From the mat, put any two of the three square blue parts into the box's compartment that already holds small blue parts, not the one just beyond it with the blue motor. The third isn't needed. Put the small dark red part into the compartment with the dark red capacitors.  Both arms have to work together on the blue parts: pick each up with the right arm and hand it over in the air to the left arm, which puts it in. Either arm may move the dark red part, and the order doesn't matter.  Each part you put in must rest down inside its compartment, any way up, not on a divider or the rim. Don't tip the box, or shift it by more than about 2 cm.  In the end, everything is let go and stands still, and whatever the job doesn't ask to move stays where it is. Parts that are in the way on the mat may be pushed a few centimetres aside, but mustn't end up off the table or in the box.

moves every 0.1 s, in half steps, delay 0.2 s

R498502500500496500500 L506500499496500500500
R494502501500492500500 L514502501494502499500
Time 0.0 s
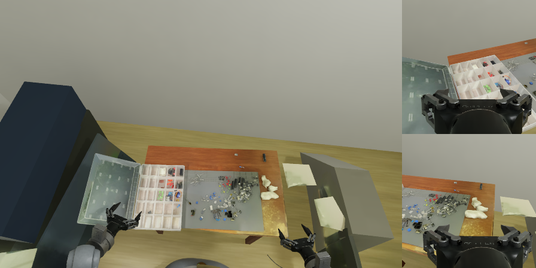C560 R608782301486557581599501517102e588740157 L438782320529558576593500464102e422731171

R486510503500474500483 L545502504481506496482e436496541
R477514506500458500483e611468521 L571508503469508493482e338420587
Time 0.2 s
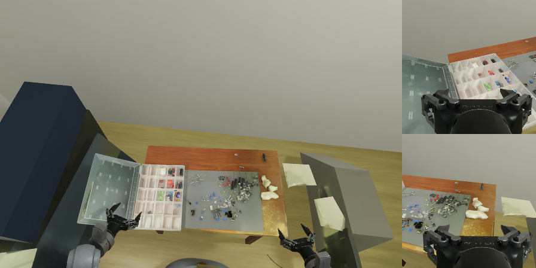C560 R607782301483557580598501519102e591739157 L439782320529560574593499464102e419731172

R477522510498448498470e639464540 L597506504461510488470
R469530507496438498480 L608522493448512485479e300354713
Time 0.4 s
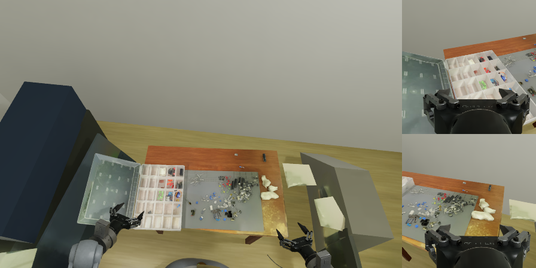C560 R604782302474556579595501530093e596738158 L443783320531565569593494464092e412728177

R469528509498436500470 L614524495444510480470e349386742
R471526511500438498480 L618524496439506476479e397406754
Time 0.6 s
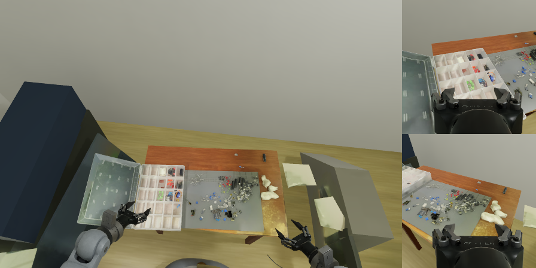C560 R600784303459557571587501549076e610735163 L453783321537571560591484463075e392717191

R471526513500438498470 L619524500439502470469e439412749
R469526513498436500480 L615522505440498468479e476408738
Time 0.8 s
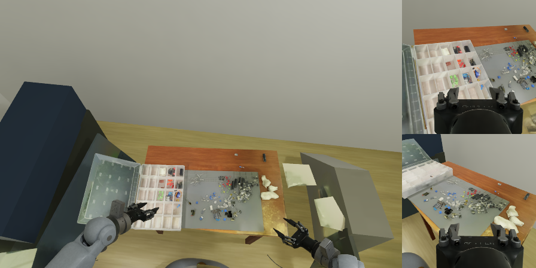C560 R596786304443557560573501568059e624733172 L464785320544577546589470464058e380707212

R471526513498436498470 L601522510446492467469e507412708
R473526513500436498480 L594522511452490467479
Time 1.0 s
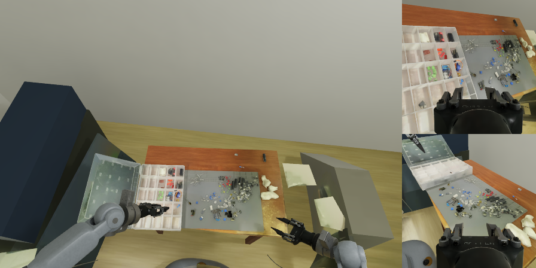C560 R592788305431556545555501583042e635731184 L477786319555579528583452472040e374698235

R473524515500438496487 L577524506461488470487
R474524517499438494500e515530647 L567520509467486471500
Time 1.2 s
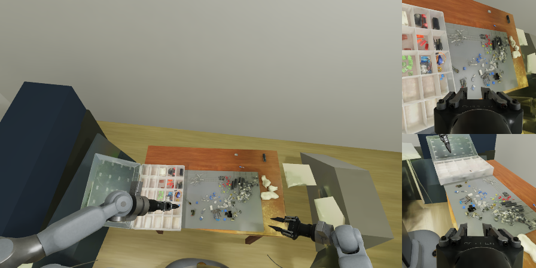C560 R586791305421557522528501596020e644729202 L492788319567573512574434489018e377689259

R468520523501438486500e500534645 L543516504478492482500e531482573
R468522523504438476500 L519512504491496493500e520488542
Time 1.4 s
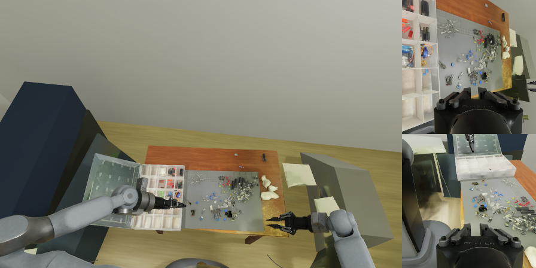C560 R584794305419558508511502599018e647731212 L498789319573568508569427497015e379686269

R462516524509436471500 L504504504
R467518515513436465500e510434642
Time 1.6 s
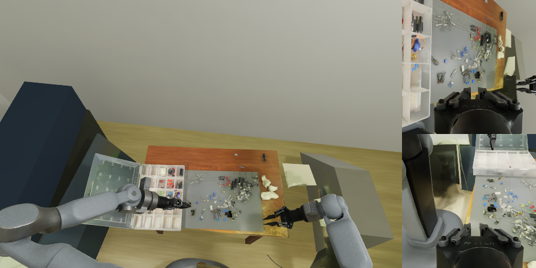C560 R581796306423563490488502599018e647732227 L502790320576565506564424504015e382684276

R467518513518436464500
R465518514523434466500
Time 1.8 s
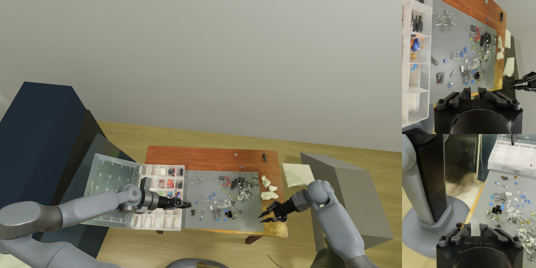C560 R577799308435572476466501594018e648729241 L503790320576564506564423504015e383684277

R459516512525432471500e474466601
R459516512529432473500
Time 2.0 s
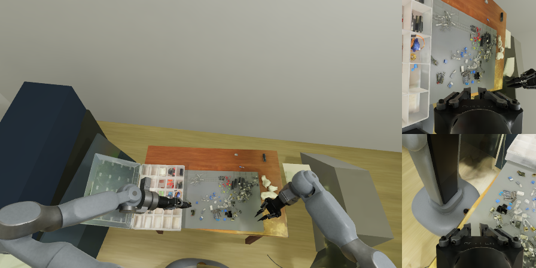C560 R575801309451582469446500584018e647724253 L503790320576564506564423504015e383684277

R463516512528440479500
R460512506525446485500e477484553
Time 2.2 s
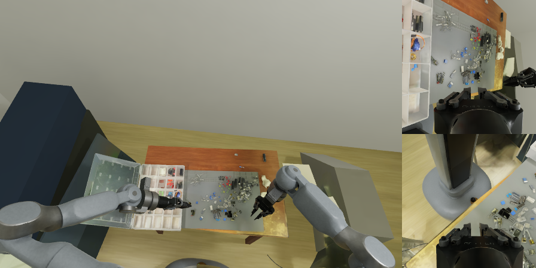C560 R571804311469589467428500569018e644721263 L503790320576564506564423505015e383684277

R478508502517466490500e489472535
R486502499510482495500
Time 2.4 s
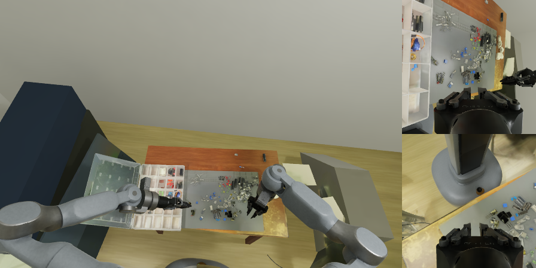C560 R568806312481594471415499553018e641720269 L503790320577564506564423505015e383684277

R496500500504492498500 Le505492508
R494498501e501490506 Le505492508
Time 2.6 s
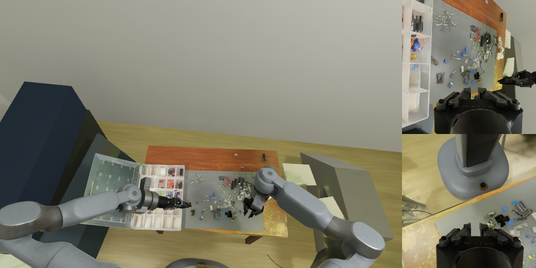C560 R566806312487596475410499544018e640718272 L503790320577564506564423505015e383684277

Re502490504
hold
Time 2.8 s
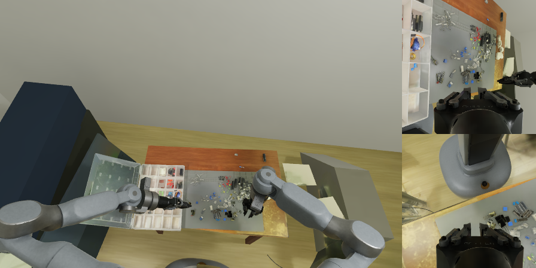C560 R565806312488596475409499542018e640718273 L503790320577564506564423505015e383683277

hold
hold
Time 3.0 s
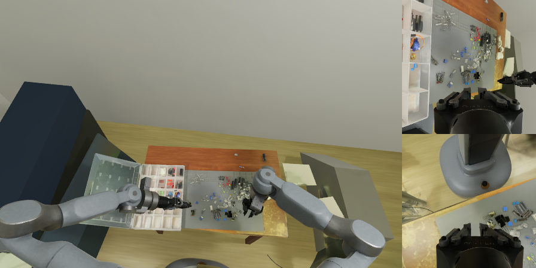C560 R566806312488596475409499542018e640717273 L503790320577564506564423505015e383683277

hold
hold
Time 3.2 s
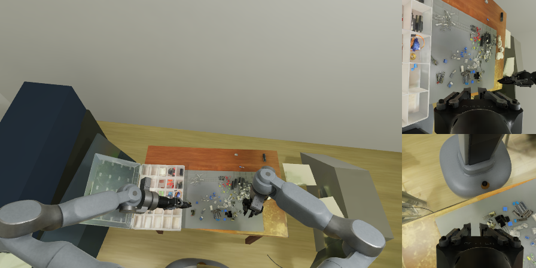C560 R565806312488596475409499542018e640717273 L503790320577564506564423505015e383683277

hold
hold
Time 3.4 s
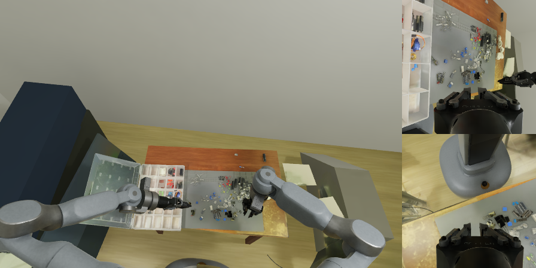C560 R565806312488596475409499541018e640717273 L503790320576564506564423505015e383683277

hold
R496504500
R490506499
R468522501e485488528
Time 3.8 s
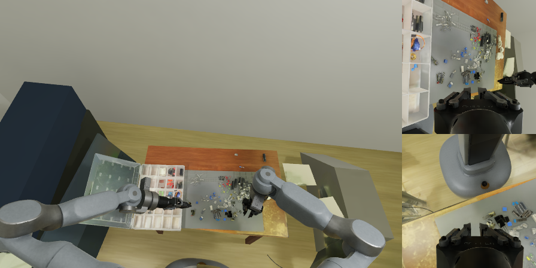C560 R565806312488596475409499541018e640717273 L503790320577564506564423505015e383683277

R450534503e472490543
R436542504
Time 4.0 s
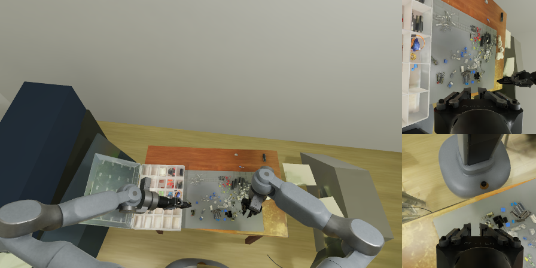C560 R563807312487596476409499541018e639717275 L503790320577564506564423505015e383683277

R426548505500502500500
R428548501
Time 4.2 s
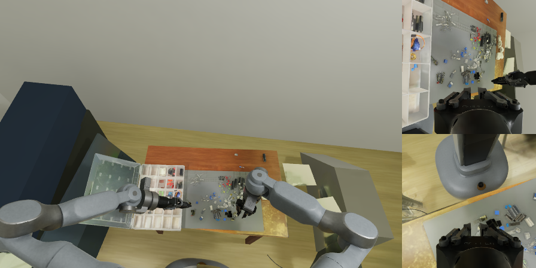C560 R557811313488596476409499541018e636717280 L503790320577564506564423505015e383683277

R440544500e450506545
R464528502e468486537
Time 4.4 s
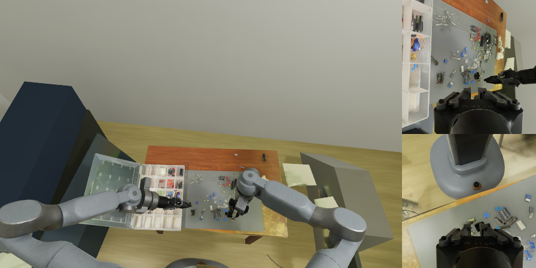C560 R547816313487596476409498542018e629719285 L503790320577564506564423505015e383683277

R488514503
R498506504
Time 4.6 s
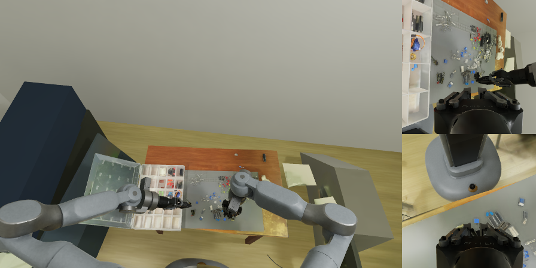C560 R543819313486596475409498542018e626720288 L503790320577564506564423505015e383683277

hold
hold
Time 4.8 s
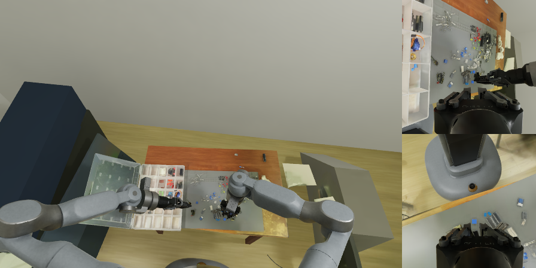C560 R542820313487596475409498542018e625719290 L503790320577564506564423505015e383683277

hold
R502502498
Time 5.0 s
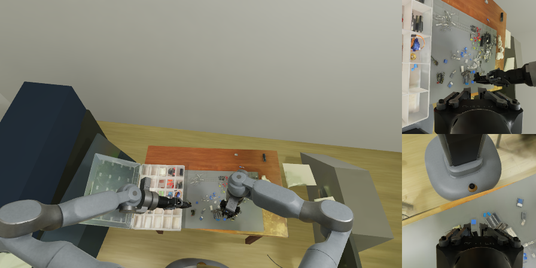C560 R542820313487596475409498542018e625719290 L503790320577564506564423505015e383683277

R502504496
R501510494500502498500
R501514490e497484508
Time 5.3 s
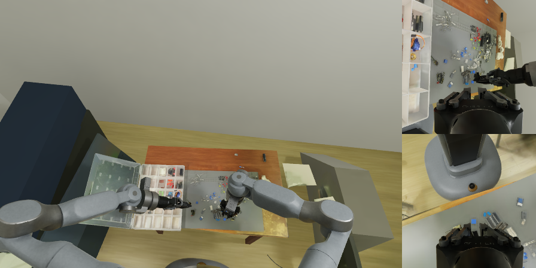C560 R542820314487596476409498542018e625719290 L503790320577564506564423505015e383683277

R499514492e497480512
R502508500
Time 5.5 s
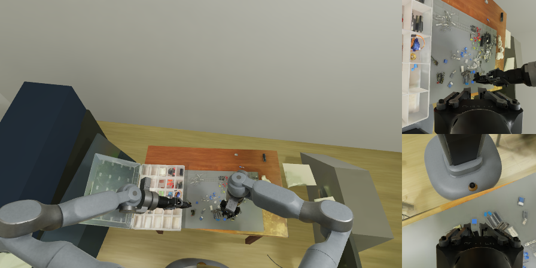C560 R542821313487596476410499543018e625719290 L503790320577564506564423505015e383683277

R500506502
R500504500
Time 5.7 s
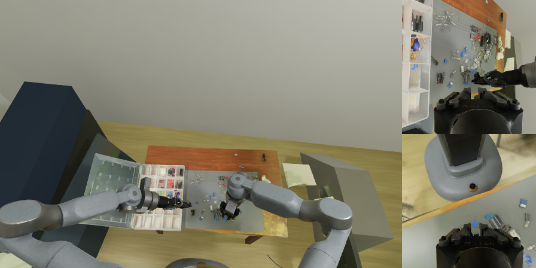C560 R542823312488596476410499543018e624717291 L503790320577564506564423505015e383683277

R502504500
R502504500e499484508
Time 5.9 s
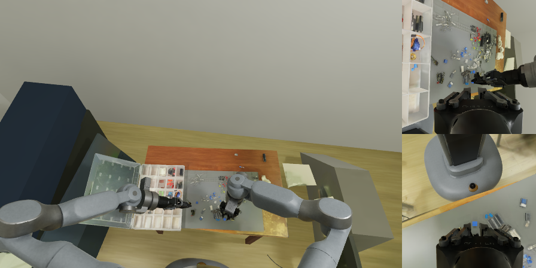C560 R542823312488596476410499543018e624717291 L503790320577564506564423505015e383683277

R500504500500500500483e499484508
R502500502500500500483
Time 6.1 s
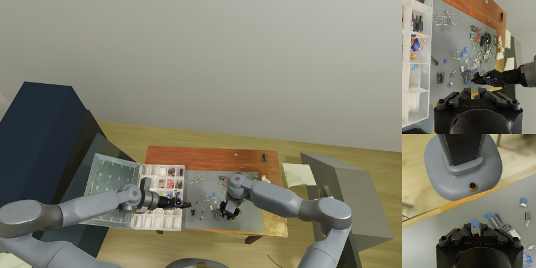C560 R542823312487596476410499543018e624717292 L503790320577564506564423505015e383683277

R502500500500500500490
R502498500500500500493
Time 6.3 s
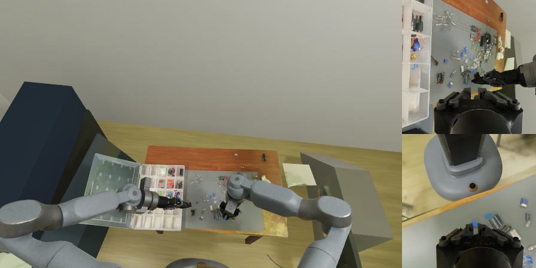C560 R542824312487596476410499543009e623715292 L503790320577564506564423505015e383683277

R502498502500500500492
R502500502500500500492
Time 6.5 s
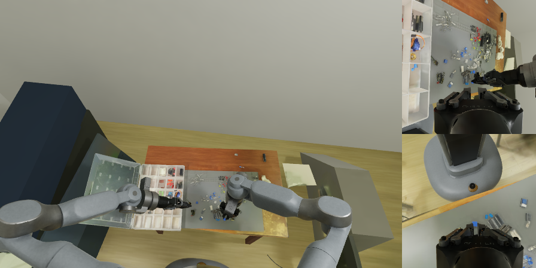C560 R542824312487596476410499543009e623715292 L503790320577564506564423505015e383683277

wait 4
R500492500
R500486500
R498466500500502500492
R494450501
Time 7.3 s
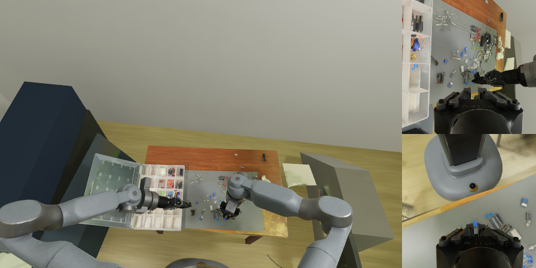C560 R542823312487596475410499543009e624715292 L503790320577564506564423505015e383683277

R482450506493514507492 L504502502
R471458507485526510492 L506504501
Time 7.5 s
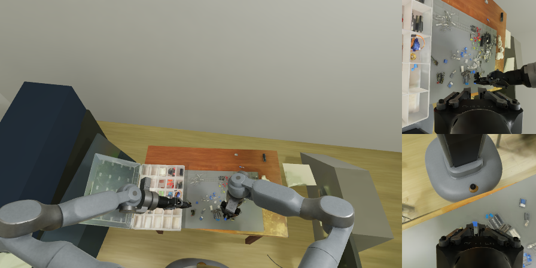C560 R542820312487596475410500544009e624713292 L503790320577564506564423505015e383683278

R466468518479542514492e504494498 L510508501
R454472519476550519492e507504491 L516510500
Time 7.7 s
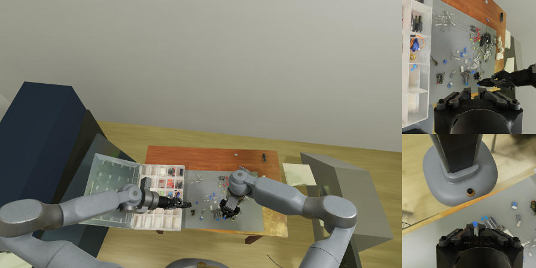C560 R540814312483594472413499550009e625712292 L503791320577564506564423505015e384683278

R458474524476552522492 L518510500
R452474519477554526492 L518510500
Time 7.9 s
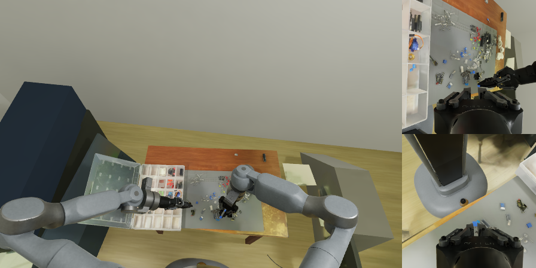C560 R535811313472590467422499563009e626712291 L504791320577564506564423505015e385683280

R455476517479556528492 L518510502
R453474517483554530492 L518512502
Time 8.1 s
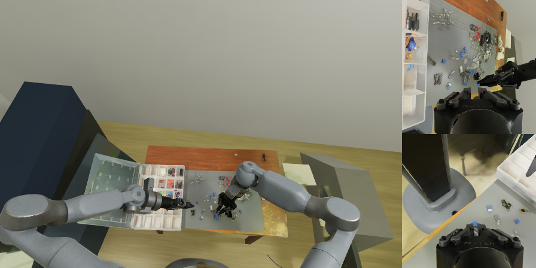C560 R530807316458584466436499577009e628714289 L506792320577564506564423505015e386683283

R453474513485552532492 L516512502
R451472509487550533492 L516510502
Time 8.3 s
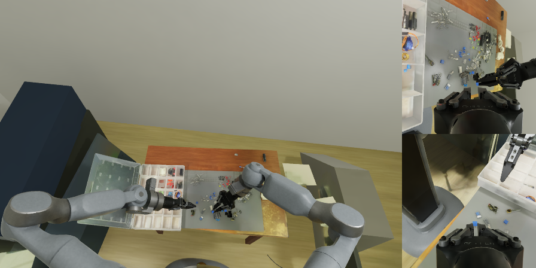C560 R524804319439575473458499591009e632718283 L509794320577564506564423505015e388683286

R460478504491544529492 L514508503
R466482501494536523492e522540439 L514508501
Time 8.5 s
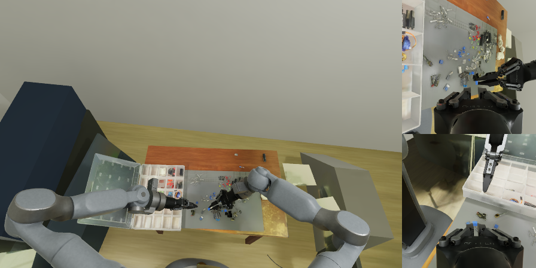C560 R520801321429568480472498596009e635720278 L510795320576564506564423505015e389683287

R478488496497520514492e510530461 L508506499
R485492493499508508492
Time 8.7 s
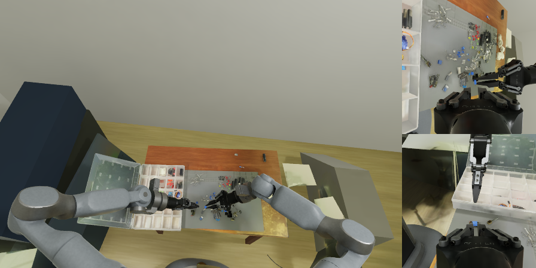C560 R516799323420559493490499600009e638725271 L512796321576564506564423505015e391683289

R494494499
R496496496 Le495508494
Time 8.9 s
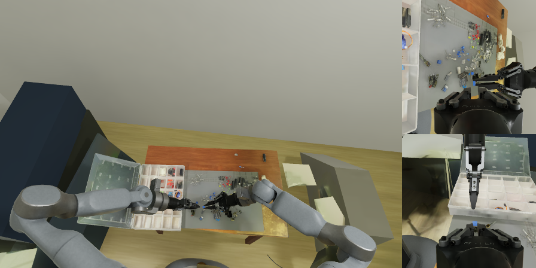C560 R515798322418557495493499600009e639726269 L512796320576564506564423505015e391684290

R498498498 Le495508494
hold
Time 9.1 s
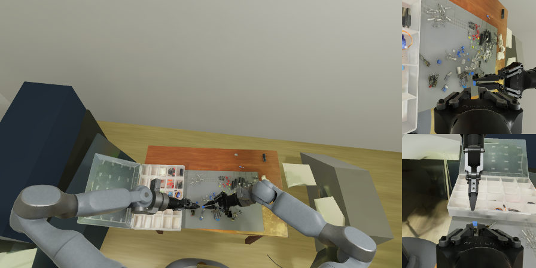C560 R515798322417556495494499600009e639727268 L512796321577564506564423505015e391684290

hold
hold
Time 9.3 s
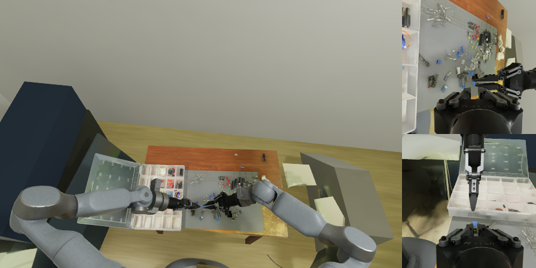C560 R515798322417556495494499600009e639727268 L512796321577564506564423505015e391684289

L502502502
L504502504
L513508505
L519514506
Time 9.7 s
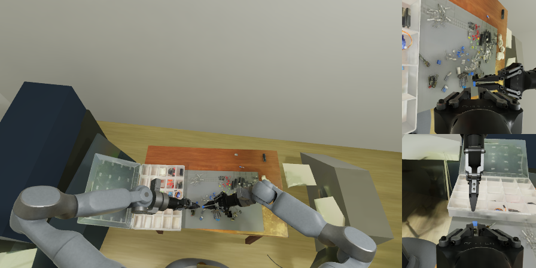C560 R515798322417556495494499600009e639727268 L512796321577564506564423505015e391685290

L522516504
L522518504
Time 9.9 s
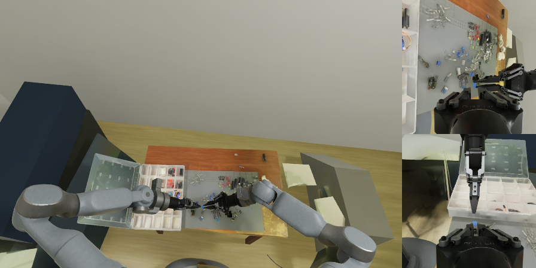C560 R514798322417556495494499600009e639727268 L514797321576564506564423504015e392685291

L516512502
L510506501
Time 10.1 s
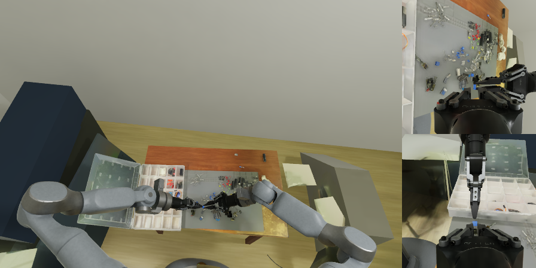C560 R514798322417556495494499600009e639727268 L516799322576564506564423504015e394686294

L504500502
L502498502
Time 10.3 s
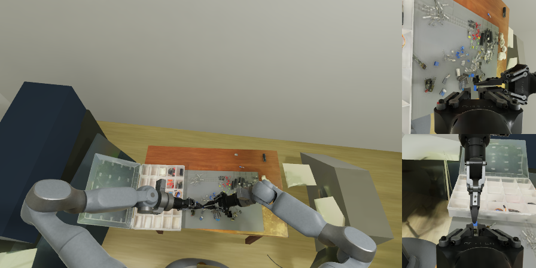C560 R514798322417556495494499600009e639727268 L517800322576564506564423504015e395687296

L502498502498498498485
L502498502498498498485
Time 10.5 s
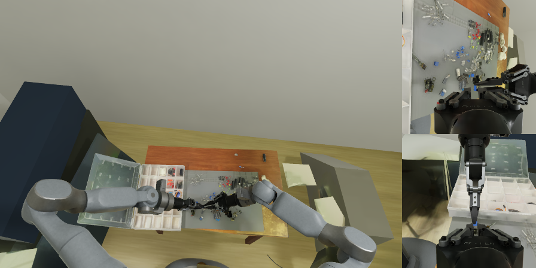C560 R515798322417556495494499600009e639727268 L517800322576564506564423504015e396687296

L502500502500500500493
hold
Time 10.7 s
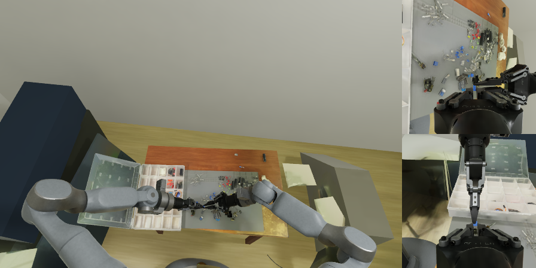C560 R514798322417556495494499600009e639727268 L517800322577564506564423505003e396687296

hold
hold
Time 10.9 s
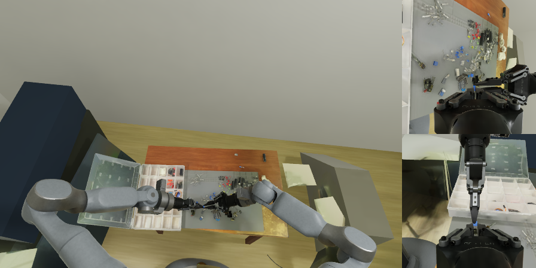C560 R515798322417556495494499600009e639727268 L518800322577564506564423505003e396687296

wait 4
R500500498500500500514
R500500498500500500509
R500500498500500500507
hold
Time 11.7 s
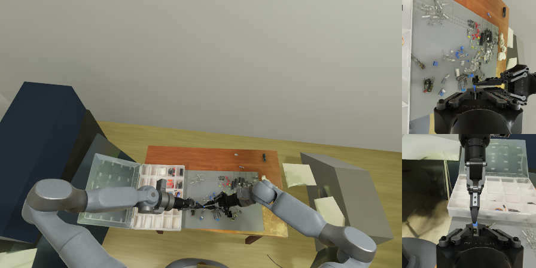C560 R514798322417556495494499600013e639727268 L518800322577564506564423505003e396687296

hold
hold
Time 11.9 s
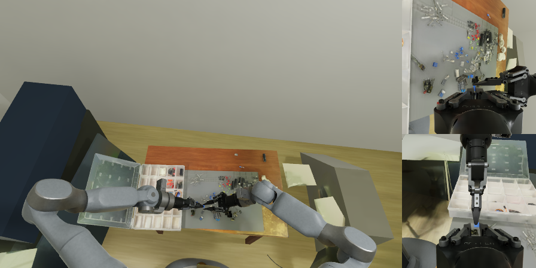C560 R514798322417556495494499600017e639727268 L518800322577564506564423505003e396687296

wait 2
R500502504 L492496499
R498504504500502496500 L486490497
R495516515500508482500 L466488501499500512497
R486524520501514472500 L450490499498500524497
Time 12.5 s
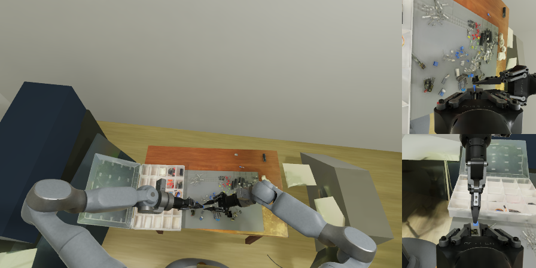C560 R515798322418556496494500600017e639727268 L517800322577564506564423505003e395686295

R475530527502520462500 L442500504498500538497
R473540531499524450500 L438518502495500553497
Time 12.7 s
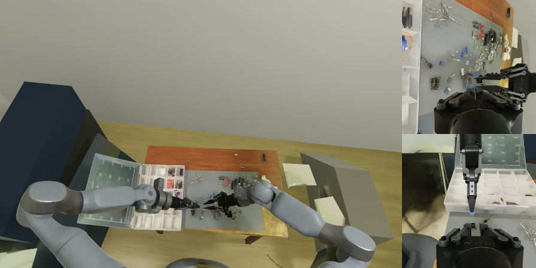C560 R515801324423564499500500600017e638727270 L512799322572569505569428506003e394684293

R467542529497522452500 L438522504496502561497e538468536
R467544529496520458500 L436524506496502563497e551480549
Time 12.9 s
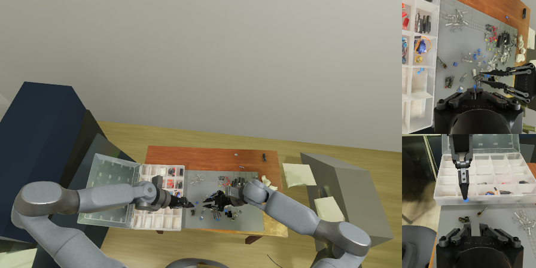C560 R514807328435576506509500600017e634726275 L505801322560580504580440507003e394680293

R490550525499510468500 L444522508498502559497
R511548527502504476500e438438566 L443524510498502557497
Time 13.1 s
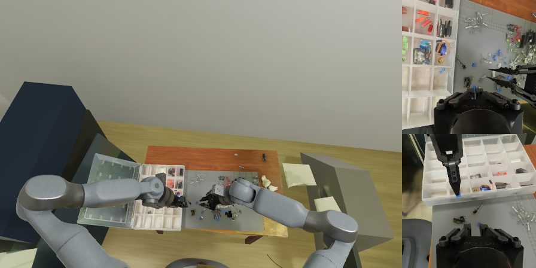C560 R508812330450586509521502598017e625719289 L495804322534594502594466508003e400677299

R507534511499504490500 L460520506496500541497e519574528
R501516508 L479514506499500526497
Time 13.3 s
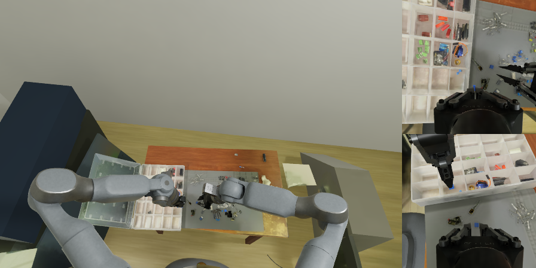C560 R509817332458590510522500597017e619712297 L487807323512599501599488507003e404681303

R500506504e486468518 L491506507499500512497
Re482458522 L498502504e498518500
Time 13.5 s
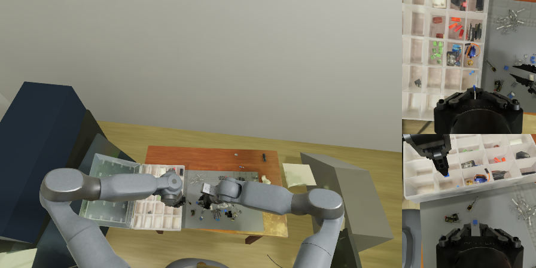C560 R509818333459591510523499597017e617711299 L485808323504600500600496507003e405685305

R503498508
R503498506
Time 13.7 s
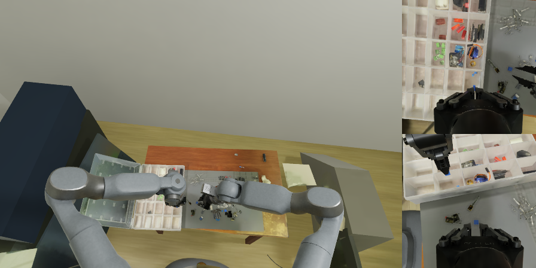C560 R509819332459590510523500597017e616709300 L484809323501600500600499507003e407687306

L498498504
R498498502 L498498504
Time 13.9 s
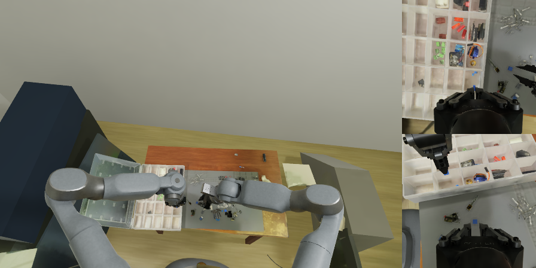C560 R509819333459591510523499597017e615706301 L484809323501600499600499507003e406688306

L498500504
hold
hold
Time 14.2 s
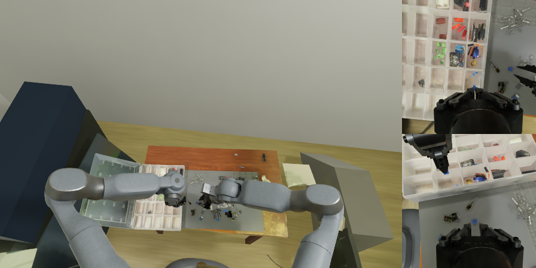C560 R509819333459591510523499597017e615706301 L484809323501600499600499507003e406688306

hold
hold
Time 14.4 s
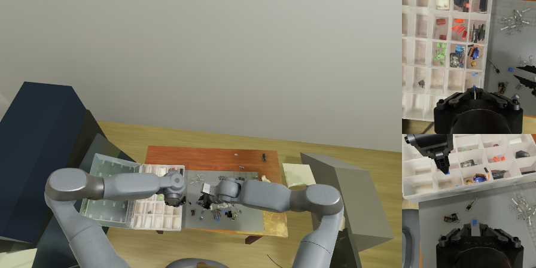C560 R509819333459591510523499597017e614706301 L484809324501600500600499507003e406688306

R498502500 L500504500
R494504501 L500508500
R492512501e476478519 L500524500
R492520499e468474521 L500538500
R500520504 L498550498
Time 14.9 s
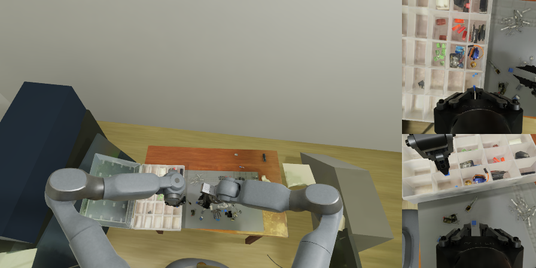C560 R508819333459590510523499597017e613706302 L484810324501600500600499507003e406689306

R502516502 L498554500
R502510500e481480512 L498544498
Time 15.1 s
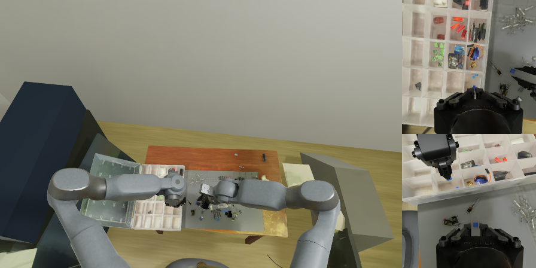C560 R507821333459591510523499597017e611703304 L484814324501600500600499507003e407691307

R502510498e479474514 L498532498
R504504504 L500518500
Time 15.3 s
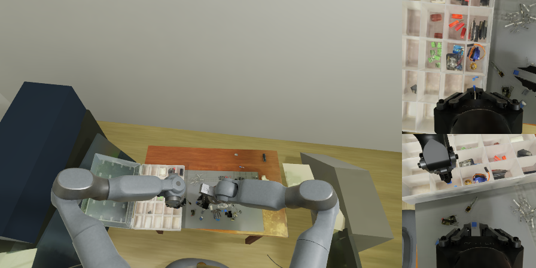C560 R507823333459591510523499597017e609703305 L484819324501600500600499507003e409693308

R502504502 L500508498
R500502500500498500483 L502502500502500500514
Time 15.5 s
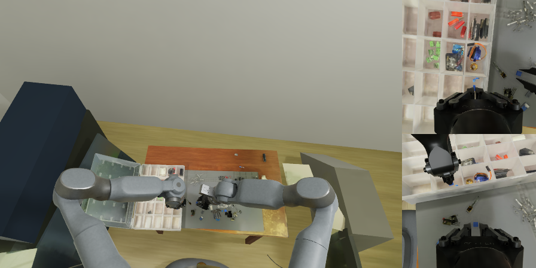C560 R508823333459591510523499597017e608700306 L484822324501600500600499507003e409694308

R500502500500498500483e490488505 L502502500500500500511
R500500500500500500491e492488505 L502502496500500500509e507492505
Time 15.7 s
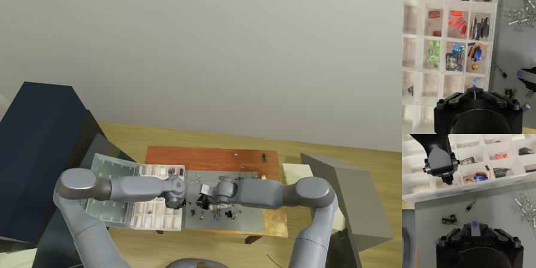C560 R508823333459591510523499597014e607700306 L484822324501600500600499508004e409695308

R502500500500500498493
R502500498500500500493
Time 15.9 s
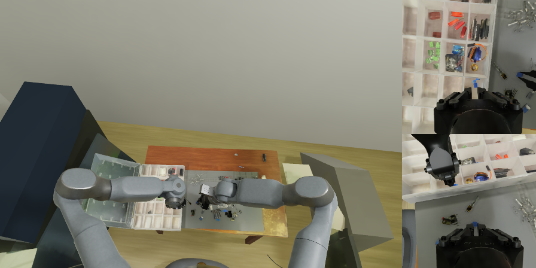C560 R508824333459591510522499597008e606699306 L484822324501600500600499507013e410694308

R498500498500500500492
hold
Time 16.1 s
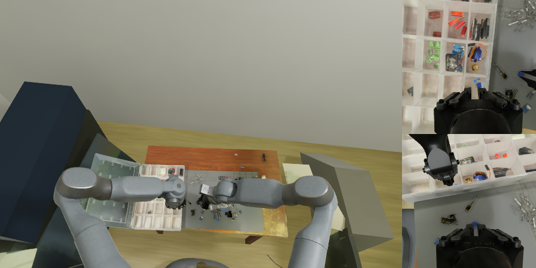C560 R508824334459591510523499597008e606699307 L484823324501600501600499507014e410694309

hold
hold
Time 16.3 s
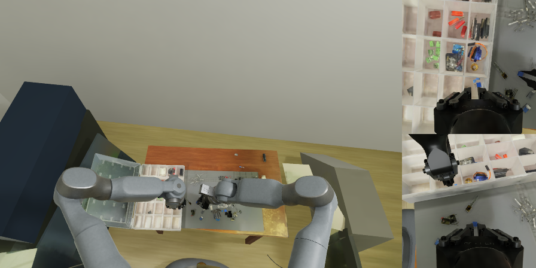C560 R508824333459591510523499597009e606699307 L484822324501600500600499508014e410694309

hold
hold
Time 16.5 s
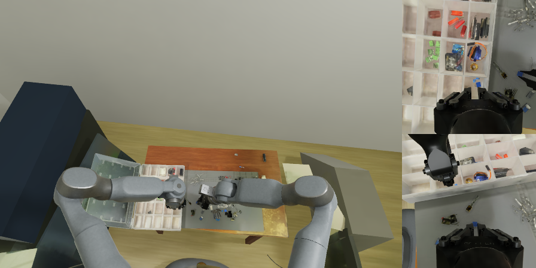C560 R508824333459591510523499597009e606699307 L484822324501600500600499508014e410694309

R500492500 L500488500
R500486500 L500478500
R502466500500498502492 L498450502
R502450500e512454497 L498426500
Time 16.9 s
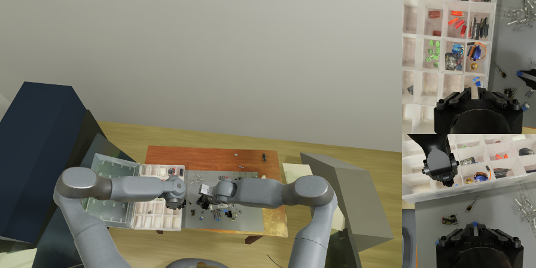C560 R508823333459591510522499597009e606698307 L484821324501600500600499508014e410693309

R505444493504494518492e536456482 L508436503502500496500
R509450485507488529492 L512460499501502492500
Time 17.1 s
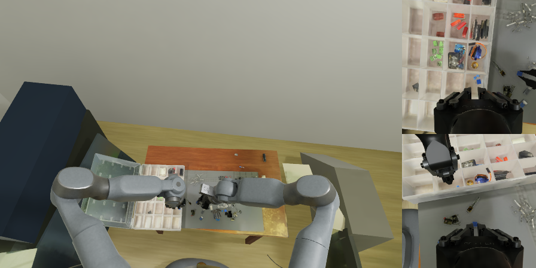C560 R508819333459591510522499598009e607695306 L484815324500600500600500508014e408690308

R529460471504482542492 L528474495502500476500
R525452465505478554492 L548476497502500458500e436518440
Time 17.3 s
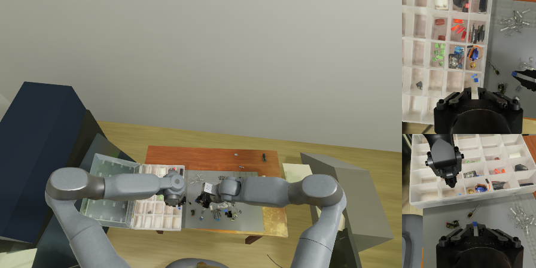C560 R507813333451586511518499598009e611691304 L485810324502600501600498508014e406688306

R537460466501480554492 L558476494505500447500e426522425
R532462463499478554492e574560432 L563474492504500439500
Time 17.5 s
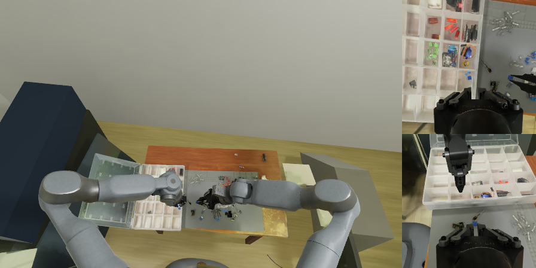C560 R508807329435576508510498599009e620691299 L489807324514599501599486508014e401688301

R530472479498484544492e549560447 L565472489504500437500
R525480489497490534492 L563472492504498439500
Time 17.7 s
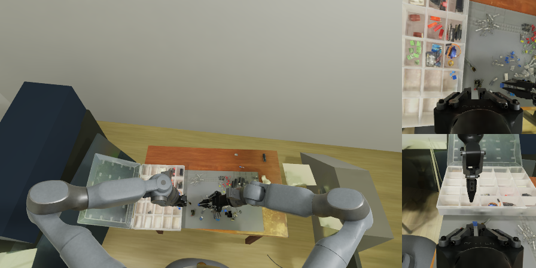C560 R511800323417556499498499600009e629697291 L499803323541591503591459506014e392691292

R514488497500494518492 L554478493505498447500e484502478
R510500503499500506492 L542484496504498455500e500494498
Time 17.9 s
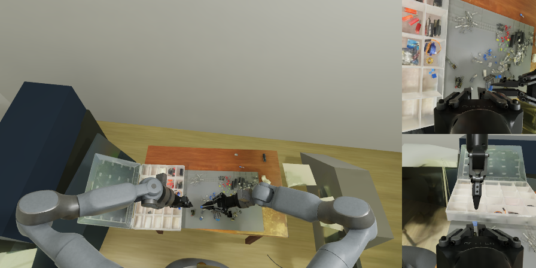C560 R513798322412547495495500600009e633700288 L505801322556583504582444506014e389693287

L520494500502500476500
R502502502 L506502501501500490500
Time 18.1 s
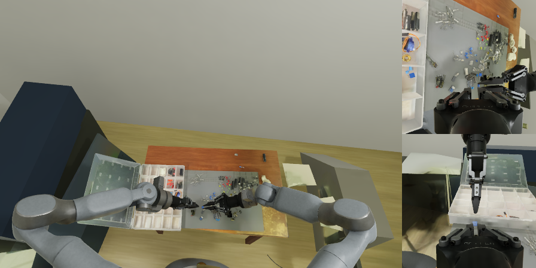C560 R514798321410543494493499600009e633702287 L512797321571570505570428506014e387693285

hold
L498504502e505490510
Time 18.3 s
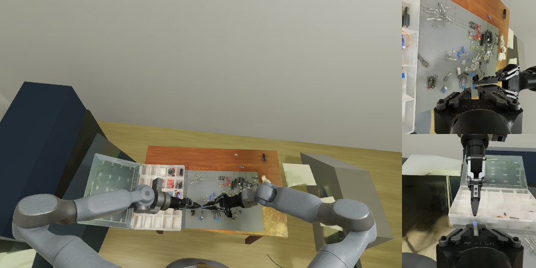C560 R514797321410542494493500600008e633703287 L514796321577564506563423506014e387693285

L496504502e505488510
L496504502
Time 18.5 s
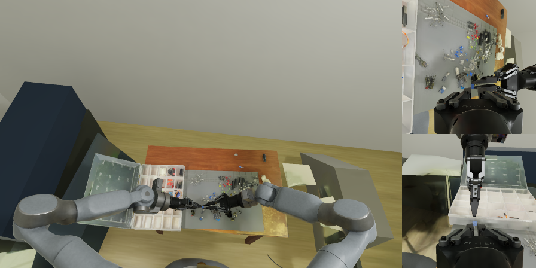C560 R514797322410542494493500600008e633703287 L514797321577563506563423506014e388693286

L498502502
hold
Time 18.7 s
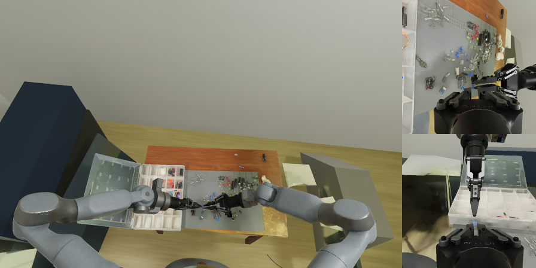C560 R514798322410542494493500600008e633703287 L514797321577563506563423505014e388692286

hold
hold
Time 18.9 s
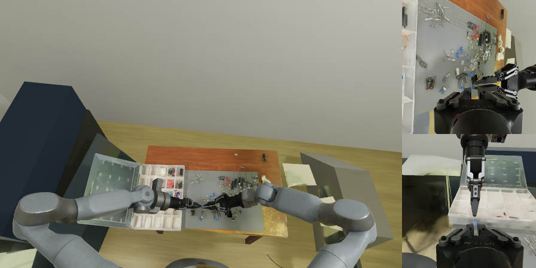C560 R514798322410542494493500600008e633703287 L514797321577563506563423505014e388692286

L500502500
L502502500
L508506499
L512512501e523484532
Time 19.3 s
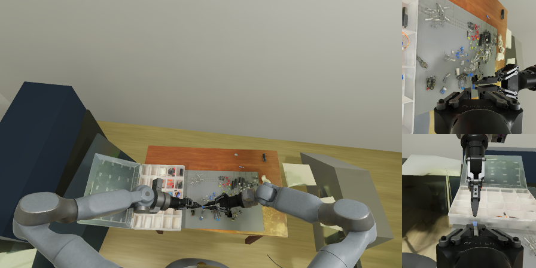C560 R514798322410542494493500600008e633703287 L514797321577564506563423505014e388692287

L514514499e528480537
L510514501
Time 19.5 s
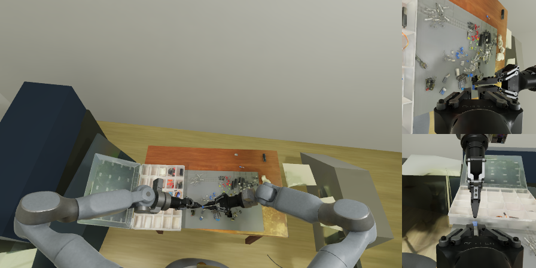C560 R514798322410542494493500600008e633703287 L515798322577563506563423505014e390692288

L508510499
L504506500
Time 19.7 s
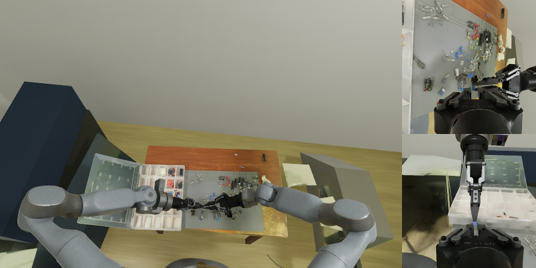C560 R514798322410542494493500600008e633703287 L517799322577563506563423505014e392690292

L502502500
Le507492509
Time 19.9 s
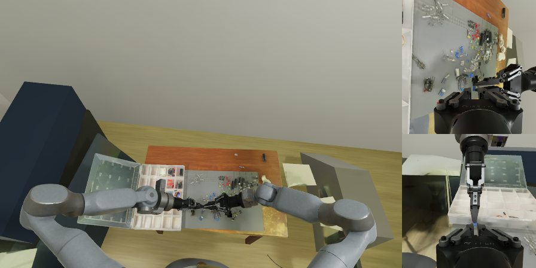C560 R514798322410542494493500600008e633703287 L517800322577564506563423505014e393690293

L502500502500500500486e507490507
L500500502500500502486
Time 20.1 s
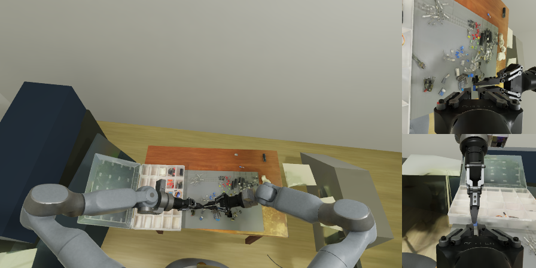C560 R514798322410542494493500600008e633703287 L517800321577564506563423505014e393690293

L498500500500500500493
hold
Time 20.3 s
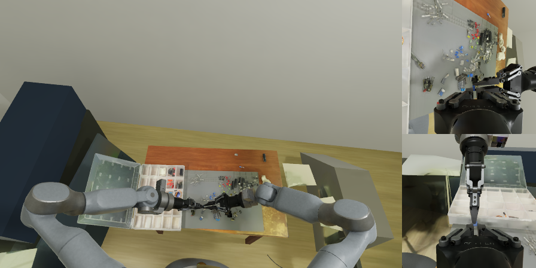C560 R514798322410542494493500600009e633703287 L518800321577564506563423505005e394689294

hold
hold
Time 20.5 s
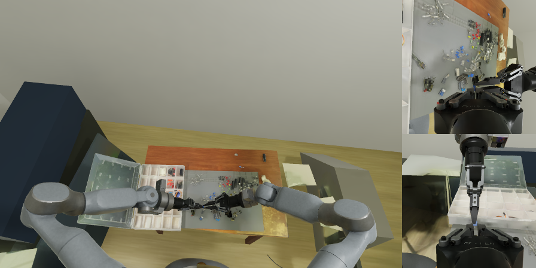C560 R514797322409542494493500600009e633703287 L517800322577564506563423506003e394689294

hold
hold
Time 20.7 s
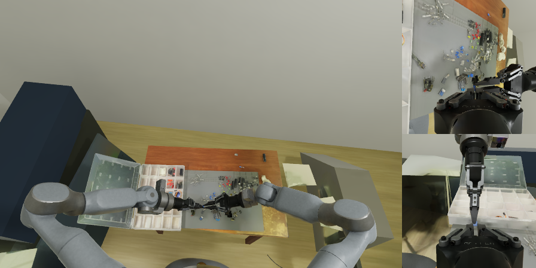C560 R514797322409542494493500600009e633703287 L517800321577564506563423505003e394689294

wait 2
R502502500500500500514
R502502500500500500508
R500502500500500500506
hold
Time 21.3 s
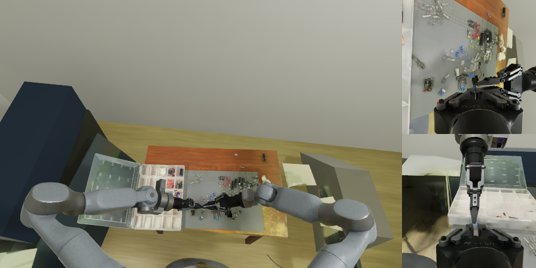C560 R514797322409542494493500600013e633703287 L517800322577564506563423505003e394689294

hold
hold
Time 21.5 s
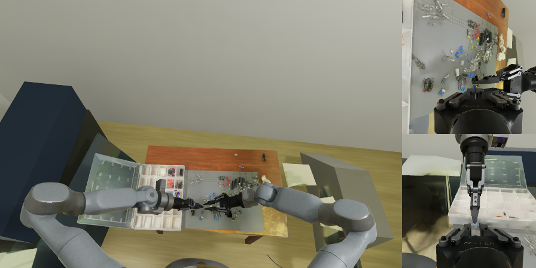C560 R514798322409542494493500600017e633703287 L517800322577563506563423505003e394689294

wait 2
R500500500500502498500 L494496499
R500502500502502496500 L488490499500500502497
R491508493500510484500 L466490497499500514497e486474481
R485516489501518472500 L451490495498500524497e483466476
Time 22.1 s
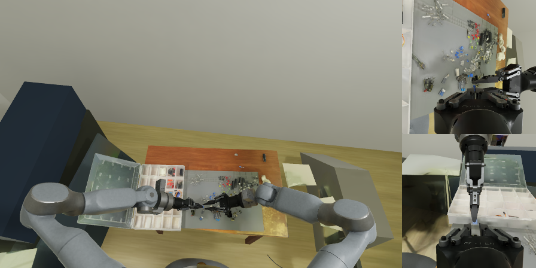C560 R514798322410543494494500600017e633703287 L517799322577564506564423505003e393688293

R473520473500522460500 L443502496496500539497
R469528467497528452500 L437516492495500553497
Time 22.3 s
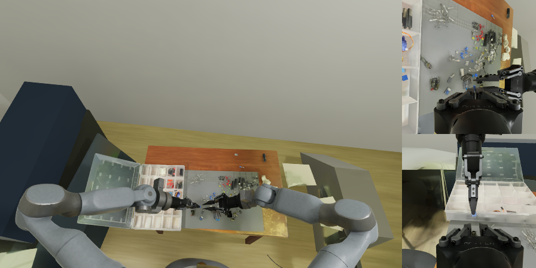C560 R514800322413550500500500600017e634701287 L512799322572569506569428505003e392686291

R458524458493528450500e463504536 L437522492496502559497
R457526456491528449500e441524552 L437524492494504561497
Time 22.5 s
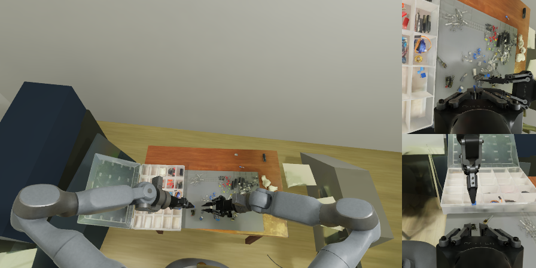C560 R512805321424564509511500599017e633698288 L504801322559580505580440507003e392682291

R458530462490524459500 L439526494494502561497e562490560
R462538464488518465500 L440524498496502559497e537554547
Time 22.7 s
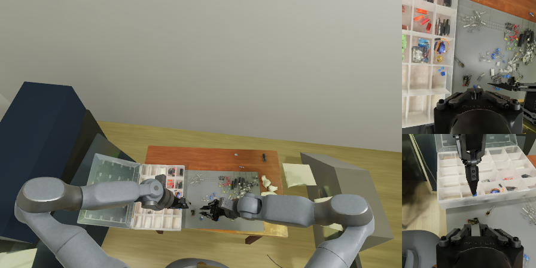C560 R510809319439578515523499597017e628699292 L497804321540592503591460507003e397677296

R478538480494512477500e424512548 L459520496496500541497
R483534492499504488500e439492536 L478512498499500526497
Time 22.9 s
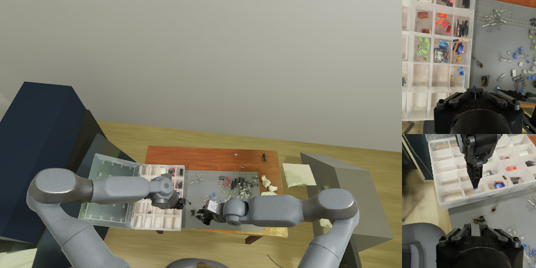C560 R506812315453587516532500595017e621702298 L489806321517598502598482506003e403677302

R504526504501502492500 L488506499499500512497
R507514505 Le494526497
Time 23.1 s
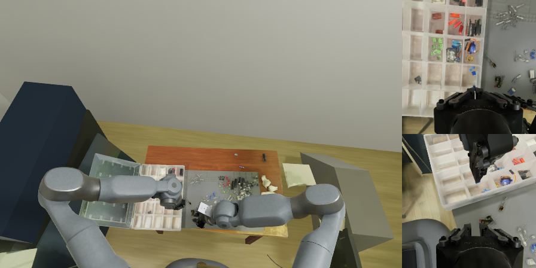C560 R503816313459590515535500594017e614704302 L485808320504600501600496506003e406683305

R504504504e485476512 Le489524493
R504502500e485476512
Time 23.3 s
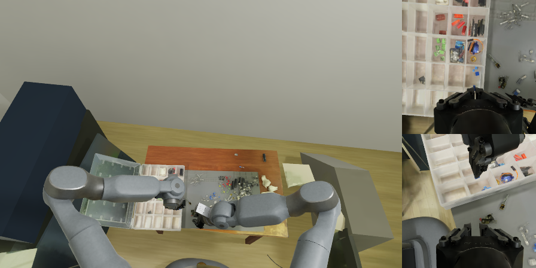C560 R503818313461591516536500593017e611703304 L484808320501600501600499506003e407685306

R506500503
R506500501
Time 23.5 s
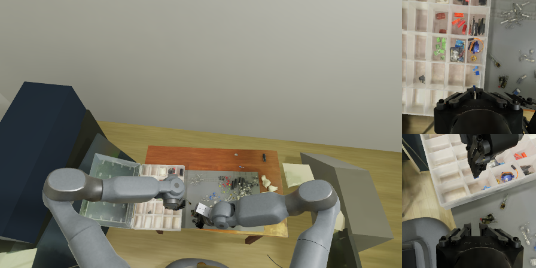C560 R503819313460591515537500593017e610702305 L484809320501600500600499506003e406687305

hold
hold
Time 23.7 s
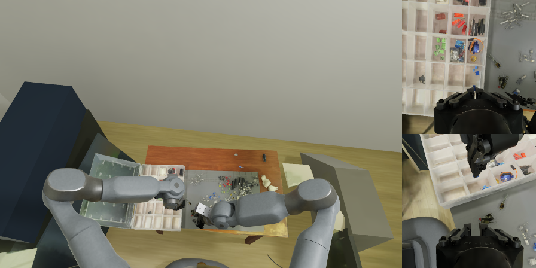C560 R504819313461591516536499593017e609701305 L484809320501600500600499506003e406687305

hold
R500500502 L500504500
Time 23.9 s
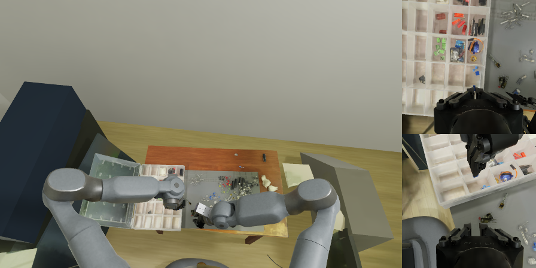C560 R504819313461591516536499593017e609701305 L484809320501600500600499506003e406687305

R498504502 L500508500
R492510503e473482515 L500524502
R488516503e466484518 L500538500
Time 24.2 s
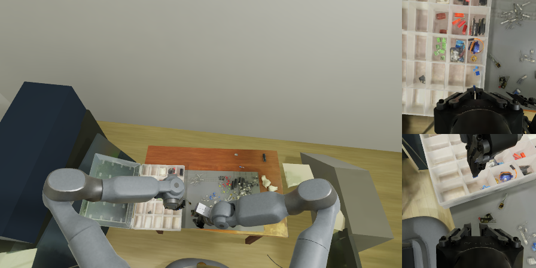C560 R504819313461591516536499593017e608700305 L484809320501600500600499506003e406687305

R491516507 L498550498
R492516505 L498552500e513532511
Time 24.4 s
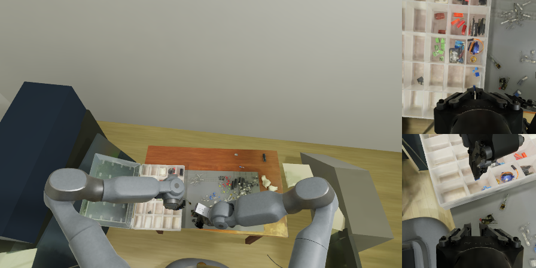C560 R503820313461591516536499593017e606699306 L484812320501600500600499506003e406688306

R494510503 L498544500
R498506502 L500532500
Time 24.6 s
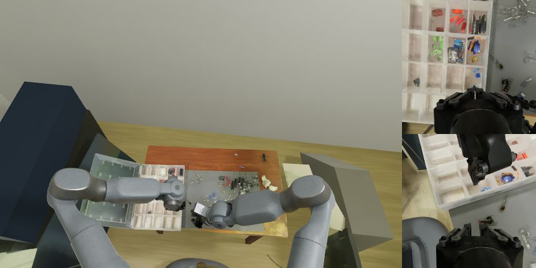C560 R502821314461591516536498593017e604699307 L484817320501600500600499506003e407691307

R501504508e490486505 L502516502
R503504512e490484505 L500508500
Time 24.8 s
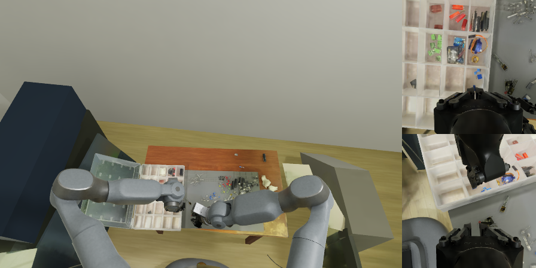C560 R502821314461591516536499593017e603699308 L484821320501600500600499506003e408693307

R506502518 L502502500500500502514
R506502516 L502502500500500502511e511492507
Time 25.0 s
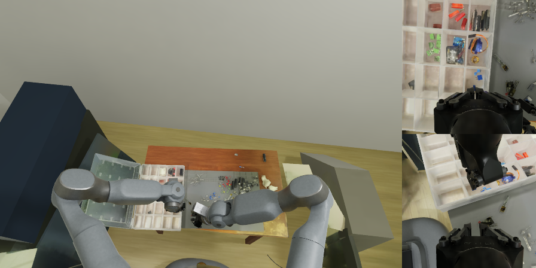C560 R502822315461591516536499593017e603698308 L483822320501600500600499506003e409694308

R504500516 L502502498500500500509
R504500516
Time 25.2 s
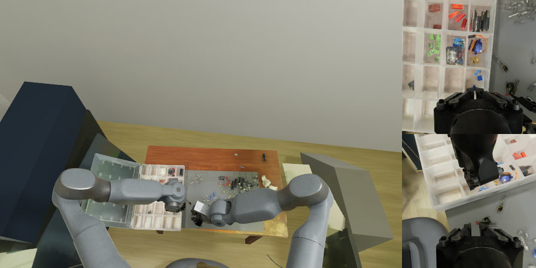C560 R502822316461591516536499593017e602697308 L484822320500600500600500506009e409694308

R503500512
R503500506
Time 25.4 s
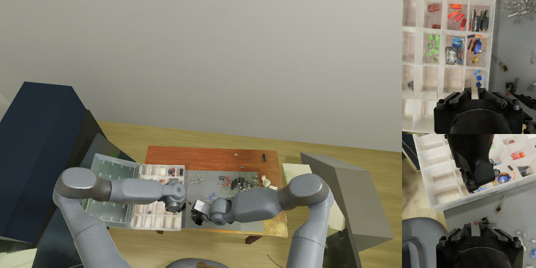C560 R502822317461591516536499593017e602697308 L484822321501600500600499506013e410693309

R502492502 L500494498
R502484500 L500490498
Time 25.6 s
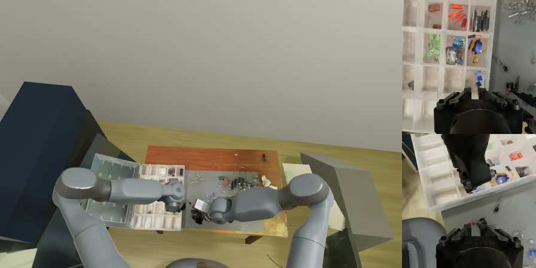C560 R502822318461591516536499593017e602697308 L484822321501600501600499506014e410693309

R500484498500502500500 L500460500
R498488498500506500500 L500434500
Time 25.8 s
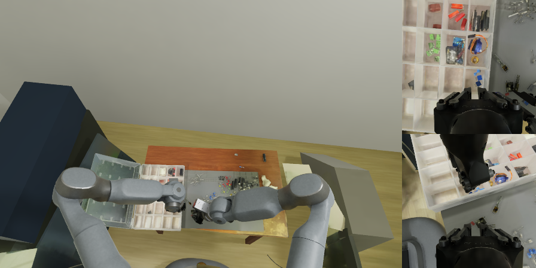C560 R503821318462591516536499593017e603696308 L484822320500600500600500506014e409693308

R498494498498520500500 L502432504
R498498496498532498500e498520500 L498446498
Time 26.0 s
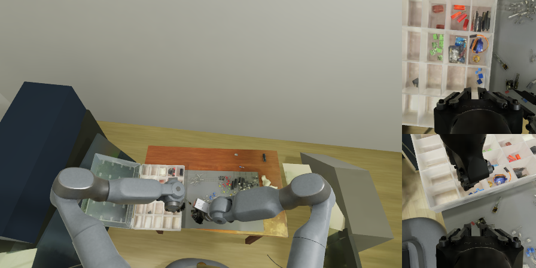C560 R503820318462591517537498593017e603696308 L483817320500600500600500507014e408691308

R495500488496542498500e496536498 L472460497502500500500
R491500487498546498500 L449468497506500499500
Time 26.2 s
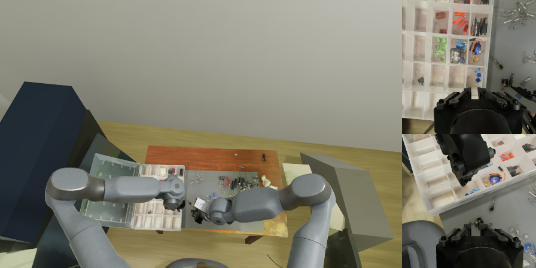C560 R504819319466591521549498587017e603698308 L483810320500600500600500506014e405687305

R490500485496546498500 L417466494508500501522e415500412
R490500483494546501500 L399456490510502501522e402504383
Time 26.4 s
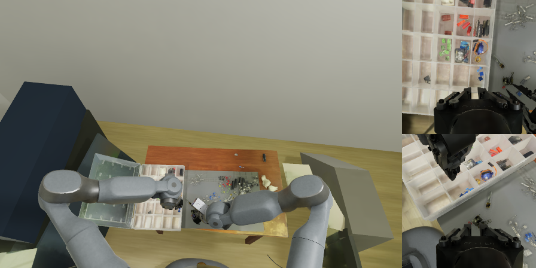C560 R504819319470592526560498580017e603700308 L479807320500600502600499507014e401686302

R489500489496546500500e494578484 L395452490512500499538
R491502487496546498500e492586481 L396452488512500499526
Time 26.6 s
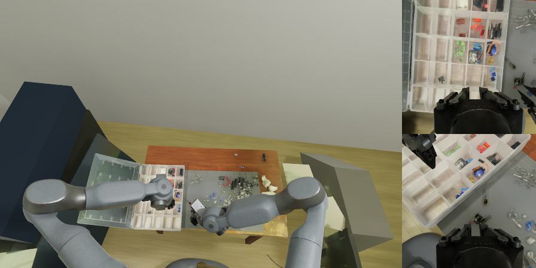C560 R504819319477592530576498564017e602707307 L466802320500600506600500507032e390686288

R490502485494536501500 L409460491510500499538
R489500493496524502500 L423464494508500499526
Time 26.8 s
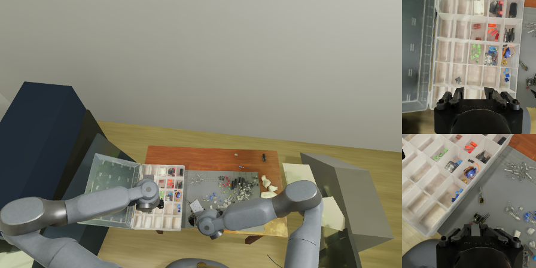C560 R504819318482593533584497555017e601712306 L458798319500600509600500507048e383686277

R494502499498514502500 L451476497506500499538
R496502498e501522492 L478488502504500500527
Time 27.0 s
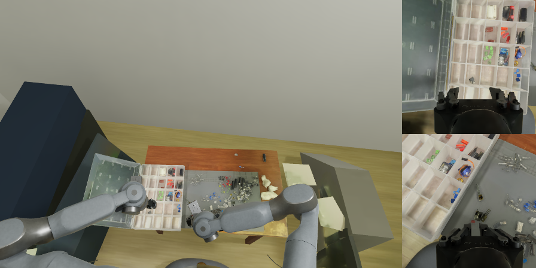C560 R504819317485593533590498544017e600717305 L449794318500599512600499507069e378688264

Re503518492 L494494503502500500517
L498498504502500502505
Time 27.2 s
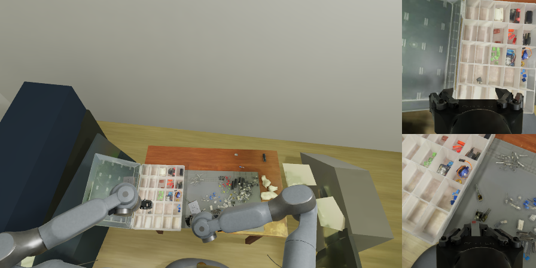C560 R503819317486593533591499541017e599719305 L444793318500599513600499507091e375690256

L500498502
hold
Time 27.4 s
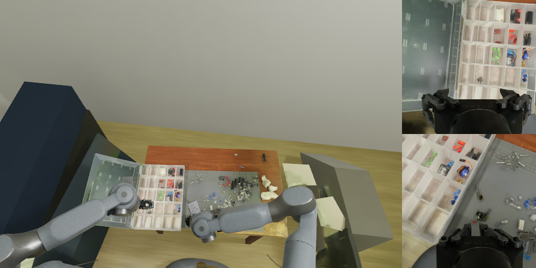C560 R503819316486593533591499541017e600720304 L444792318500599514600499507101e375690255

hold
hold
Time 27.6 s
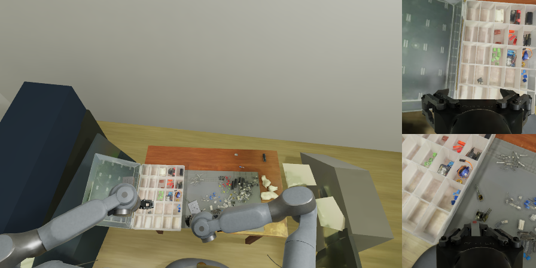C560 R503819317486593533591499541017e600721304 L444792318499599514600500507101e375690256

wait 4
R498504502
R496506504500496500500
R494512505
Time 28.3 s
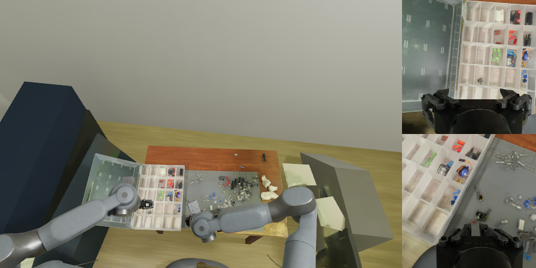C560 R503819317486593533591499541017e600721304 L444792318499599514600500507101e375690256

R494518505500496498500
R496518500e499524490
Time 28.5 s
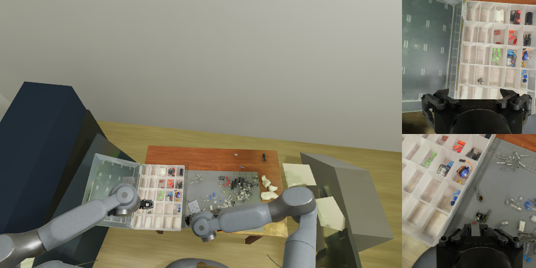C560 R503820317486593533591499542017e600721304 L444792318499599514600500507101e375690256

R496516496e505528487
R500512496
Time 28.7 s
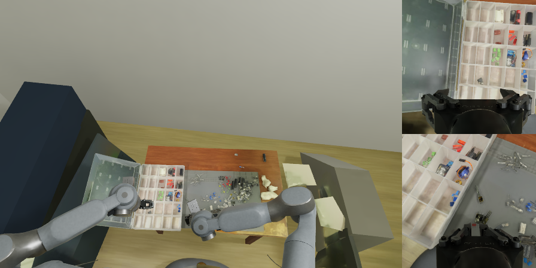C560 R503821318486593533590499543017e599722304 L444792318499599514600500507101e375690256

R500506500
R500504500
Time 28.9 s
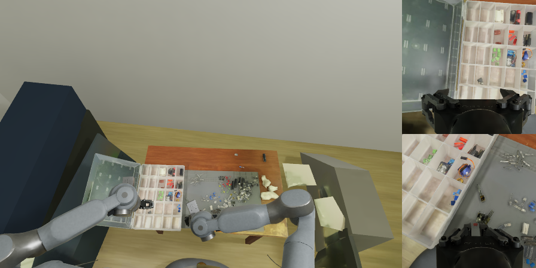C560 R502823318486593533590499543017e599725303 L444792318499599514600500507101e375690256

R498504498
R498502498500498502484e505510493
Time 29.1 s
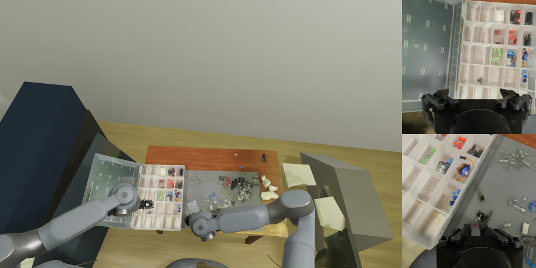C560 R503823318486593533590499543017e599725303 L444792318499599514600500507101e375690256

R500502498500498502484e505510493
R500502496498500500491
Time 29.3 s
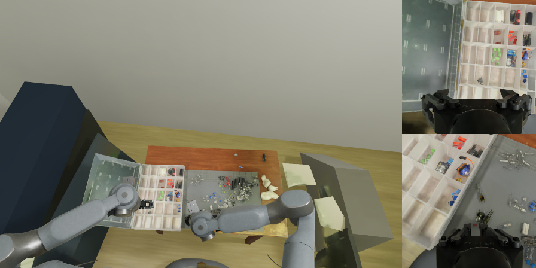C560 R502823318486593533590499543013e600725302 L444792318499599514600500507101e375690256

R500500496500500500493
R500500496500500500493
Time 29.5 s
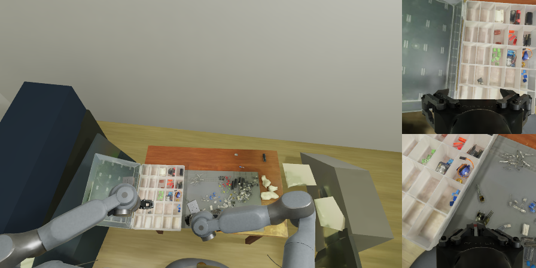C560 R502824318485593533590499543007e600726302 L444792318499599514600500507101e375690256

R500500498500500500493
hold
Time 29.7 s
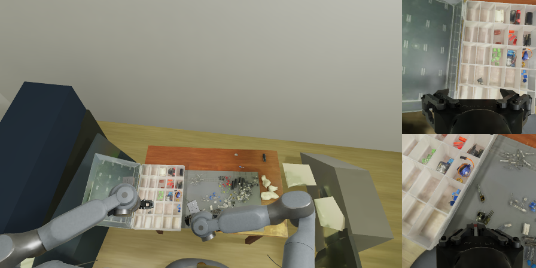C560 R502824318485593533590499543007e600726302 L444792318499599514600500507101e375690256

hold
hold
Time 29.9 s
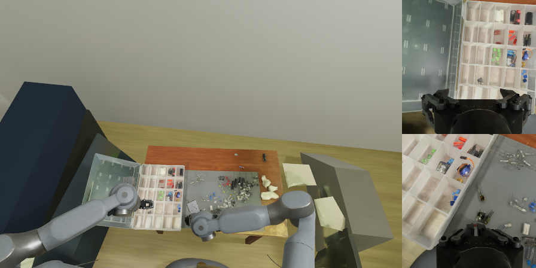C560 R502824318485593533590499543007e600726302 L444792318499599514600500507101e375690256

hold
R500494498
R500486500
R496460504502498500493
R495436511
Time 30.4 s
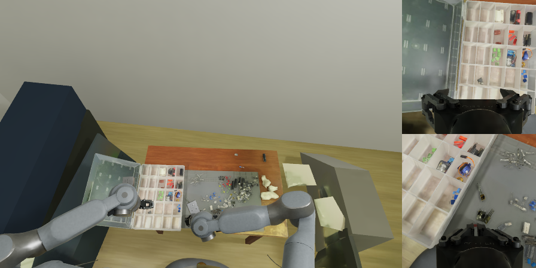C560 R502823317486594532590499543007e600726302 L444792318499599514600500507101e375690256

R473420531506484499493e497468514
R457418549510470499493e484456524
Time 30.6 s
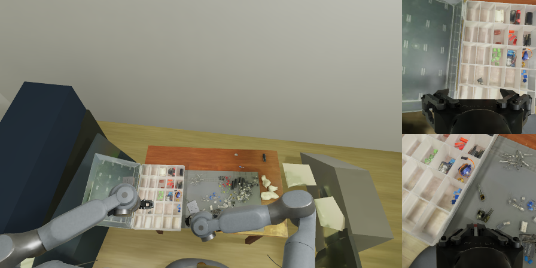C560 R502819317486594532590499544007e600724302 L444792318499599514600500507101e375690256

R431436573516458498493
R418458587520450498493
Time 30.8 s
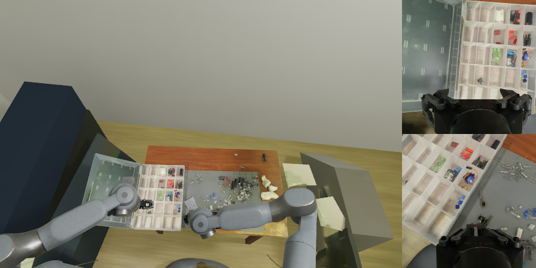C560 R500812319484593532586497551007e600721304 L444792318499599514600500507101e375690256

R417474595520448500493
R421484594520448500493
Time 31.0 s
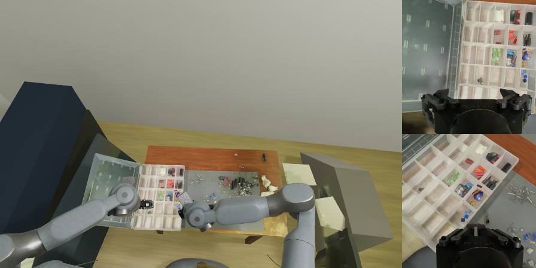C560 R491806326478591534576494565007e596716307 L444792318499599514600500507101e375690256

R423492596520450502493e443430528
R421496592519448504494e432422527
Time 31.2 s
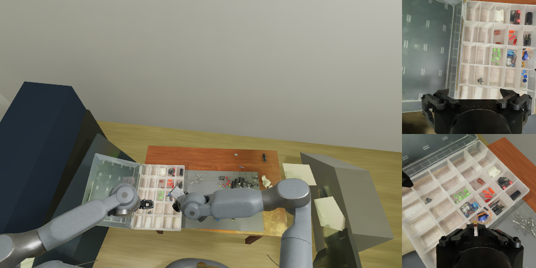C560 R482804334470589535561490578007e591711310 L444792318499599514600500507101e375690256

R429506598519450504494
R433516595517454504493
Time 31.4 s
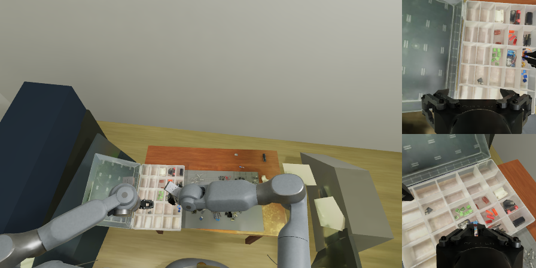C560 R472803342461586533545486588007e586706312 L444792318499599514600500507101e375690256

R453518573512468503493
R466520546505484506493
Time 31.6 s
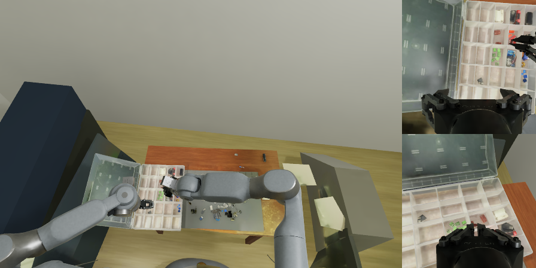C560 R464804350453583530527481594008e580703313 L444792318499599514600500507101e375690256

R480510520500494504493
R491502507
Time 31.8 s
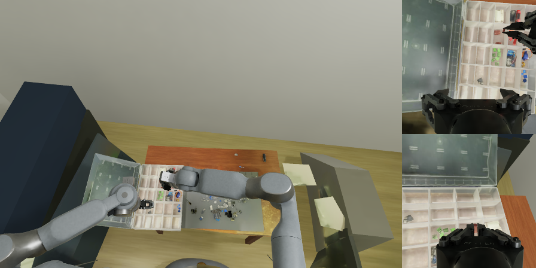C560 R460806357450582528517477596008e579710312 L444792318499599514600500507101e375690256

R494496505
R496498502
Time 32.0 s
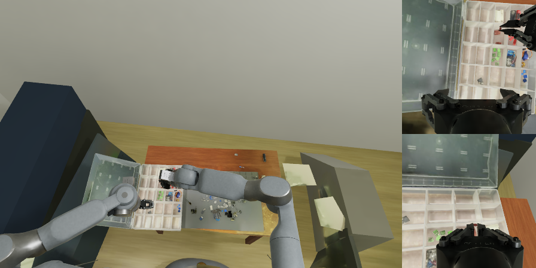C560 R459807358449581528516477596008e578716311 L444792318499599514600500507101e375690256

R498498502
R498496502
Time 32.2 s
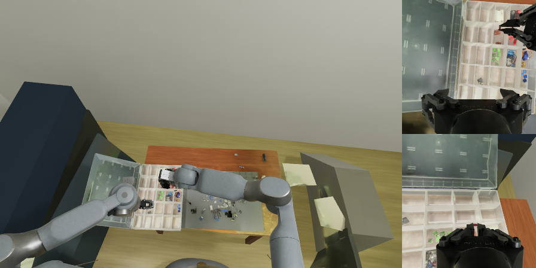C560 R459807358448581528516478596008e578717311 L444792318499599514600500507101e375690256

R498498502
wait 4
R498502500
R498506498
R500524496
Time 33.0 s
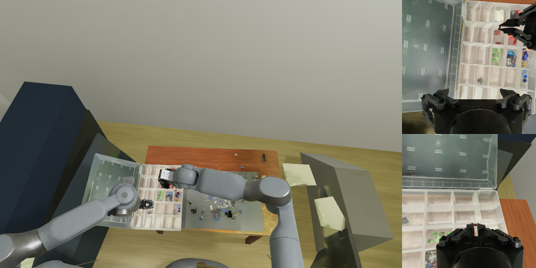C560 R458807359448581528516477596008e578717311 L444792318499599514600500507101e375690256

R500538496
R500548496
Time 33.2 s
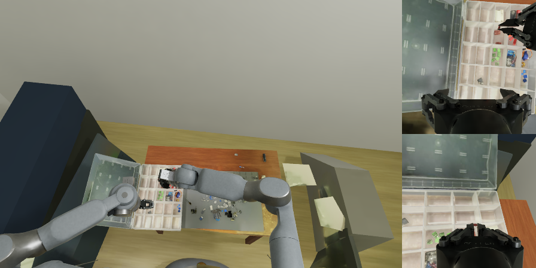C560 R458807359448581528516477596008e578718310 L444792318499599514600500507101e375690256

R500550496
R500542496
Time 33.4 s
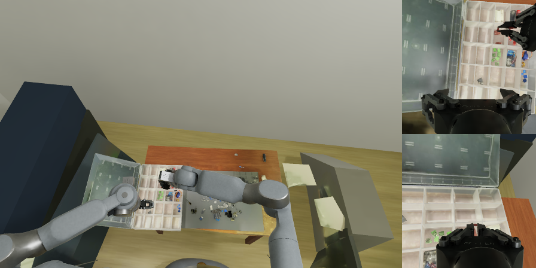C560 R458811359448581528515476596008e578723308 L444792318499599514600500507101e375690256

R500532496
R500516498e499524486
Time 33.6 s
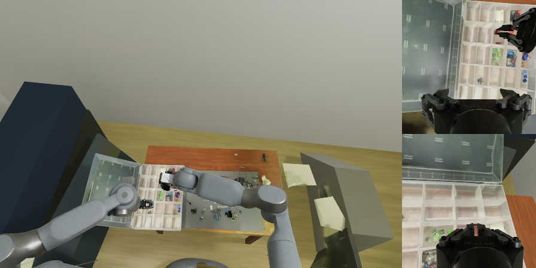C560 R458816358448581528515476596008e577730305 L444792318499599514600500507101e375690256

R500508498
R500502500500500500514
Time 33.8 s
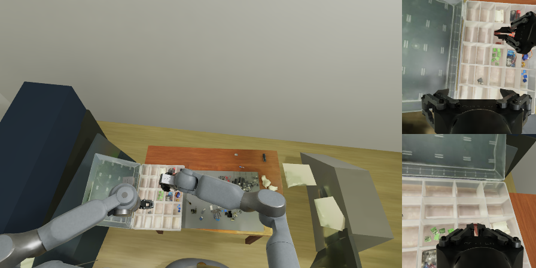C560 R458818358448581528515477596008e577735303 L444792318499599514600500507101e375690256

R500502498500500500507e500500500
R500502500500500500505
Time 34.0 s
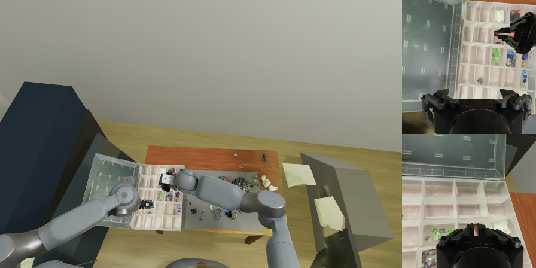C560 R458819358448581528516477596008e577736302 L444792318499599514600500507101e375690256

hold
hold
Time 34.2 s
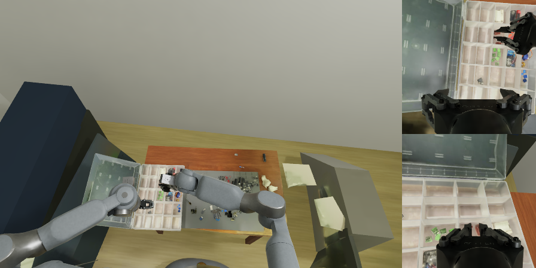C560 R458819358448581528516477596015e577736302 L444792318499599514600500507101e375690256

hold
Re500494504
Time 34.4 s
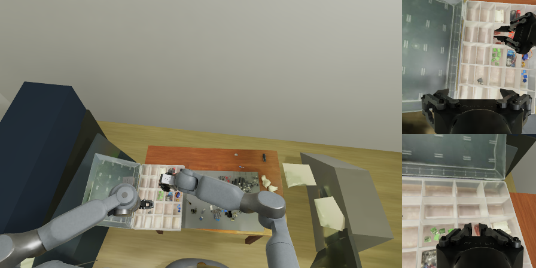C560 R458819358448581528516477596015e577736302 L444792318499599514600500507101e375690256

Re500492504
Re500492504
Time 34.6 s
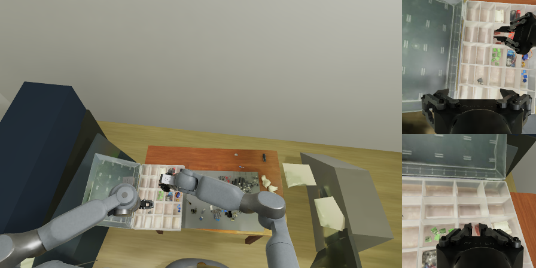C560 R458819358448581528516477596015e577737302 L444792318499599514600500507101e375690256

Re500492504
R502492500
R504482500
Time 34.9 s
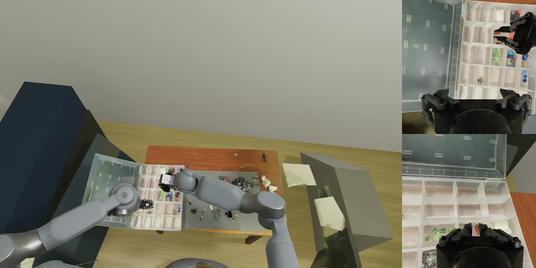C560 R458819358448581528516477596015e577737302 L444792318499599514600500507101e375690256

R506454499
R508430503e524426536
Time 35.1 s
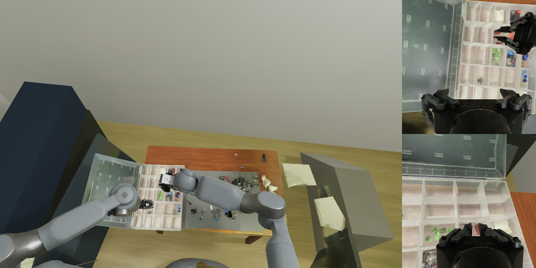C560 R458819358448581528516477596015e577736302 L444792318499599514600500507101e375690256

R520424500504498500506
R534430495504498498506
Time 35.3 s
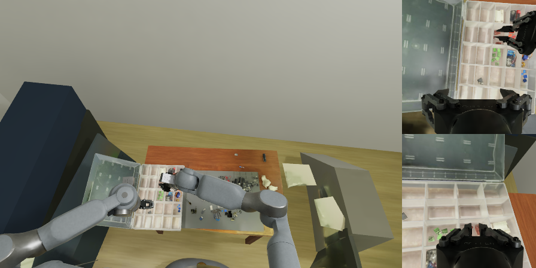C560 R458812357448581527517479596015e580730305 L444792318499599514600500507101e375690256

R558448478502498498530
R573460469504498500526
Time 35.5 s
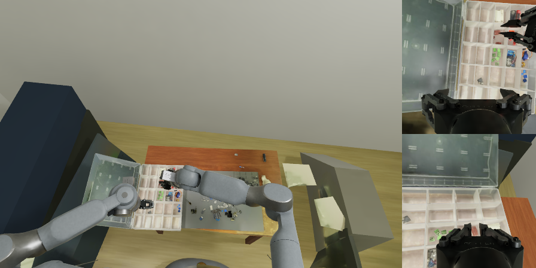C560 R460806357448581527517479596018e582724307 L444792318499599514600500507101e375690256

R582472460502498500540
R578472454500498500530e581450488
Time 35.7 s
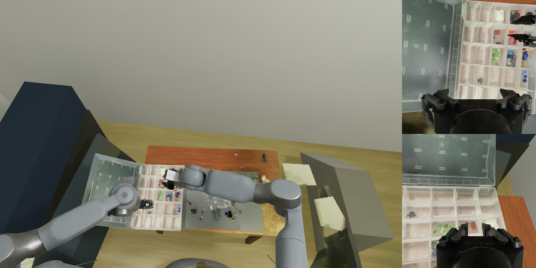C560 R466801355448581528516478596034e589718308 L444792318499599514600500507101e375690256

R557476468500498500540e556448492
R540482480502498498538
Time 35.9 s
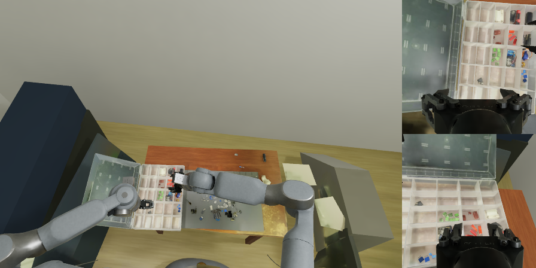C560 R475799351448581527516478596058e597714307 L444792318499599514600500507101e375690256

R517490490502500500526
R506496495500500500512
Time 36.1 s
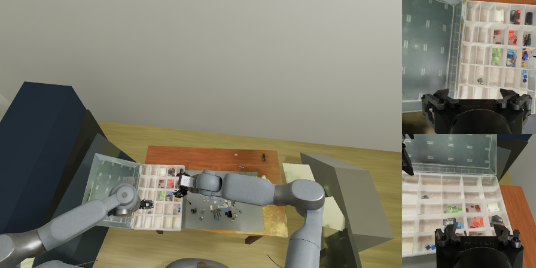C560 R480797348448581527516478596083e603710306 L444792318499599514600500507101e375690256

Re498488504
Re498488504
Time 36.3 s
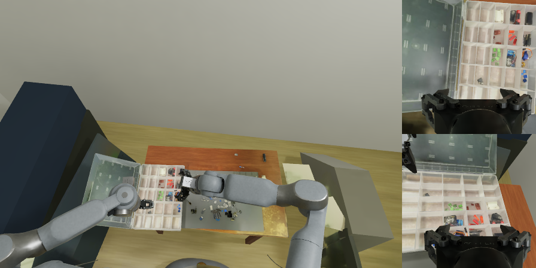C560 R481796347448581528516477596101e604709306 L444792318499599514600500507101e375690256

hold
hold
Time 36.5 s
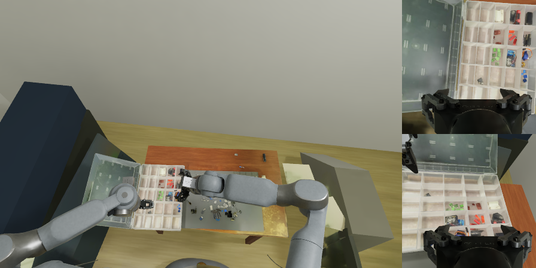C560 R481796347448581527516478596102e604708306 L444792318499599514600500507101e375690256

hold
hold
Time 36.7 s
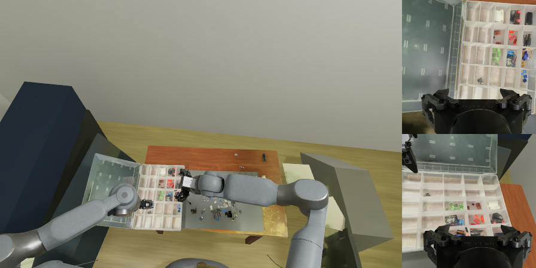C560 R481796347448581527516478596102e604708306 L444792318499599514600500507101e375690256

hold
hold
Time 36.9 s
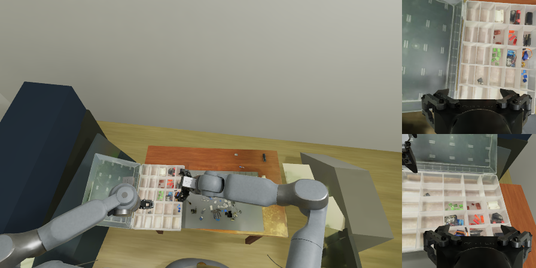C560 R481796347448581527516478596102e604708306 L444792318499599514600500507101e375690256

hold
hold
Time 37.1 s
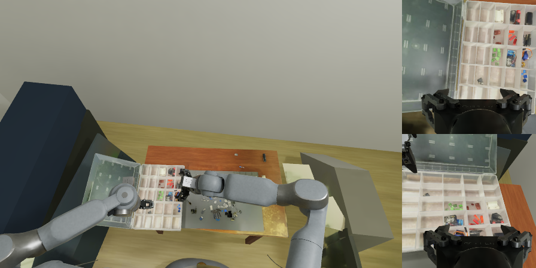C560 R481796347448581527516477596102e604707306 L444792318499599514600500507101e375690256

hold
hold
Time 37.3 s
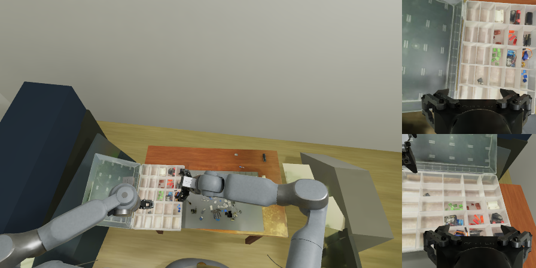C560 R481796347448581527516478596102e604707306 L444792318499599514600500507101e375690256

hold
hold
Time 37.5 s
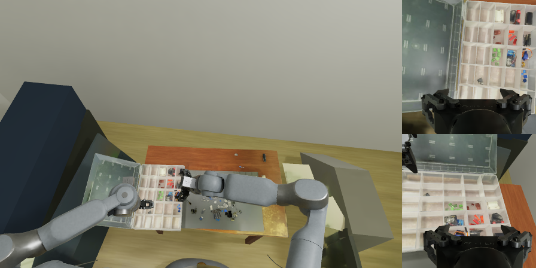C560 R481796347448581527516478596102e604707306 L444792318499599514600500507101e375690256

hold
hold
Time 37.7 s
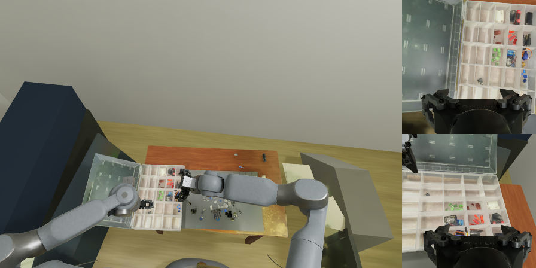C560 R481796347448581527516478596102e604707306 L444792318499599514600500507101e375690256

done
